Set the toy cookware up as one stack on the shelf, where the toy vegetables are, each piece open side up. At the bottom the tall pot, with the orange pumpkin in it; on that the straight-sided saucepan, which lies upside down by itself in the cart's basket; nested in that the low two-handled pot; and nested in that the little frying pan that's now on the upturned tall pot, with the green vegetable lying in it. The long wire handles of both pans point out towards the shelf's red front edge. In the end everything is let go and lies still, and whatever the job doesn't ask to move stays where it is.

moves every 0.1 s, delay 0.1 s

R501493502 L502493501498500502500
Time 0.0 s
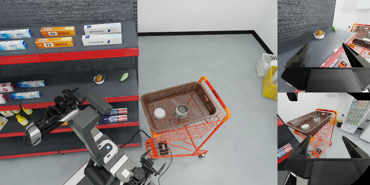C553 R528762331567513573574502433106 L398754446562501578578500438106

R504487503498500501500 L503486503496500503500
R510472510496500503500 L510472509493499506500
R514462517495500505500 L517463515490500509500
R520461523494500506500 L523464522489499511500
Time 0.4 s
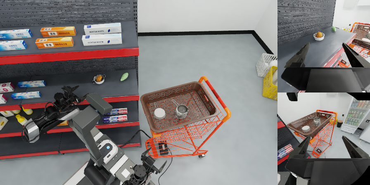C553 R530752334566515573574502433106 L401744448560511579579501439106

R525465526493501506500 L528469525489501510500
R523475530494498506500 L525479527490498509500
R524483529494499505500 L524485525491499508500
R524496528493499504500 L525496521492500506500
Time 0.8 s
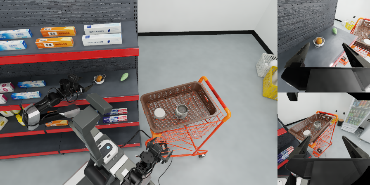C553 R537740342565522573575502433106 L409735456558525577579503439106

R524503529494498503500 L525502519492500504500
R519512532494494503500 L526508515493501504500
R519516532493493502500 L525509515493500504500
R520518531493494502500 L525510513494500503500
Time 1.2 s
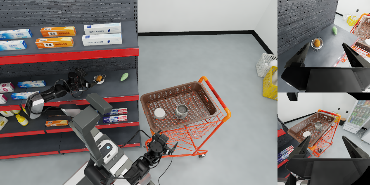C553 R545739353561526575578499437106 L418735463556535575580501440106

R519520531493494503500 L525511514494500503500
R519521532494493503500 L525512513494500503500
R519520532494493503500 L525511514494499503500
R520519532494494502500 L525511514494499503500
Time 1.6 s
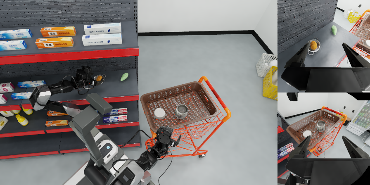C553 R551744365553532579584497445106 L427738468555542573580499440106

R519518532494493502500 L525511514494500503500
R518519532495493502500 L525511514494500504500
R518519532495493502500 L525511514494499504500
R518519532495493502500 L525511514495499503500
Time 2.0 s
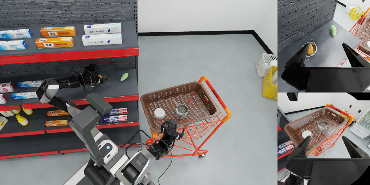C553 R558749378544537582589494455106 L437742475552549570581498441106

R518518532495493502500 L524512514495499504500
R519518532496493502500 L524512514495499504500
R518519532496493502500 L525511514495499504500
R518519532496493502500 L524512514494499504500
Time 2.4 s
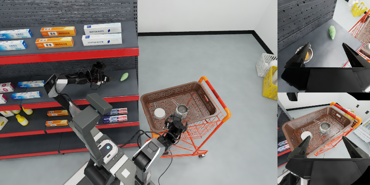C553 R564752388536540584593494463106 L444745479549554568582498442106

R518519532496493502500 L524512514495499504500
R518519532496493502500 L524512514495499504464
R517520532496493502500 L525512513495499504464
R517521532496493503492 L525512514495499504478
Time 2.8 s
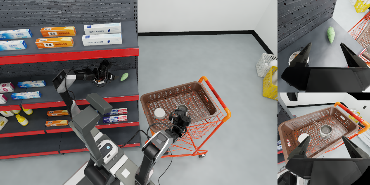C553 R572757402527543586596493474106 L454749485545561565583498444075

R516521532496493503492 L525512514495499504500
R510516521497496502495 L516508509497499502500
R509515519498496501500 L514507507498499502500
R508514519498495501500 L514506507498499502500
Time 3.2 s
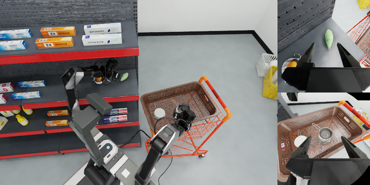C553 R576761410520546587598495480099 L460752489542565563584499445071

R510511520498495501500 L516507508497500502500
R505512512497497502500 L510507505497500502500
R504510511498498501500 L508505504
R503509511499497501500 L507504504499499501500
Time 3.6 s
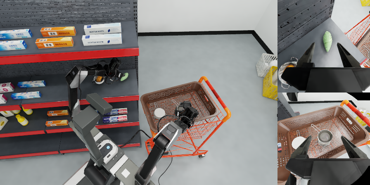C553 R580763415516547587599495485099 L465753492541568561584499445071

R503509511 L507504504499499501500
R503510509 L507506502498500502500
R502509508498498501500 L506505502
R502508508 L506504502498500501500
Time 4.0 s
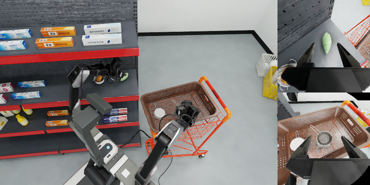C553 R581764419513547587599495488099 L467754494540569561584500446071

R502507508499498500500 L506504502
R501508507 L506504502
R500507505 L503503501
R498506503 L502502500
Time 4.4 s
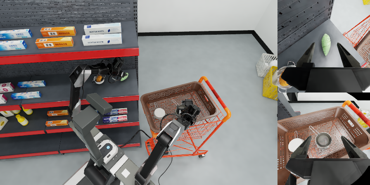C553 R583765421512547587599495489099 L469755495539570560584500446071

R498504502
R498503501
R498504501 L500502499
R498504501 L500502499
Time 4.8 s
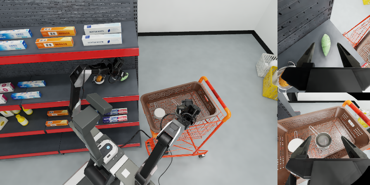C553 R583765421512547587599495489099 L469755495539570560584500446071

R498503501
R499502501
hold
hold
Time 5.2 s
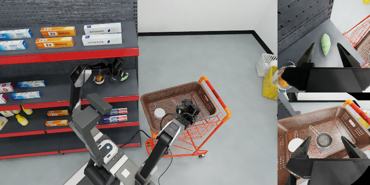C553 R582766421511548587599495489099 L469755495539570560584499446071

hold
hold
R500503502 L502504501500499501500
R499507504 L503507503
R499515509 L504515505
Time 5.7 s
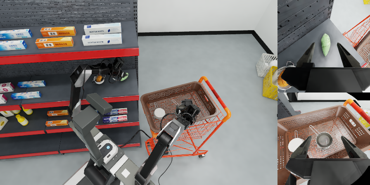C553 R582766422511548587599495490099 L469756495538570560584500446071

R499520512 L504519507
R499518509 L501516505
R499518506 L500515504
R500514505 L500513503
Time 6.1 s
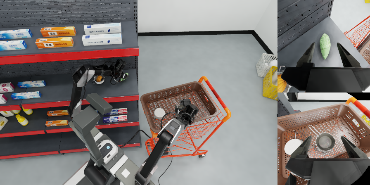C553 R582772426511548587599495490099 L471761496538570560584500446071

R499514504 L500512503500499500500
R499512503 L499510502
R500510501 L499508502
R500509500 L498507501
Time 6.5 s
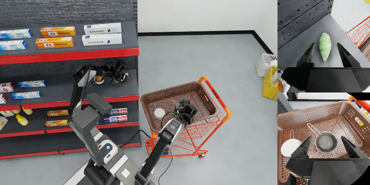C553 R581776427511548587599495490099 L471765497538570560584499447071

R500509500 L498509501
R500509500 L498509501
R500508500 L499508501
R500508499 L498507501
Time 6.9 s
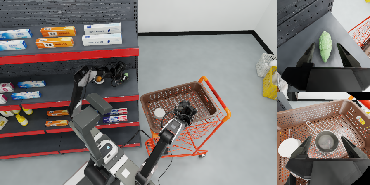C553 R581779427511548587599495490099 L471768497538570560585499447071

R500505499 L498504501
R500503499 L498502501
R501501500500500501460 L499500502500499500460
R501500500500500501460 L499500502500499500460
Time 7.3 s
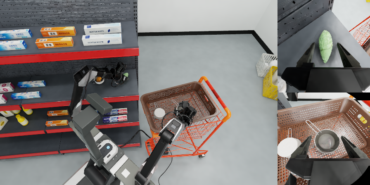C553 R581780427511548587599495490092 L471769497538571560585499447064

R501500499500500500470 L499500502501499500460
R501500499500500500478 L499500501501500500478
R501500500500500500478 L500500500500500500478
R501499500500500500478 L499500500500500500478
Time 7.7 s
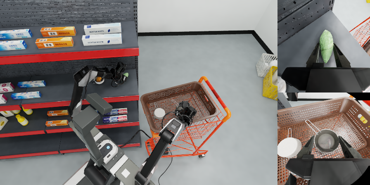C553 R581780427511548587599495490079 L471769497538570560585500447040

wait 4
R498497500 L500496500
R497493501 L500492500
R489486505500498500490 L499487499500503500490
R481481507500497500490 L499482499500505499490
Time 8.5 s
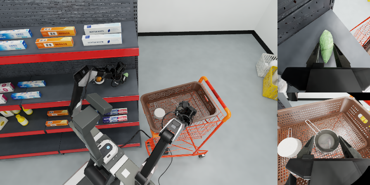C553 R581780427510549586599496491079 L471769496537571559584500446040

R471477513501495500490 L497484499501506499490
R467475515502494499490 L497488499501508499490
R466477515502494499490 L496492498500509499490
R466479514502495499490 L494495499500509499490
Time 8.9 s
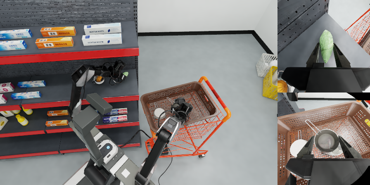C553 R571775431504550587600497497079 L470764495544571555578500438040

R465479514501495499490 L494495499501509499490
R464480514501494500490 L494495498501509500490
R464480515502494500490 L495494497500509500490
R465482515502494499490 L495494497500509499490
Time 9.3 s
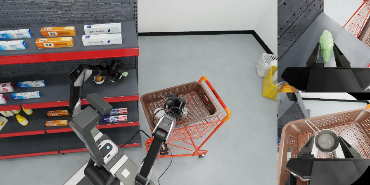C553 R558770436498550586600498504079 L469763494551571549569500427040

R464484515501494499490 L494495498500508499490
R464484514501494500490 L493496498500508500490
R464485514501494500490 L494495498500509500490
R464485515502494500490 L494495498500509499490
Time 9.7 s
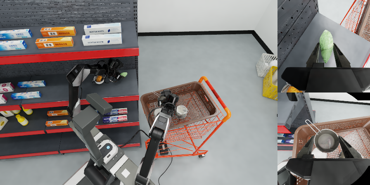C553 R543766442490551586599498513079 L467761492558571540557500418040

R463487515502494500490 L494495498500509499490
R463489515501494500490 L494496498500509500490
R463492514500494500490 L494495498500509500490
R463493515501494500490 L495495498501509500490
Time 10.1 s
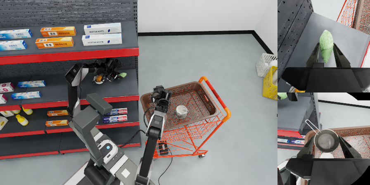C553 R530761447483549585598498520079 L465761490563571531544500410040

R463496515500494500490 L495493499501508499490
R463498515500494500490 L495493498500509499490
R463498515500494501490 L495494498500509499490
R462499515500494501490 L495494499501508499490
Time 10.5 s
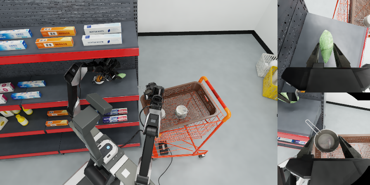C553 R518760452477550584596498527079 L463760489566571523533500406040

R463500515500494500490 L495494499501509500490
R462501515501494500490 L495494499500509500490
R463503515501494501490 L496494499500509499490
R463504515500494501490 L496496499500509500490
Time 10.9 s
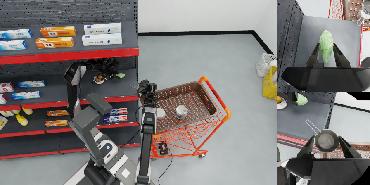C553 R502760458470549582594499535079 L461758487570571513518501402039

R464505514500494500490 L496497499500508500490
R467505513500495500490 L496496500500507499490
R476505510500496500490 L497497500500505500490
R481506508500497500490 L497497501500505500490
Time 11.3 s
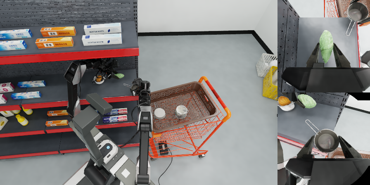C553 R492762462465549579591499541079 L460757486570571506509501400039

R485506506500497500490 L498497500500506499490
R486506505 L498497500500505500490
R488505504 L498498501
R492505502 L499497501500503499490
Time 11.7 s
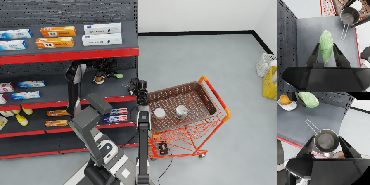C553 R487765464462550578590500544079 L459756486570571501501501400039

R495505501 L499498500500503499490
R498505501 L498498501500503500490
R497506501 L498498500500503500490
R497507501500499500490 L499498501500503500490
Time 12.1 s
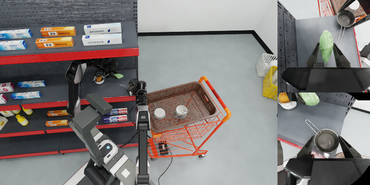C553 R486767465462550578590499544079 L458756485571571498496500400039

R497504500 L499498500500503500490
R498501500 L499498500500503499490
R498499500 L499498501
R498498501 L499498502
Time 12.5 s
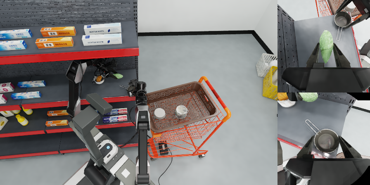C553 R486769465462551578590500544079 L458756484571571495492500400039

R498498501 L500498502
R498498500
hold
R499498500
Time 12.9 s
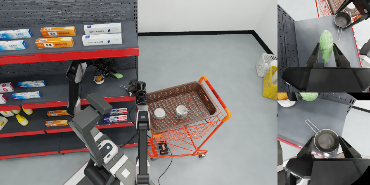C553 R485769465462550578590500544079 L458755485571571495492500400039

hold
hold
hold
R500500500500500500520 L502501499
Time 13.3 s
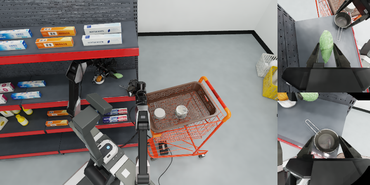C553 R485769465462550578590500544079 L458755485571570495492500400039

R500500500500500500520 L503501498
R501496498500500500516 L506501495
R502492496 L509502492
R507485491 L511503490500502501490
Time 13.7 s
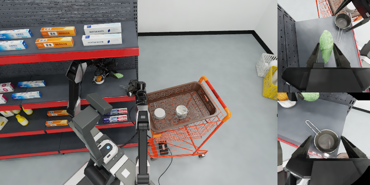C553 R485768465462550578590500544097 L459755484571570495493500400039

R512478487500502500500 L511502489
R522479485499505500500 L511501490
R530483484498507499500 L512501490
R536492484496509499500 L511501490
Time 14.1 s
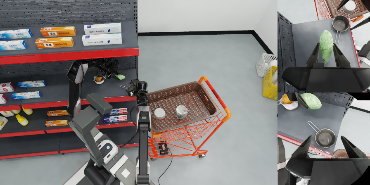C553 R491762460465551578591500541097 L463756481571571494492500400039

R538496484495509499500 L511501489
R538498484495509499500 L511502489
R538498485496510499500 L512502489500502500490
R538499484496510499500 L512502489
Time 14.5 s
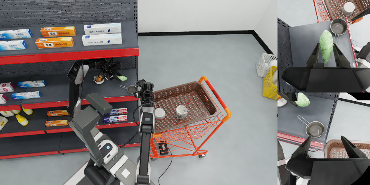C553 R504762454475557579595500530097 L467757478571571494491500400039

R538499484496510499500 L512502490
R538500484495510500500 L511502490
R537500484495509500500 L511503490
R537501484496509499500 L511502490
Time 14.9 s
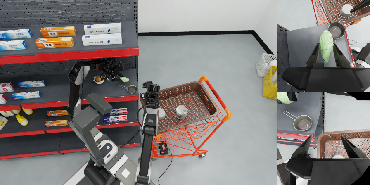C553 R518763449485561577598501518097 L471757475571570494491500400039

R538502484496510499500 L512502490500502500490
R537503484495510500500 L512503490
R537503484495510500500 L511504490
R537503485495510500500 L511503490
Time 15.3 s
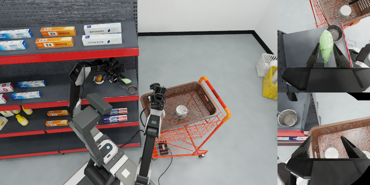C553 R530764444494566575600501508097 L475757473571570492489500401039

R537502485496509500500 L511502490
R537503485496509499500 L512502489
R538503485496510499500 L512503489
R537504485496510500500 L512503490500502500490
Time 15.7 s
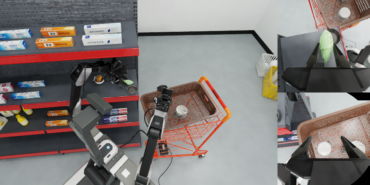C553 R543767439503570571600500496097 L479758470571570493489500401039

R537505485496509500500 L511503490
R537506485496509500500 L511503490
R537508485495510500500 L512501490
R537510485495510500508 L512501490
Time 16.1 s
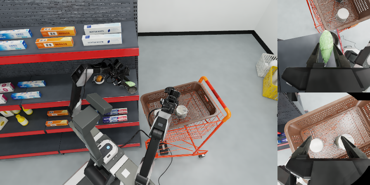C553 R558768432513574566598499482097 L483759466570571491488500401039

R536510486495509500508 L512501491
R536511486495509501505 L511503491
R533510487496508501500 L509504492
R524509490497506501500 L506504494500501500490
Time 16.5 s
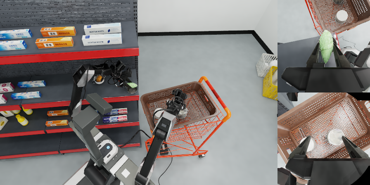C553 R571771427520577560596498472105 L487760464571570492488500401039

R519508492497505500500 L504506496
R517506493497505500500 L502508498
R516506493498505501500 L501508497
R515505493498504501500 L500507497
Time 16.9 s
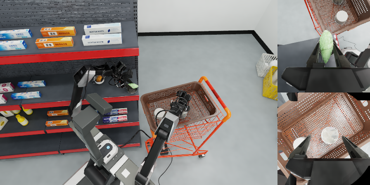C553 R576772425523579557594497467105 L488761463571570491487500401039

R512505494498503501500 L501505497
R509504496 L501504497
R506503497 L501505498
R503502498 L500508498
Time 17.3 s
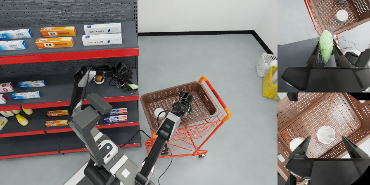C553 R580774424524580555593497464105 L488763463571570491487500401039

R502501499 L500510498
R501501499 L500510498
R501501499 L500506498
R501501498 L500503498
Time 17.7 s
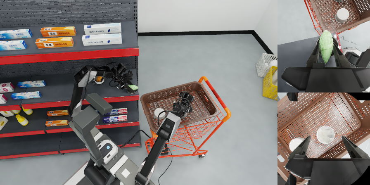C553 R580774424524580555593497464105 L488765463571570491487500401039

R501501499 L500501498
L500501498
L500501498
hold
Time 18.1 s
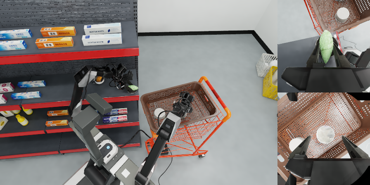C553 R581774424524580555593497464105 L488766463571570491487500401039

hold
hold
hold
R501504501 L500500500500500500520
R502507503 L500500500500500500520
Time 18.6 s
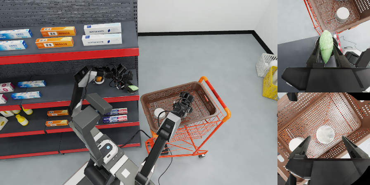C553 R581774423524580555593497464105 L488766463571570491487500401041

R503516507 L500495500500500500516
R504523509 L499490500
R503526508 L498481501
R501525505 L497475501
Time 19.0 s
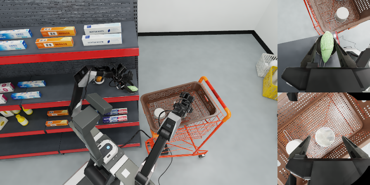C553 R582778426524579556593497464105 L488765462570571490487499401058

R500518503 L498477502
R499516502 L498482502
R499514501 L498487503
R498513500 L498490503
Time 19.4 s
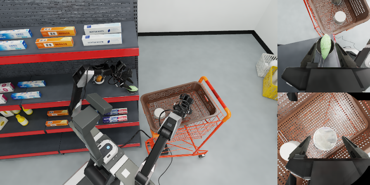C553 R583785427524580555593497464105 L487758462570571491487500401058

R497512500 L499494502
R498510500 L499497502
R498510500 L499498502
R498508501 L499498502
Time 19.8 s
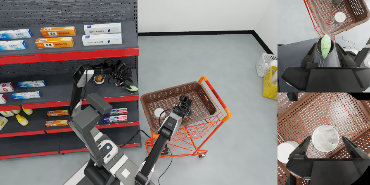C553 R583789427524580555593497464105 L487756462570571491487500401058

R498508501 L499498502
R498507501 L499498501
R498506500
R498503500
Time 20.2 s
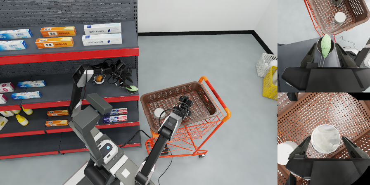C553 R583791427524580555593497464105 L487756462570571491487500401058

R498501501500501500460
R498501501500500500460
R498501501500500500471
R499501501500500500478
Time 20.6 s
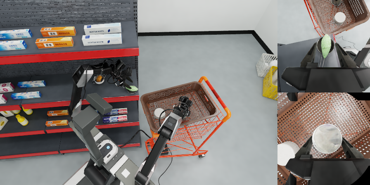C553 R583791427524580555593497463085 L487756462570570491487500401058

R499501500500500500478
R498501500500500500478
hold
hold
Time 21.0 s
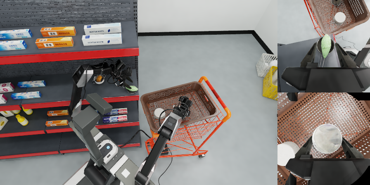C553 R583791427525580555593497463085 L487756462570570491487500401058

hold
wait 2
R500493500 L502500499499498500500
R500487501 L503499498497496500500
R499477502502501501490 L506497494493491500500
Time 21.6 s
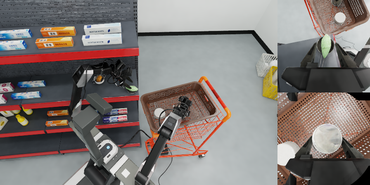C553 R582791426523581553593497463085 L487756463571570491490498401058

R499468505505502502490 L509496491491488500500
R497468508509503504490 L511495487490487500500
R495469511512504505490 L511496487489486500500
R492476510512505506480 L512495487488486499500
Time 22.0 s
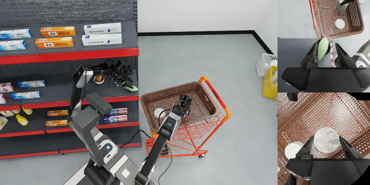C553 R580782429521577560591507459067 L490754460572570495511482402058

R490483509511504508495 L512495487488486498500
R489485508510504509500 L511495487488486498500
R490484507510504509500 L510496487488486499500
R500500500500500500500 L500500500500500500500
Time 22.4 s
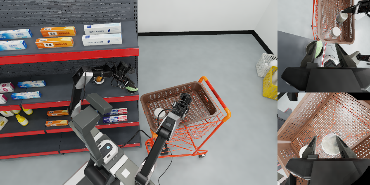C553 R576778432515572568586525455063 L494751456574567499531465412058

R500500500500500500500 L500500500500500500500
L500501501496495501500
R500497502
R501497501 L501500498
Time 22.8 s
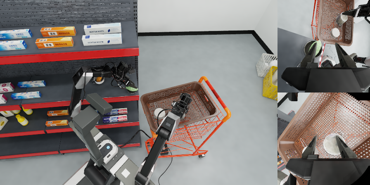C553 R576779432515572568586525455063 L494751457574567499531464412058

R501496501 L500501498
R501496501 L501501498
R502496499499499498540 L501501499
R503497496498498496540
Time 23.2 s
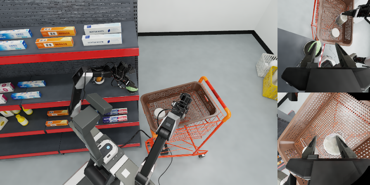C553 R575779432515572568586524455069 L494751456574567499531464412058

R505498492494496492530
R507499488491495489511
R507500487490495488500
R507501487490495488500
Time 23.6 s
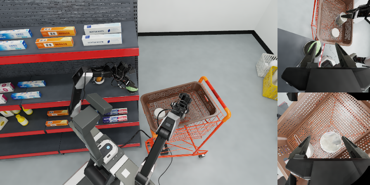C553 R577780428520577560591508460105 L494751456574567499531464412058

R504506491493496492500
R502512495496498495500
R501516497498499498500
R500516498
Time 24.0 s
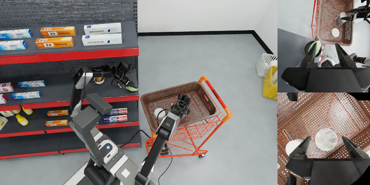C553 R579784425524580555593497463105 L494751456574567499531464412058

R500512500
R501511499
R501511499
R501510499
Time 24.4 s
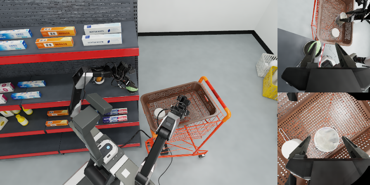C553 R579787426525579556593497463105 L494751456574567499531464412058

R501509499
R501509499
R501509499
R501506499
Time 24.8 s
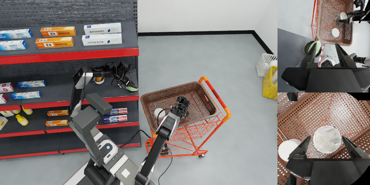C553 R579790425525579556593497463105 L494751456574567499531464412058

R501503499
R501501500500500499460
R501500500500500499460
R500500499500500500470
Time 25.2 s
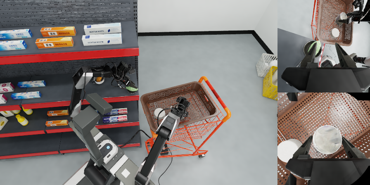C553 R579791425525579556593497463088 L494751456574567499531464412058

R500500499500500500478
R501500499499500500478
R500500500499500500478
hold
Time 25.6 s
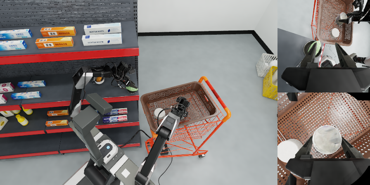C553 R579791425525579556593497463085 L494751456574567499531464412058

hold
hold
hold
R500494500 L501500499498499499500
R500487500 L503500498496497499500
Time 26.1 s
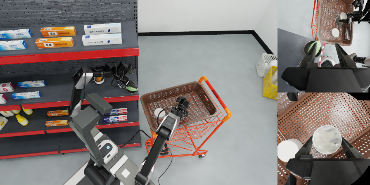C553 R578791425524580555593497463085 L494751456574567499532463413058

R498475501504501501490 L506498496492494498500
R496466503507503501490 L508498494489492498500
R491463503512505503490 L510497493487491497500
R486464504516506505490 L511497492485490497500
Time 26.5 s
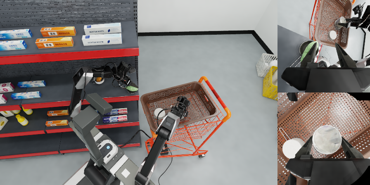C553 R577786425523579556592501460085 L496750455576565498539453421058

R482468502517506507490 L512497491484491497500
R481472501517506508490 L512497491484491498500
R481471501517505508490 L512496492484491498500
R481471501517504508490 L512495491484491497500
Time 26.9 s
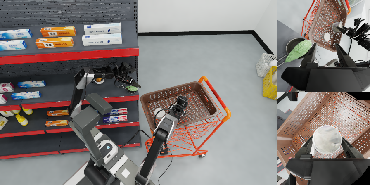C553 R571778426521569569586521454085 L500749453578562495548435441058

R481470502517504509490 L512494491484492497500
R481470501517504509490 L511495490484492498500
R481471501517503509490 L511496490484492498500
R480471501517502510490 L511495490484493498500
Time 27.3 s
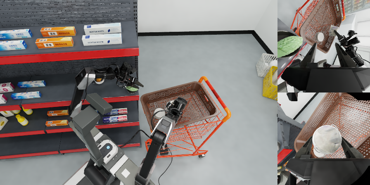C553 R563769427516554582577545455085 L505747449582557491552421468058

R480471501516501511490 L511494490484493498500
R480471501516501511490 L511494491483493498500
R480471501516500511490 L511494489483493498500
R479472500515499512490 L511494490483493499500
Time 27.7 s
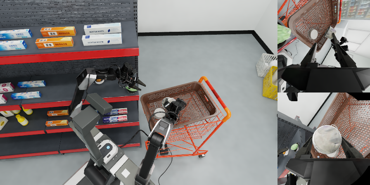C553 R557762427510542590568564463085 L508745446584553487552415491058

R479472500514499512490 L511494489483494499500
R479471500514499512490 L511493490483494499500
R479471500514497513490 L510493489483495499540
R479472500514496513490 L510492489483495499540
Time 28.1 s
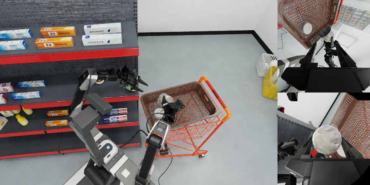C553 R549755428503527596553581476085 L512742443586549483551416518065

R480473500513496512490 L509493489483495499534
R481475499511496511490 L508494490485496499515
R485479499509497508490 L506496493489498500506
R488481499508497506490 L504497494491498500500
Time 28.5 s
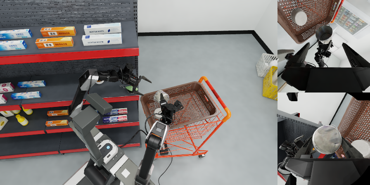C553 R542748428495513599538592489085 L515739440588543479548422539105

R489483499506497505490 L504497495492498500500
R491485498506497505490 L503497494494499500500
R491485498506498504490 L503498495495499500500
R493487499505498503490 L503498496495499500500
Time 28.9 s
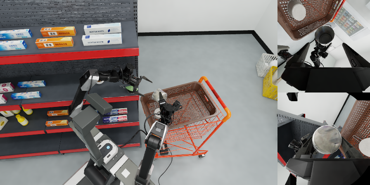C553 R539744428491507599530595496085 L517738438588542477547426548106

R494489499504498502490 L502498497497500499500
R495488499504498502490 L502498497497500499500
R494488499504498503490 L502498496495499500500
R494488499504498502490 L502499496495499500500
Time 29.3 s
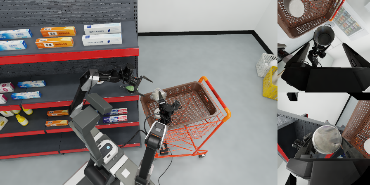C553 R537742428488504599526597500085 L517737438589540476546429553106

R496490498503499501490 L501500497
R497492498
R498492498 L500501498
R498492498
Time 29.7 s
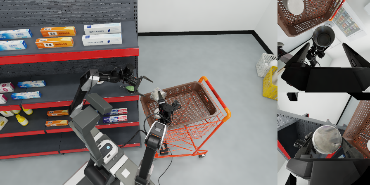C553 R536742428487502599524597501085 L518737437589539476545430555106

R498492498
R499492498
R499493499
R499496500
hold
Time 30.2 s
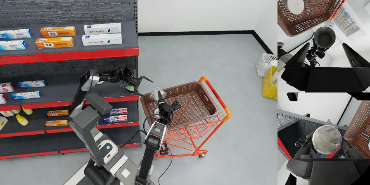C553 R536740428487501599524597502085 L518737437589539476545430555106

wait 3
L503502499
L507504497
L514508494
L518509493501499500500
L514506495
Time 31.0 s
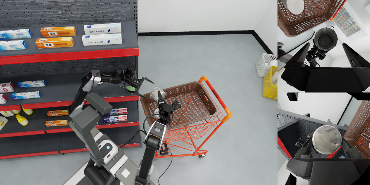C553 R536740428487501599524597502085 L522740435589539476546431556106

L512505495
L512504497
L512503497
L508503498
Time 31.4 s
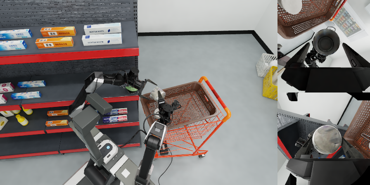C553 R536740428487501599524597502085 L526741433589539476545430555106

L506503499
L506502499
L508502499
L507503499
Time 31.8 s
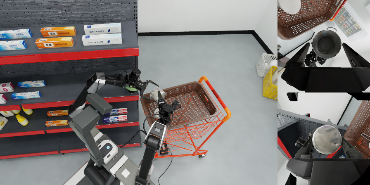C553 R536740428487501599524597503085 L529742432589539476545430555106

L506503500
L505502499
L504500500
hold
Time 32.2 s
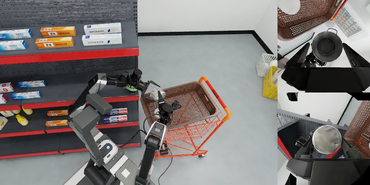C553 R536740428487501599524597503085 L530743432589539476546430555106

L500499501500500500465
L500499501500500500465
L500500501500500501478
L500500500500500500479
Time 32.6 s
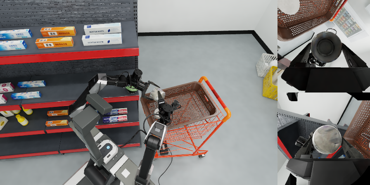C553 R535740428487501599524597502085 L531743432589539476545430555093

L500500500500500500479
L500499500500500500479
hold
hold
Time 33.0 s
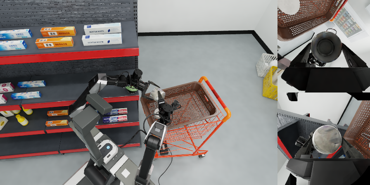C553 R535740428487501599524597502085 L531743432589539476546430555093

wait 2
R501500500500500499522
R501500500500500499522
R501500500500500500517
R500502500 L501498500
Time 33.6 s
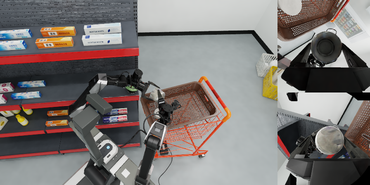C553 R535739428487500599525597503104 L531745432588541476547431556093

R500503500 L500496500
R500503500 L500497500
R500502500 L500497500
R503501496 L497499504501500500490
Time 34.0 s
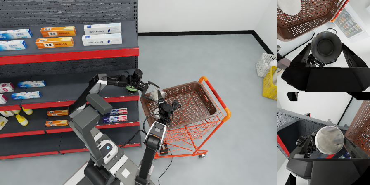C553 R535739428487500599525597503105 L531744432588540476546431555093

R505501492 L495501508
R509500485499500499500 L492503518506500500490
R511501481498500498500 L491505529511499500490
R510504485495500495500 L491505536515499500490
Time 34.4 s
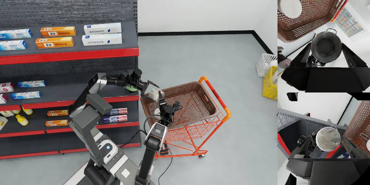C553 R538740424486501599526597502105 L529745437588542478547426549093

R507508491493499493500 L492505538518499501490
R503511497491497493500 L491505537519499501490
R502511500490497491500 L491504537519499501490
R501512501490497491500 L489506536519500503490
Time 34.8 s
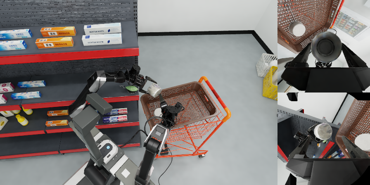C553 R539744421484514598535593493105 L526747448588546488547417530093

R501512501490497491500 L488505535519500504490
R501512502490497491500 L487504535519501503490
R501513503489497491500 L485505533518501504490
R501514503489497491500 L483505533518501505490
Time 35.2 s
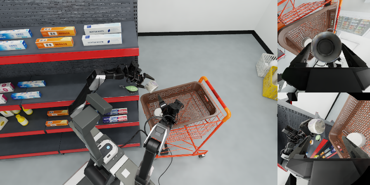C553 R540749422483531593550585481105 L520749462585552501552415503093

R500516503489496491500 L482504531518501506490
R500517503489496492500 L480503529518502506490
R500517503489497492500 L479502528518502506490
R500517503489497491500 L477502527518502507490
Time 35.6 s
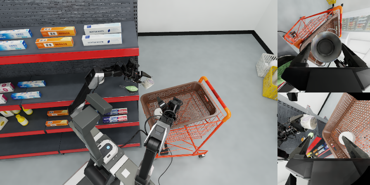C553 R540754422484545588560575473105 L514750471582557511558420481093

R499517503489496491500 L476504526517503507490
R499517503489496491500 L475504524517504508490
R499517503488496491500 L473503524517503509490
R499518503488496492500 L472504522516503510490
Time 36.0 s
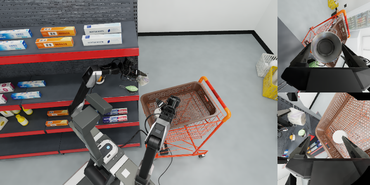C553 R540760422487559579571561465105 L506751481577561521563434459093

R499518504489496492500 L471502520516504509490
R500519503489497491500 L469502519515504510490
R499519503488496491500 L468502518515504510490
R498518503488496491500 L468503516515505511490
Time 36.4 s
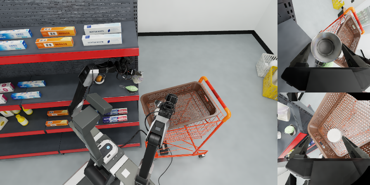C553 R541766423493572569580546460105 L495752488570564530567455441093

R499518504489496491500 L467502514515505511490
R499518503489496492500 L465502513514505512490
R499518503489496492500 L465502511513506512490
R499513503493498495500 L477502507507503508490
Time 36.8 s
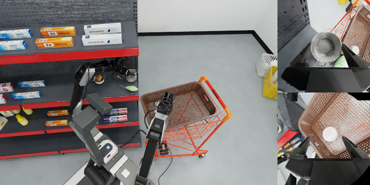C553 R541772424500582557586529459105 L483753493563568538566479428093

R498513502493498495500 L480502506506502506490
R500513501492497494500 L480503505507504507490
R498512502493497495500 L478503506507503508490
R499513502492497494500 L484506504505501506490
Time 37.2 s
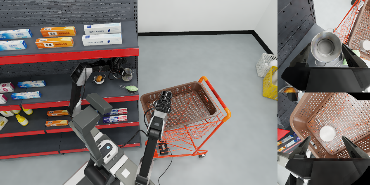C553 R541776424506587549590517459105 L475754495558570542563495422093

R499514501491497494500 L489509503503501504490
R498513503493497495500 L491510502502501503490
R498512502494498495500 L493510502
R499511501494498496500 L496509501
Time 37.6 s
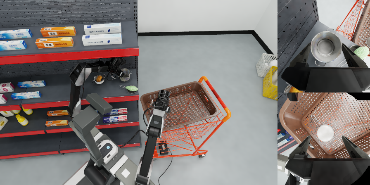C553 R542780424512590541592505460105 L472757495556570543562499421093

R498509501494498496500 L498509502
R499510501494498496500 L498509502
R498509501495498497500 L498508501
R499506501497499499500 L498506501
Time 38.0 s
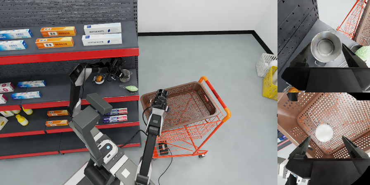C553 R542782425516592536593499462105 L472758495557570544562500421093

R499504501 L498505501
R499502500 L497505501
R499502500 L498505500
L498505501
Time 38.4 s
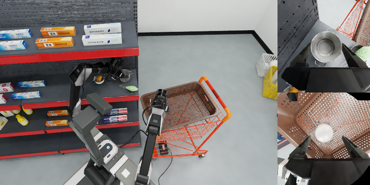C553 R541783425516593534593498463105 L472758495557569544562500421093

L498505501
L498504500
L498503500
L498503500
L498503500
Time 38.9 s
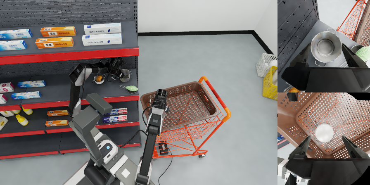C553 R541783425516593534593497463105 L472758496557569545562500421093

L499503500
L499503500
L499503500
L499503500
L499502500
L499502500
L499502500
L499502500
L500502500
L500502499
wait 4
L500501499499500500515
L500501500499500500515
L500500500500500500512
L504488503503501496500
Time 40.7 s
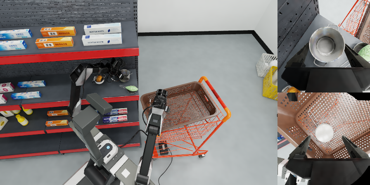C553 R541783425516593534593497463105 L471763495553573542562500422105

L504486502503501496500
L502490501
L502495500
L500494499
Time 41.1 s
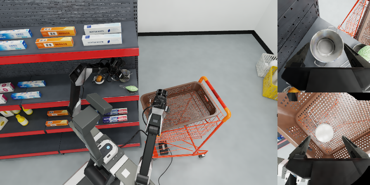C553 R541783425516593534593497463105 L471760495556571544562500421106

L499491498
L494483496
L491476495500499500500
L483476494499496501500
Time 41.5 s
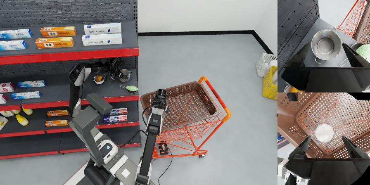C553 R541783425516593534593497463105 L470757494555571543562500421106

L478479494497495502500
L470486494495493504500
L467490495495491504500
L466493495494490505500
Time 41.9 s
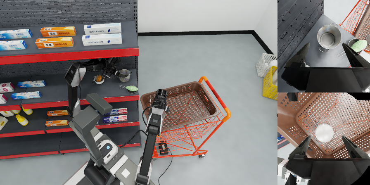C553 R541783425516593534593497463105 L459750492548576544569499427106

L466495495494490505500
L465496495494490505500
L465498494494490505500
L465499495494490504500
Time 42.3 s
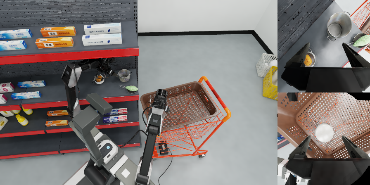C553 R541783425516593534593497463105 L447749489537583542577498436106

L465501495494490504500
L464503494494489505460
L465504493493490505460
L478503496496494503472
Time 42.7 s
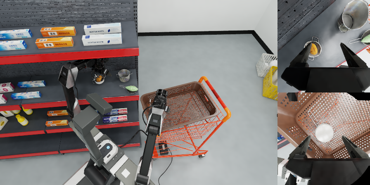C553 R541783425516593534593497463105 L434750487527588540585498447083

L481504497496494502491
L480506496496494503500
L478506496495493503500
L486504497497496502500
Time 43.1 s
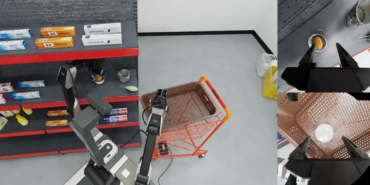C553 R541783425516593534593497463105 L425752486519591536589499455064

L489503498498497502500
L489503497498497502500
L488504497497497502500
L490503497498497501500
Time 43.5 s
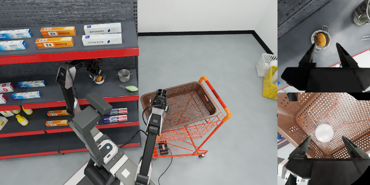C553 R541783425516593534593497463105 L421752485516592535591499459064

L491503498498497501500
L491503498498497501500
L491503498498497501500
L493503497
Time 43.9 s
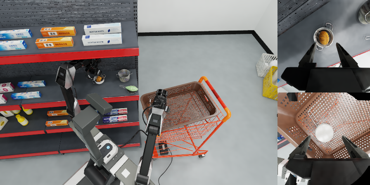C553 R541783425516593534593497463105 L419753485514593534592500462064

L496502498
L498501499
hold
hold
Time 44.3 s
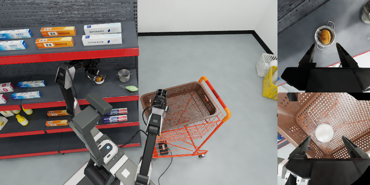C553 R541783425516593534593497463105 L417754485513593533593500463064

hold
L500503500499498500500
L501505500499496500500
L503511502500492501486
L504515503500490501486
L506519503499492500492
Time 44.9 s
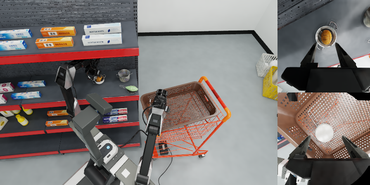C553 R541783425516593534593497463105 L417756485510593534596499474051

L505519503499494500500
L503513502499497501500
L502511502
L502510503
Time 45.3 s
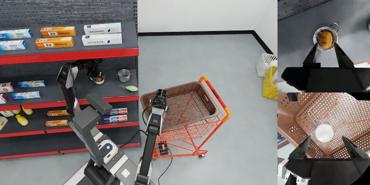C553 R541783425516593534593497463105 L418761486508594534598499479051

L502511503
L501510502
L501509502
L501509502
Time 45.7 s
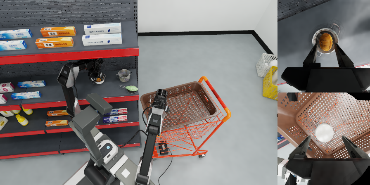C553 R541783425516593534593497463105 L419765488508594534598499479051

L501507502
L501507502
L501506501
L501504501
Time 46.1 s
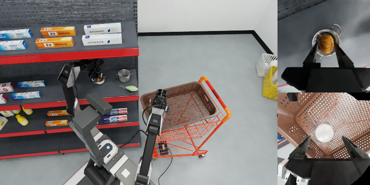C553 R541783425516593534593497463105 L419767488508594534598499479051

L500502500
L501501500500500500465
L501501500500500500465
L501501500500500500475
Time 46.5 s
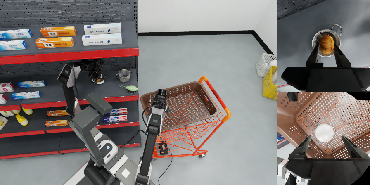C553 R541783425516593534593497463105 L419767488508594534598499479041

L500501500500500500476
L500501500500500500477
L500500500500500500477
hold
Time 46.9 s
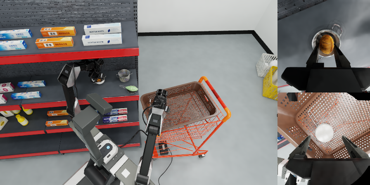C553 R541783425516593534593497463105 L419767488508594534598499479040

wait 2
L500494500
L500488501
L504477502501501499490
L508467504502502499490
L518468505504506498490
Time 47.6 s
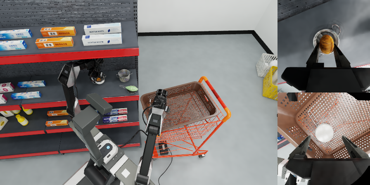C553 R541783425516593534593497463105 L419761488508594533598500479040

L527473506505509497490
L534481505505511497490
L536484505506512497490
L538486504506513497490
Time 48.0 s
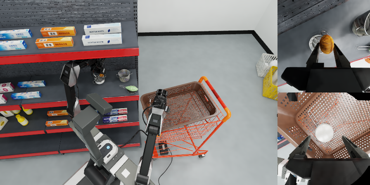C553 R541783425516593534593497463105 L430753490515591538594498466040

L538486504506513496490
L539488505505513496490
L539489505505513496490
L539491505506513497490
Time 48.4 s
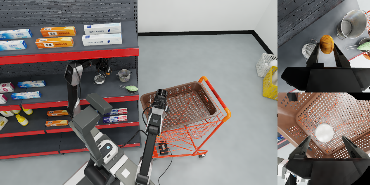C553 R541783425516593534593497463105 L442749492524588540588498452040

L539493505506512497490
L540494505506512496490
L540495505506513496490
L539498504505513497490
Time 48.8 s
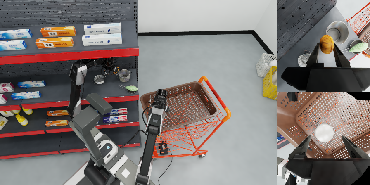C553 R541783425516593534593497463105 L459747494536584542577499436040

L538500504505512497490
L530508504502509499490
L521515503499506501490
L511522502496503504490
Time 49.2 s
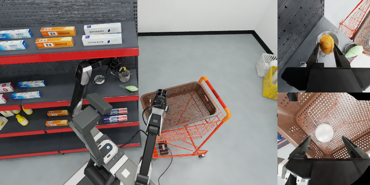C553 R541783425516593534593497463105 L469749495542582540569500428040

L506524501495502505490
L504518501497501504490
L503514501498500503490
L502511500498501503490
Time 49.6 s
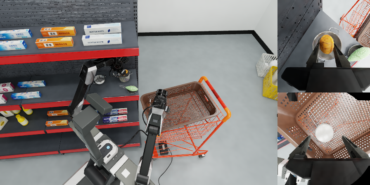C553 R541783425516593534593497463105 L471758496537587534568500427040

L502510500498501502490
L502508500499500501490
L501507500499500501490
L501506499499500501490
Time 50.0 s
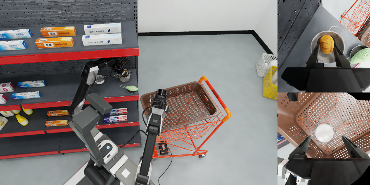C553 R541783425516593534593497463105 L471762496535588532568500427040

L501506499499500501490
L501507499499500502490
L501506499
L502503500
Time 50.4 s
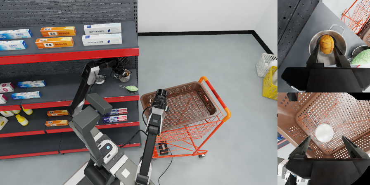C553 R541783425516593534593497463105 L471765496533589530568500427040

hold
hold
hold
hold
L500499500500500500514
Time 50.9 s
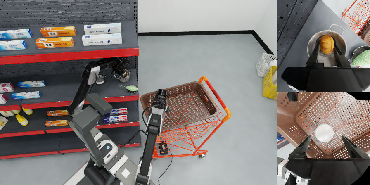C553 R541783425516593534593497463105 L471765496532590530568500427040

L500499499499501500508
L500499499499501500505
hold
hold
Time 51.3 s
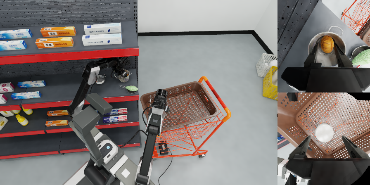C553 R541783425516593534593497463105 L472765496533590530568500426047

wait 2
L500496500501500499500
L500491500502500498500
L500477500505500495500
L500466500507500492500
L501460496508501490500
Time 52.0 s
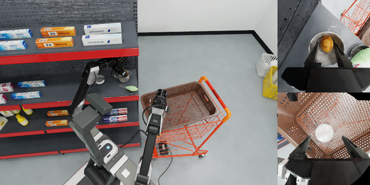C553 R541783425516593534593497463105 L472760496537587533567500426047

L501462492508502490500
L505473482507506492500
L510482472505509494500
L513491465503512495500
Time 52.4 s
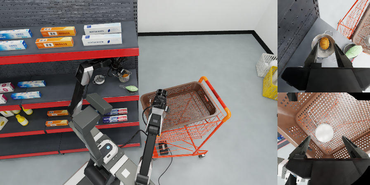C553 R541783425516593534593497463105 L473750492546580538564500423047

L514495464503513495500
L513500463503512496540
L514502463503512495540
L513505466503512495539
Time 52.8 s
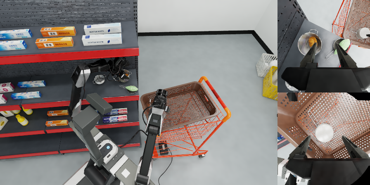C553 R541783425516593534593497463105 L479750479556576532550499414070

L509506472502510496520
L507506477501507497508
L504502487501504498500
L504501489501503498500
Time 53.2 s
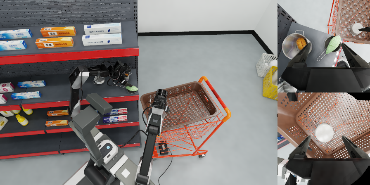C553 R541783425516593534593497463105 L482753469563573527540499408099

L504501490502503498500
L504502488501504498500
L503501490501504498500
L502500492501503498500
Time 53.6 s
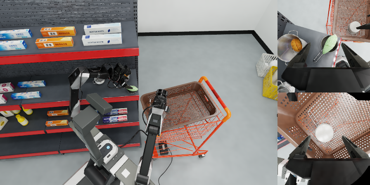C553 R541783425516593534593497463105 L484755465565572524535500406099

L503500492
L503500492501502499500
L503500493501503498500
L502499496
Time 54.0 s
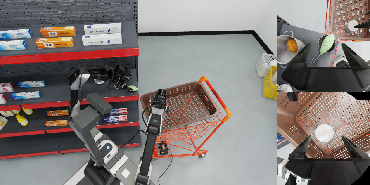C553 R541783425516593534593497463105 L485756463566571523532500405099

L500498498
L500496498
L501496498
L501496499
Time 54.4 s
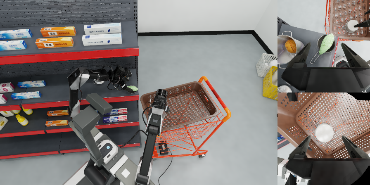C553 R541783425516593534593497463105 L485756462567571522532500405099

L501496499
L500497500
L500498500
hold
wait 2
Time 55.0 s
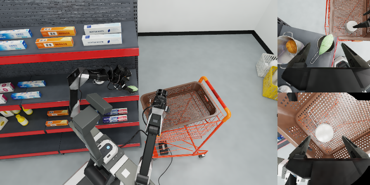C553 R541783425516593534593497463105 L485755462568570523532500405099

L501504500
L503507500500502500500
L506515500500504501500
L507520501500505501500
L504518502499503501500
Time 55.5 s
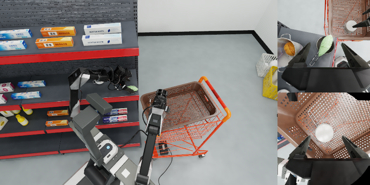C553 R541783425516593534593497463105 L487759462569569520527501404099

L502516502499502501500
L502514503
L502513502500501500500
L501512502
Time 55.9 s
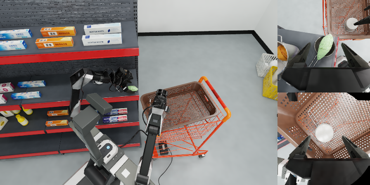C553 R541783425516593534593497463105 L488764462570570518524500403099

L500510502499501501500
L500509502
L499510503
L499509502
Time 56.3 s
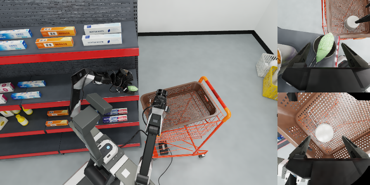C553 R541783425516593534593497463105 L489767462570570516523500403099

L499507502
L499506502
L499504502
L499503502
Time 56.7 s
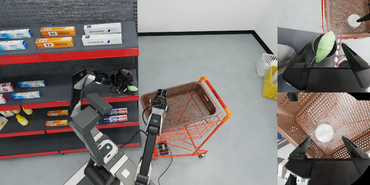C553 R541783425516593534593497463105 L488768462570570516523500403099

L499502502500500500460
L499502502500500500460
L499502502500499501471
L499501502500499501479
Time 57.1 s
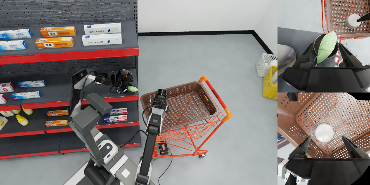C553 R541783425516593534593497463105 L489768462570570516523500403078

L500501502500500500479
L499502501500500500479
hold
hold
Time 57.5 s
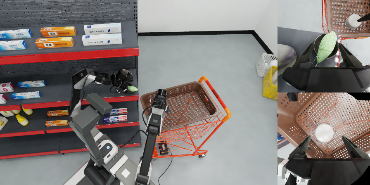C553 R541783425516593534593497463105 L488768462570570516523500403078

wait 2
L500495500
L500490500
L495481501500497500490
L491474503501495499490
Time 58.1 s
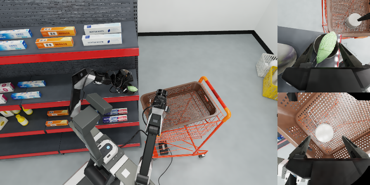C553 R541783425516593534593497463105 L487768462568572516524500403078

L483471506501490498490
L476473508501487497490
L470479508501485498490
L466485508501484498490
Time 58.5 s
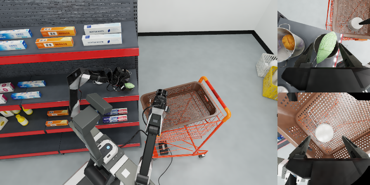C553 R541783425516593534593497463105 L478760465564571528540500408078

L466487508501484498490
L465488508501484498490
L466488508501483498490
L465489507501483499490
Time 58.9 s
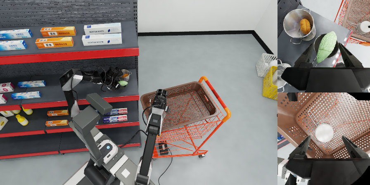C553 R541783425516593534593497463105 L465758468556571542561500420078

L465490507501484499490
L465491508501484498490
L465493508501483498490
L465494508501483499490
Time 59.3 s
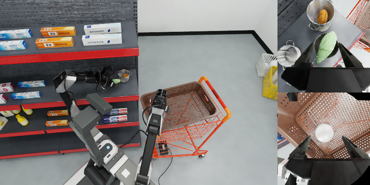C553 R541783425516593534593497463105 L453757471546571553576500434078

L465495508501484499490
L465496508501483498490
L478496505501490498490
L481497504501492499490
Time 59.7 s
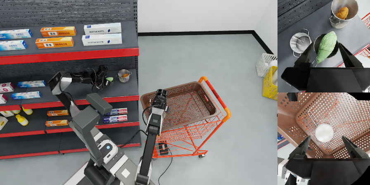C553 R541783425516593534593497463105 L438757474532571562589500454078

L480498505501490499490
L478498505501489499490
L488497503501494499490
L490497503501495499490
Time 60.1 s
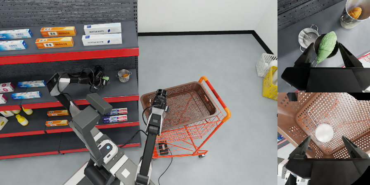C553 R541783425516593534593497463105 L432757476525571566593501464078

L490497503501494499490
L489497503501494499490
L491497502501496498490
L492498502501496498490
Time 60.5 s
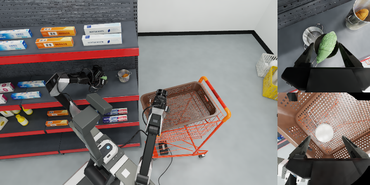C553 R541783425516593534593497463105 L428757477520571567595501470078

L492497502501496498490
L493497503501496499490
L493497502501496499490
L497497501
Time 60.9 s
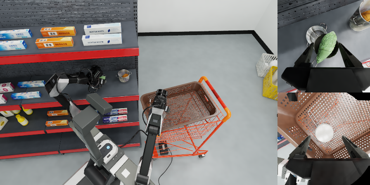C553 R541783425516593534593497463105 L425758477517571568597500475078

L499497501
L500496501
L500496501
L501496500
L501497500
L501497500
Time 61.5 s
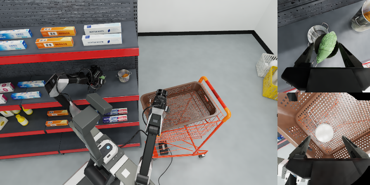C553 R541783425516593534593497463105 L424758477516571568597501476078

L501498500
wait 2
R500504501 L499500504
R500509502 L497500507
R500518503 L493502515
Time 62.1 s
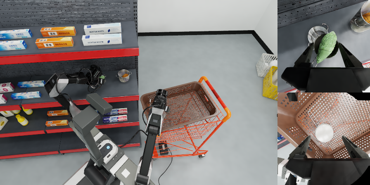C553 R541783425516592534593498463105 L424757478517570569597500476078

R500527503 L490503520
R499529502 L488504523
R499525501 L489506520
R499518500 L491505516
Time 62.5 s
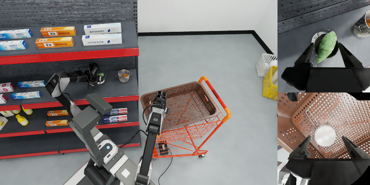C553 R541792427516592534593497463105 L421757486518570569597500476079

R499514500 L493507511
R499513499 L495508508
R500512499 L496509506
R500509499 L498507503
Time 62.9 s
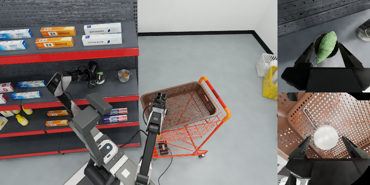C553 R541796427516592534593498463105 L419759489517570570597500476079

R500506499 L499507501
R500505499 L500508501
R500505499 L499509500
R500503500 L499508500
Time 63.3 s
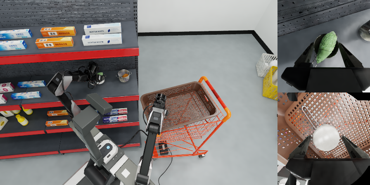C553 R541798427516593534593497463105 L419761490517570570597500477079

R500503499 L499507500
R500502499500500500461 L500504500
R500501499500500500460 L500503500
R500501500500500500473 L500502500
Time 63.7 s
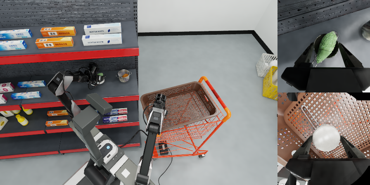C553 R541799427516593534593498463090 L419762490517570570597500477079

R500500500500500500478 L500502500
R500500500500500500478 L500502500
R500500500500500500478
R500500500
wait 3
R500494500 L500501500500500500518
R500487500 L500500500500500500518
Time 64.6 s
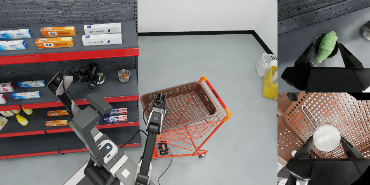C553 R541799427516593534593498463088 L419763490517570569597500476080

R500478502502500500490 L499496498500500500515
R500471506504500501490 L499491497
R500473509508501502490 L499479494
R500479512510501503490 L500468493
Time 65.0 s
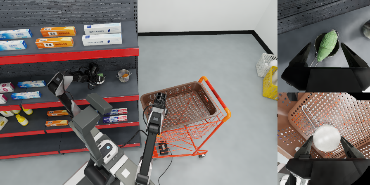C553 R541793427515593535593499463088 L418762489516572568597501477096

R500485512511501503490 L505463492501500496500
R501489511510501503490 L510464491500500493500
R501488510510501503490 L521472489497501488500
R501487510510501504490 L529478488495501484500
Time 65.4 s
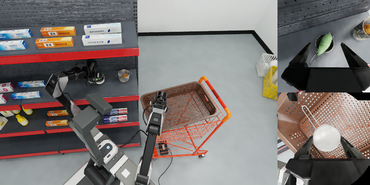C553 R540789432511587548593509463088 L421749485521571567597491478096

R501486510511501504490 L533484486493501482500
R501485509511501503490 L535486486491501482500
R500485508510500503490 L535489485490502483500
R500484508510500504490 L536489485490502483500
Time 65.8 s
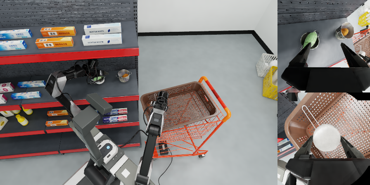C553 R539786435507582557592517464088 L432744481538571559593468480096

R501483508511500504490 L536490485489502483500
R501483507511500503490 L536490485488503484500
R500483506511500503490 L536491486487503485500
R499482506511500503490 L536492486487503485500
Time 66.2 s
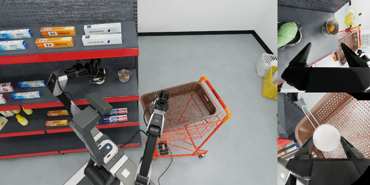C553 R539780439501572569591528469088 L447740474557569544580442487096

R500481505510499503490 L536493485486503486500
R500481505510499503490 L536495484485503487500
R500480504511499503490 L536495485485503488500
R499480503511499503490 L536496485485504488500
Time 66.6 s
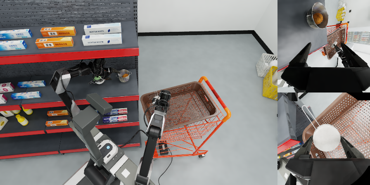C553 R538776441497564576590535474088 L459738469570565531569427497096

R499479502511499503490 L536497484484505489500
R499479502511498502490 L536498484483505490500
R499478501511498502490 L537499485482505492500
R499478500510498502490 L537500485482506492500
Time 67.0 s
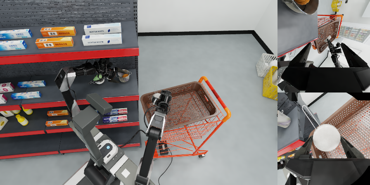C553 R537770442492553584589542482088 L472737463581558512557419513096

R498478499510498502490 L537501484482506493500
R498477498511497502490 L536502484482506494500
R497477497511497502490 L536503483482507495500
R498478496510497502490 L536504484482508496500
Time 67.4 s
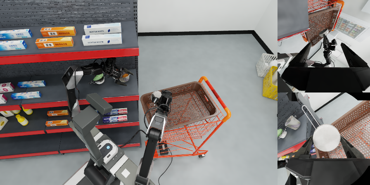C553 R535763442487542590588546491088 L486736457586550491550419530096

R497477495510497502490 L537505484482508497511
R497476494511497501490 L537506484482508498511
R496477493511497501490 L537507483482509499506
R496477492510496501490 L536508484482509500500
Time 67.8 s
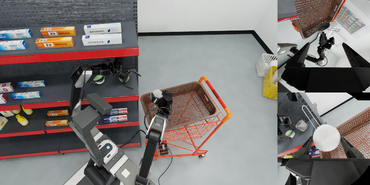C553 R533756440482529594587549502088 L499737452586541470551427545105

R496478491509496501490 L535508485483509501500
R497479492509497500490 L531508486486508501500
R497483493507498500490 L524507489490507501500
R498486494506498500490 L519506490492506501500
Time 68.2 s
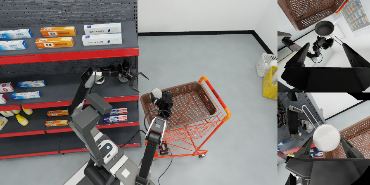C553 R531750437476519595586550511088 L511740447582533453557438554106

R498488495505498500490 L516504492492505501500
R499489495504499500490 L514504491493504501500
R499491496503499500490 L512504493495503501500
R499491497503499500490 L510503493496503501500
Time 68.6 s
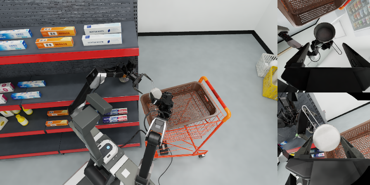C553 R530747436474515595585549516088 L516742444578529445561445557106

R500491497503499500490 L508501493496503501500
R500492497 L507501494497503501500
R500491496503499500490 L505501495
R499490495504499500490 L503501496
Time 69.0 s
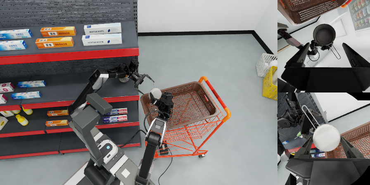C553 R529746435472512595585549519088 L519742443576527441563448557106

R500492497504499499490 L501500496
R500494498 L501499497
R501495499 L500499497
R501496499 L501499497
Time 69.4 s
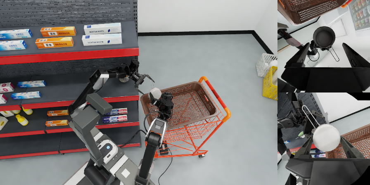C553 R529745434471510595585549521088 L519742443576527441563448557106

R501496499 L500499497
R501496499 L500499498
R501496500
R500498500
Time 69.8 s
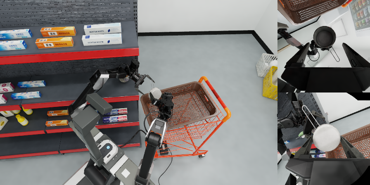C553 R529744434471509595585548521088 L519742442576527441563448557106

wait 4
L503502497
L506503495
L511506490
L515508488501500499500
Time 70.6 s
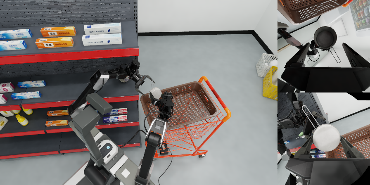C553 R529744434471509595585548521088 L520743441576527440564448557106

L511506490
L510505492
L510503494
L510503493
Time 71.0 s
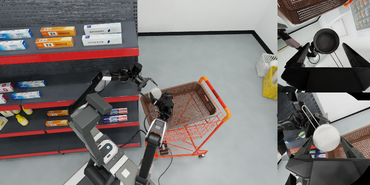C553 R529744434471509595585548521088 L525745437576527440564448557106

L507504494
L506503496
L506502498
L507502497
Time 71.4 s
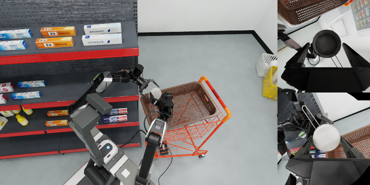C553 R529744434471509595585548521088 L527746435576527440564448557106

L506502496
L506502497
L505502497
L503502499
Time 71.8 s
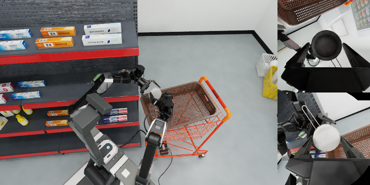C553 R529744434471509595585548521088 L529746433576527440563447556106

L502501500
L501501501500499499466
L501500501500499499466
L500501501500499500478
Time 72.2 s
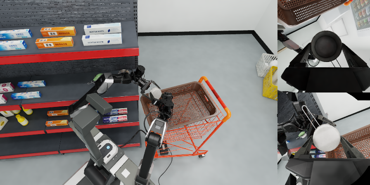C553 R529744434471509595585548521088 L530746433576526440563447557094

L500501501500499500478
L500501501500500500478
hold
hold
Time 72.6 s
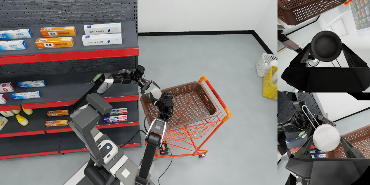C553 R529744434471509595585548521088 L530746433576526441563447557094

hold
hold
R500500500499500501519
R500500500499500501519
R500500500500500500515
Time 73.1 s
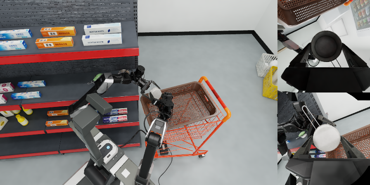C553 R529744434471509595585548521097 L530747433576527441563447557094

L500498500
L500497500
L500496500
L500497500
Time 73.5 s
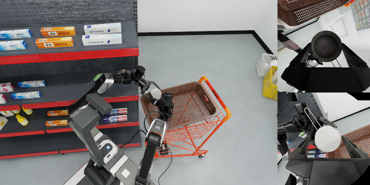C553 R529744433471509595585548521105 L530748433576527441563448557094

R502499496 L498499503501499499490
R504497491 L495501507
R508494484 L490499513506497499490
R510493479 L486497520510494499490
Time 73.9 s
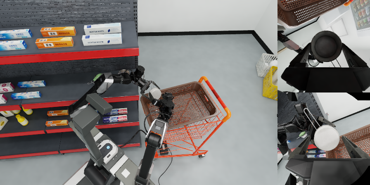C553 R530743431471509595585549522105 L529748435577528442562444555094

R508494481 L481490521514492499490
R505495486 L479486519517491499490
R502498491 L478485517518492500490
R502499494 L478486516518492501490
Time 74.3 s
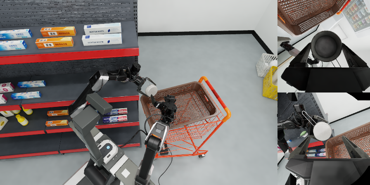C553 R532741426471509595585548521105 L523745442582537456556433549094

R501500495 L478489517518493502490
R501500495 L478490517518494502490
R501500495 L479492517518494503490
R501500495 L479493517519494504490
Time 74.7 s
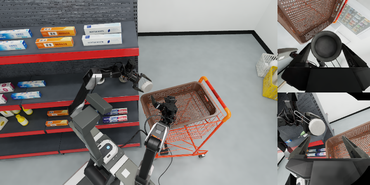C553 R533741424471509595585549521105 L515742448584548476554423534094

R501500495 L479494516519496505490
R501500495 L480495515518496506490
R502500495 L480496516518496506490
R501499495 L481495515518497506490
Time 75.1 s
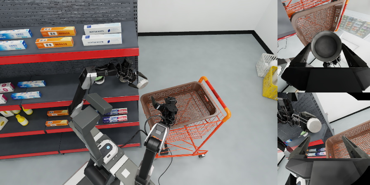C553 R533741423471509595585549521105 L507741455580559495559421516094

R502499495 L481496515518498507490
R501499495 L481498515518499508490
R501500495 L482499514517499509490
R501500495 L482499514517499510490
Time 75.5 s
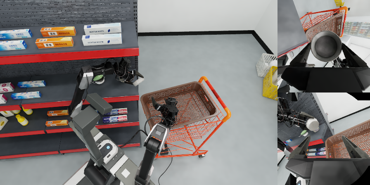C553 R533741421471509595585549521105 L499741461573567513568426498094

R501500495 L482500514517500510490
R501499495 L483501512517501510490
R501499495 L482502512516501511490
R502499495 L482504511515501512490
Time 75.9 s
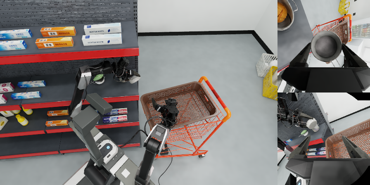C553 R534741420471509595585549521105 L491741468562571533578441479094

R502499495 L482506512515501513490
R501500495 L483507512515501513490
R501500495 L483508512514501514490
R501500495 L483508511514502515490
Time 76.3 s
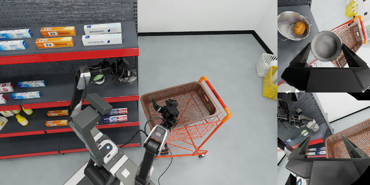C553 R534741419471509595585549521105 L485742473551573546586460468094

R501499495 L484508510512502514490
R501499495 L486509508510502512490
R501499496 L489507507508501510490
R501500497 L491505505506501508490
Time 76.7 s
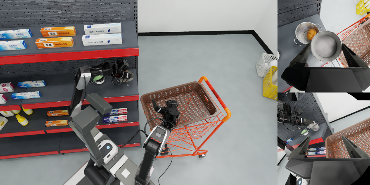C553 R534741417471509595585549521105 L479745477539572557590482461094

R500500497 L493505504505501507490
R501500498 L494505504504501506490
R501500498 L495505504504501506490
R501500498 L495504504505501506490
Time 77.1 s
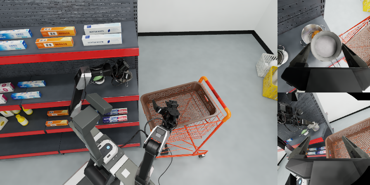C553 R535741417471509595585549521105 L476746479533572561591493459094

R500499498 L495504503504501505490
R500500498 L497504501502500503490
R500500498
hold
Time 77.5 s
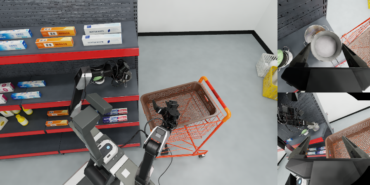C553 R535741416471509595585549521105 L474748481530571564591500458094

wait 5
L499500504
L497500509
L493501521
L489501528
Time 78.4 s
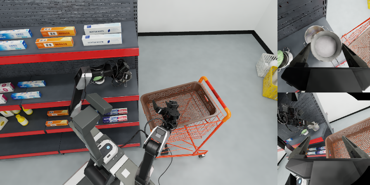C553 R535741416471509595585549521105 L474748482531570564590500457094

L490501523
L492502519
L494504517
L493504517
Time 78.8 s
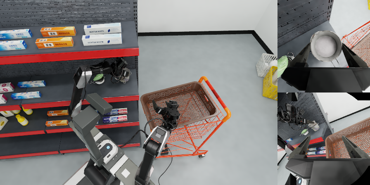C553 R535741416471509595585549521105 L472747490531570565590500457094

L494504513
L496507509
L498508507
L497509505
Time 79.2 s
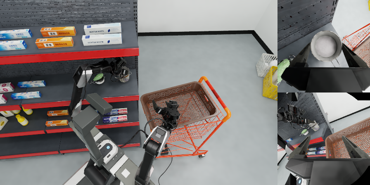C553 R535741416471509595585549521105 L470749494530570565591500458094

L498506504
L498507503
L499508502
L498506501
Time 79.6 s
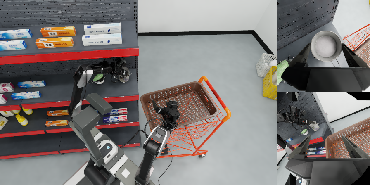C553 R535741416471509595585549521105 L470751495531569565591499458094

L497506501
L498507501
L498506501
L498506501
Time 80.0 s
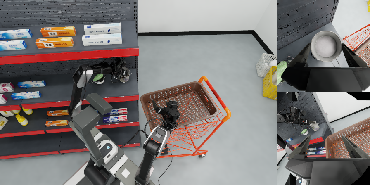C553 R535741416471509595585549521105 L470751495531569566591499458094

L497506501
L497506501
L497506501
L498506500
L498506500
L499504500
L499504500
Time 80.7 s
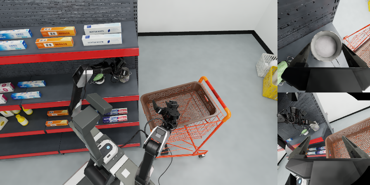C553 R535741416471509595585549521105 L470751495531569565591499458094

L499503500499500501514
L499503500499500501513
L499503500499500501511
L503493501
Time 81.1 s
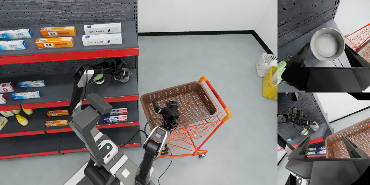C553 R535741416471509595585549521105 L469755495528572564591501458105

L502490501502500497500
L502492500502500497500
L501495500
L500495498
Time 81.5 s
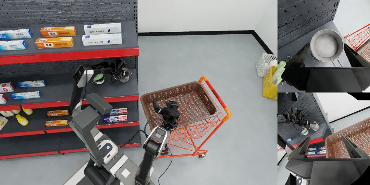C553 R535741416471509595585549521105 L470753495530570564591500458106

L499493497
L496484494500501500500
L494476492500502499500
L487475493500506499500
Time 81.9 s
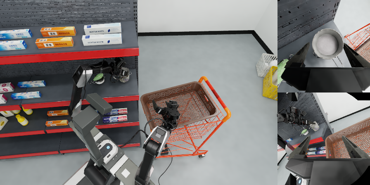C553 R535741416471509595585549521105 L467749493530571564590501457106

L480479494501510499500
L470487498501512499500
L464494498500514499500
L461497499500514499500
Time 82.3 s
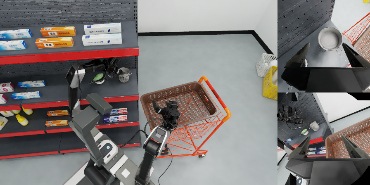C553 R535741416471509595585549521105 L459744491542571556580500440106

L461498499500514499500
L462500499501514499500
L461502500501514500500
L461504500500514500500
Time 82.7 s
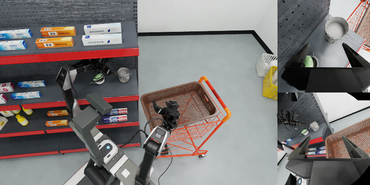C553 R535741416471509595585549521105 L447744490553571547566500425106

L462504500499513500500
L462507500499513500500
L463508500500513500500
L475507501499506501500
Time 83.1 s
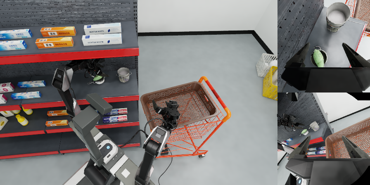C553 R535741416471509595585549521105 L432746489564570532544502410106

L479507501498505501500
L481507499500509500500
L478507502499507500500
L486505502499503500500
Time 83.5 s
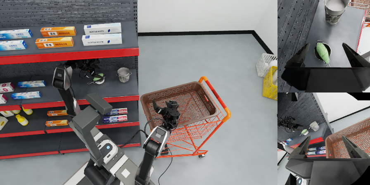C553 R535741416471509595585549521105 L426748488566571526535502406106

L489504502499502500500
L490503500500504499500
L489504501499504499500
L491504502499503500500
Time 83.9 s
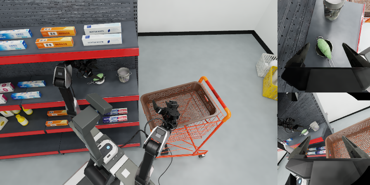C553 R535741416471509595585549521105 L421750487568571521528501404106

L492503502500502500500
L492502501500503500500
L492503500500503500500
L494503501
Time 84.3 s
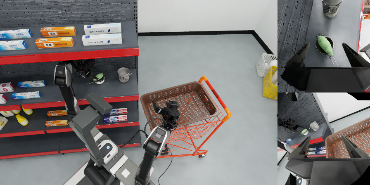C553 R535741416471509595585549521105 L418750487568571518524501403106

L497502501
hold
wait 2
L501504502
L502508502
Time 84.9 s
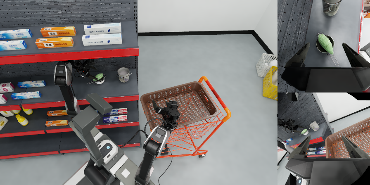C553 R535741416471509595585549521105 L417751488568571518524501403106

L506517502
L508522501
L507517499
L504515499
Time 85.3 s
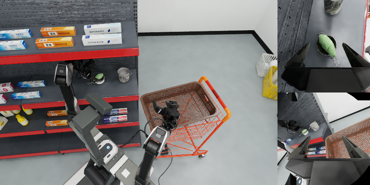C553 R535741416471509595585549521105 L419756489569570518524501403106

L503514500
L503515499
L502510498
L502508498
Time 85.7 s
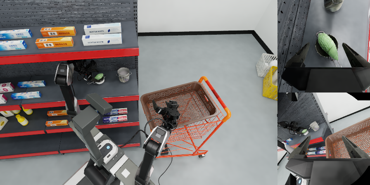C553 R535741416471509595585549521105 L420761489569570518524501403106

L501508499
L501509499
L501509499
L501508499
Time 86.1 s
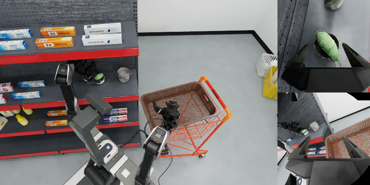C553 R535741416471509595585549521105 L420763489569570518524501403106

L501508498
L501505498
L501503498
L501501499499501500460
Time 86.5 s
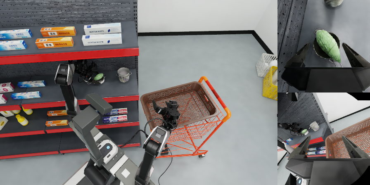C553 R535741416471509595585549521105 L420765489569570518524501403106

L501501499499501500460
L501501500500501500471
L501501500500500500479
L501501500500500500479
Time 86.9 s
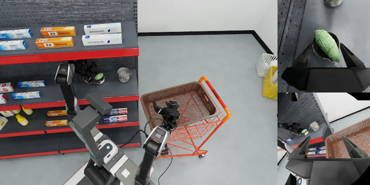C553 R535741416471509595585549521105 L420766489569571517524500403085

L501500500500500500479
hold
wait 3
L500495500
L500489500
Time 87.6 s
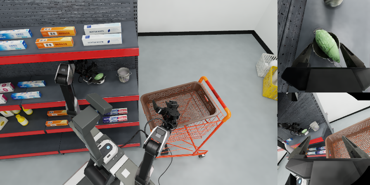C553 R535741416471509595585549521105 L420766489569571517524500403085

L500477501
L501467503
L506460504503496500490
L510459503503493500490
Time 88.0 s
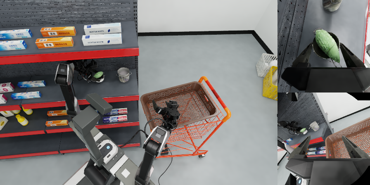C553 R535741416471509595585548521105 L420757489567572517527497404085

L519461500503489500490
L525464499503485500490
L530467498504485500490
L531470498505485499490
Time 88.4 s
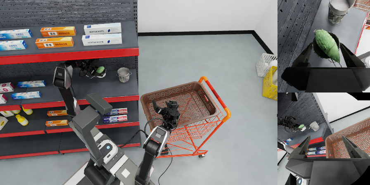C553 R535741416471509595585548521105 L427746489562573529545497411085

L532475498504484499490
L532480497503484499490
L533485497503484499490
L533489498503484499490
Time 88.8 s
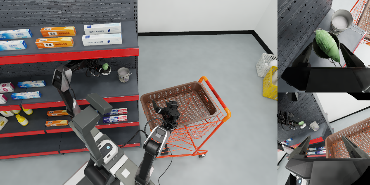C553 R535741416471509595585548521105 L437739489551573546567499426085

L531495498502485499490
L528499498501487499490
L522501499501490499490
L518501499501493499490
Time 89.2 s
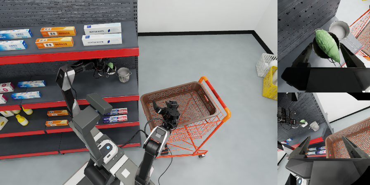C553 R535741416471509595585548521105 L448738489539572558583500444085

L513501500501494500490
L511500500501495499490
L509501500501495499490
L508500500501496499490
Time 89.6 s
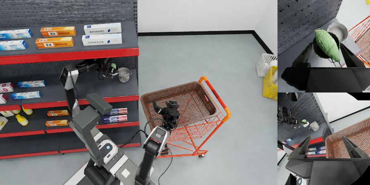C553 R535741416471509595585548521105 L452740488534572561587500451085

L509500500501496499490
L508500501501495500490
L506500501501497500490
L504498501
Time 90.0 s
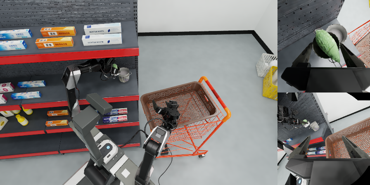C553 R535741416471509595585548521105 L455741488531571563590500456085

L501497501
L500496501
L500496501
L500496501
L500496501
L500497500
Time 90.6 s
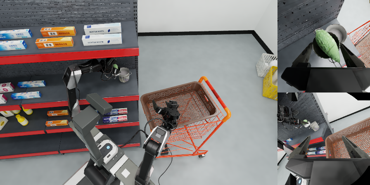C553 R535741416471509595585548521105 L455741488531571563590500456085

hold
hold
hold
hold
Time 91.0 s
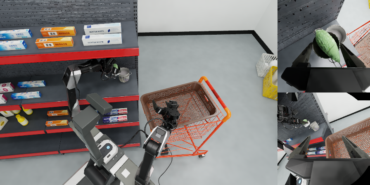C553 R535741416471509595585548521105 L455740488531571564590500456085

L504501502
L507501503
L516501507
L523503509
L528504511
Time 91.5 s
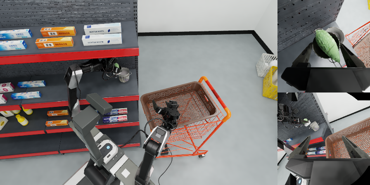C553 R535741416471509595585548521105 L460739491531570564590500457085

L526506510
L519505507
L514507505
L511507505
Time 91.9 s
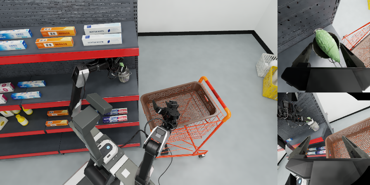C553 R535741416471509595585548521105 L467741493531571564590500456085

L508506504
L504508502
L502508500
L501509499
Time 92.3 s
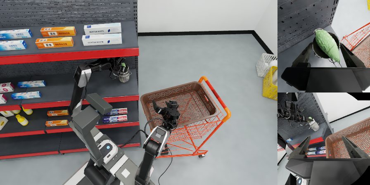C553 R535741416471509595585548521105 L470743495531570564590500456085

L500509499
L499508500
L499508500
L499507500
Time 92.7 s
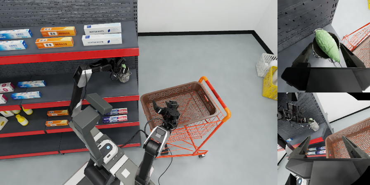C553 R535741416471509595585548521105 L470747495531570564590500456085

L499504500
hold
hold
hold
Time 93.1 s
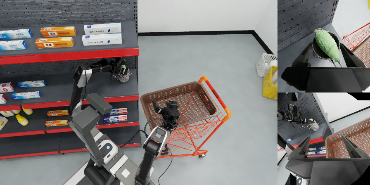C553 R535741416471509595585548521105 L470748495531570564590500456085

L500500500500500500518
L500500500500500500518
L500500500500500500514
hold
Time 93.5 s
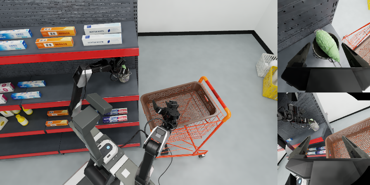C553 R535741416471509595585548521105 L470747495532570564590499456102

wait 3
L499498498
L498494496
L496487491
L496478486
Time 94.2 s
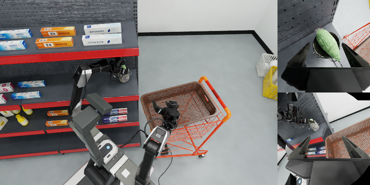C553 R535741416471509595585548521105 L469747494530571564590500457102

L493474481
L492474478
L491482477
L492488478
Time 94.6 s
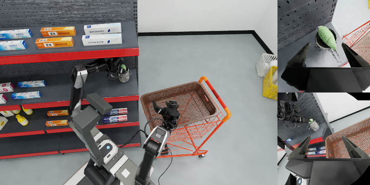C553 R535741416471509595585548521105 L466739487530571564590500457102

L492493481
L495498488
L496501491
L496503491
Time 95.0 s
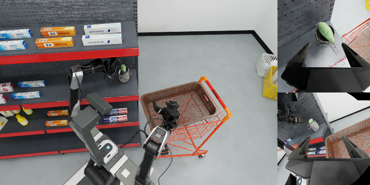C553 R535741416471509595585548521105 L463736481531570564590499457102

L496504490
L496502491
L496502492
L497502492
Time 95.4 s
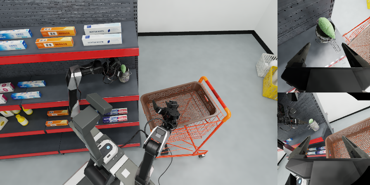C553 R535741416471509595585548521105 L462738478531570564590500457102

L497502492
L498501494
L499500496
hold
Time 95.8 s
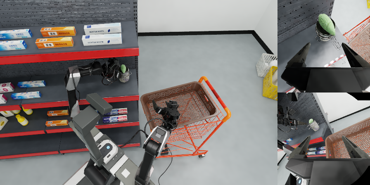C553 R535741416471509595585548521105 L461738476531570564590500456102

hold
hold
hold
hold
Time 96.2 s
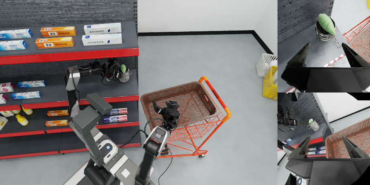C553 R535741416471509595585548521105 L461738476531570564590500456102

hold
hold
hold
hold
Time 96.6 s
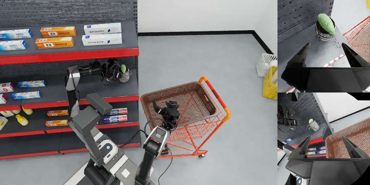C553 R535741416471509595585548521105 L461738476531570564590500456102

hold
hold
hold
hold
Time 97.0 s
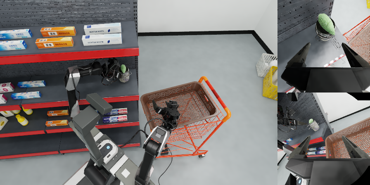C553 R535741416471509595585548521105 L461738476531570564590500456102

done
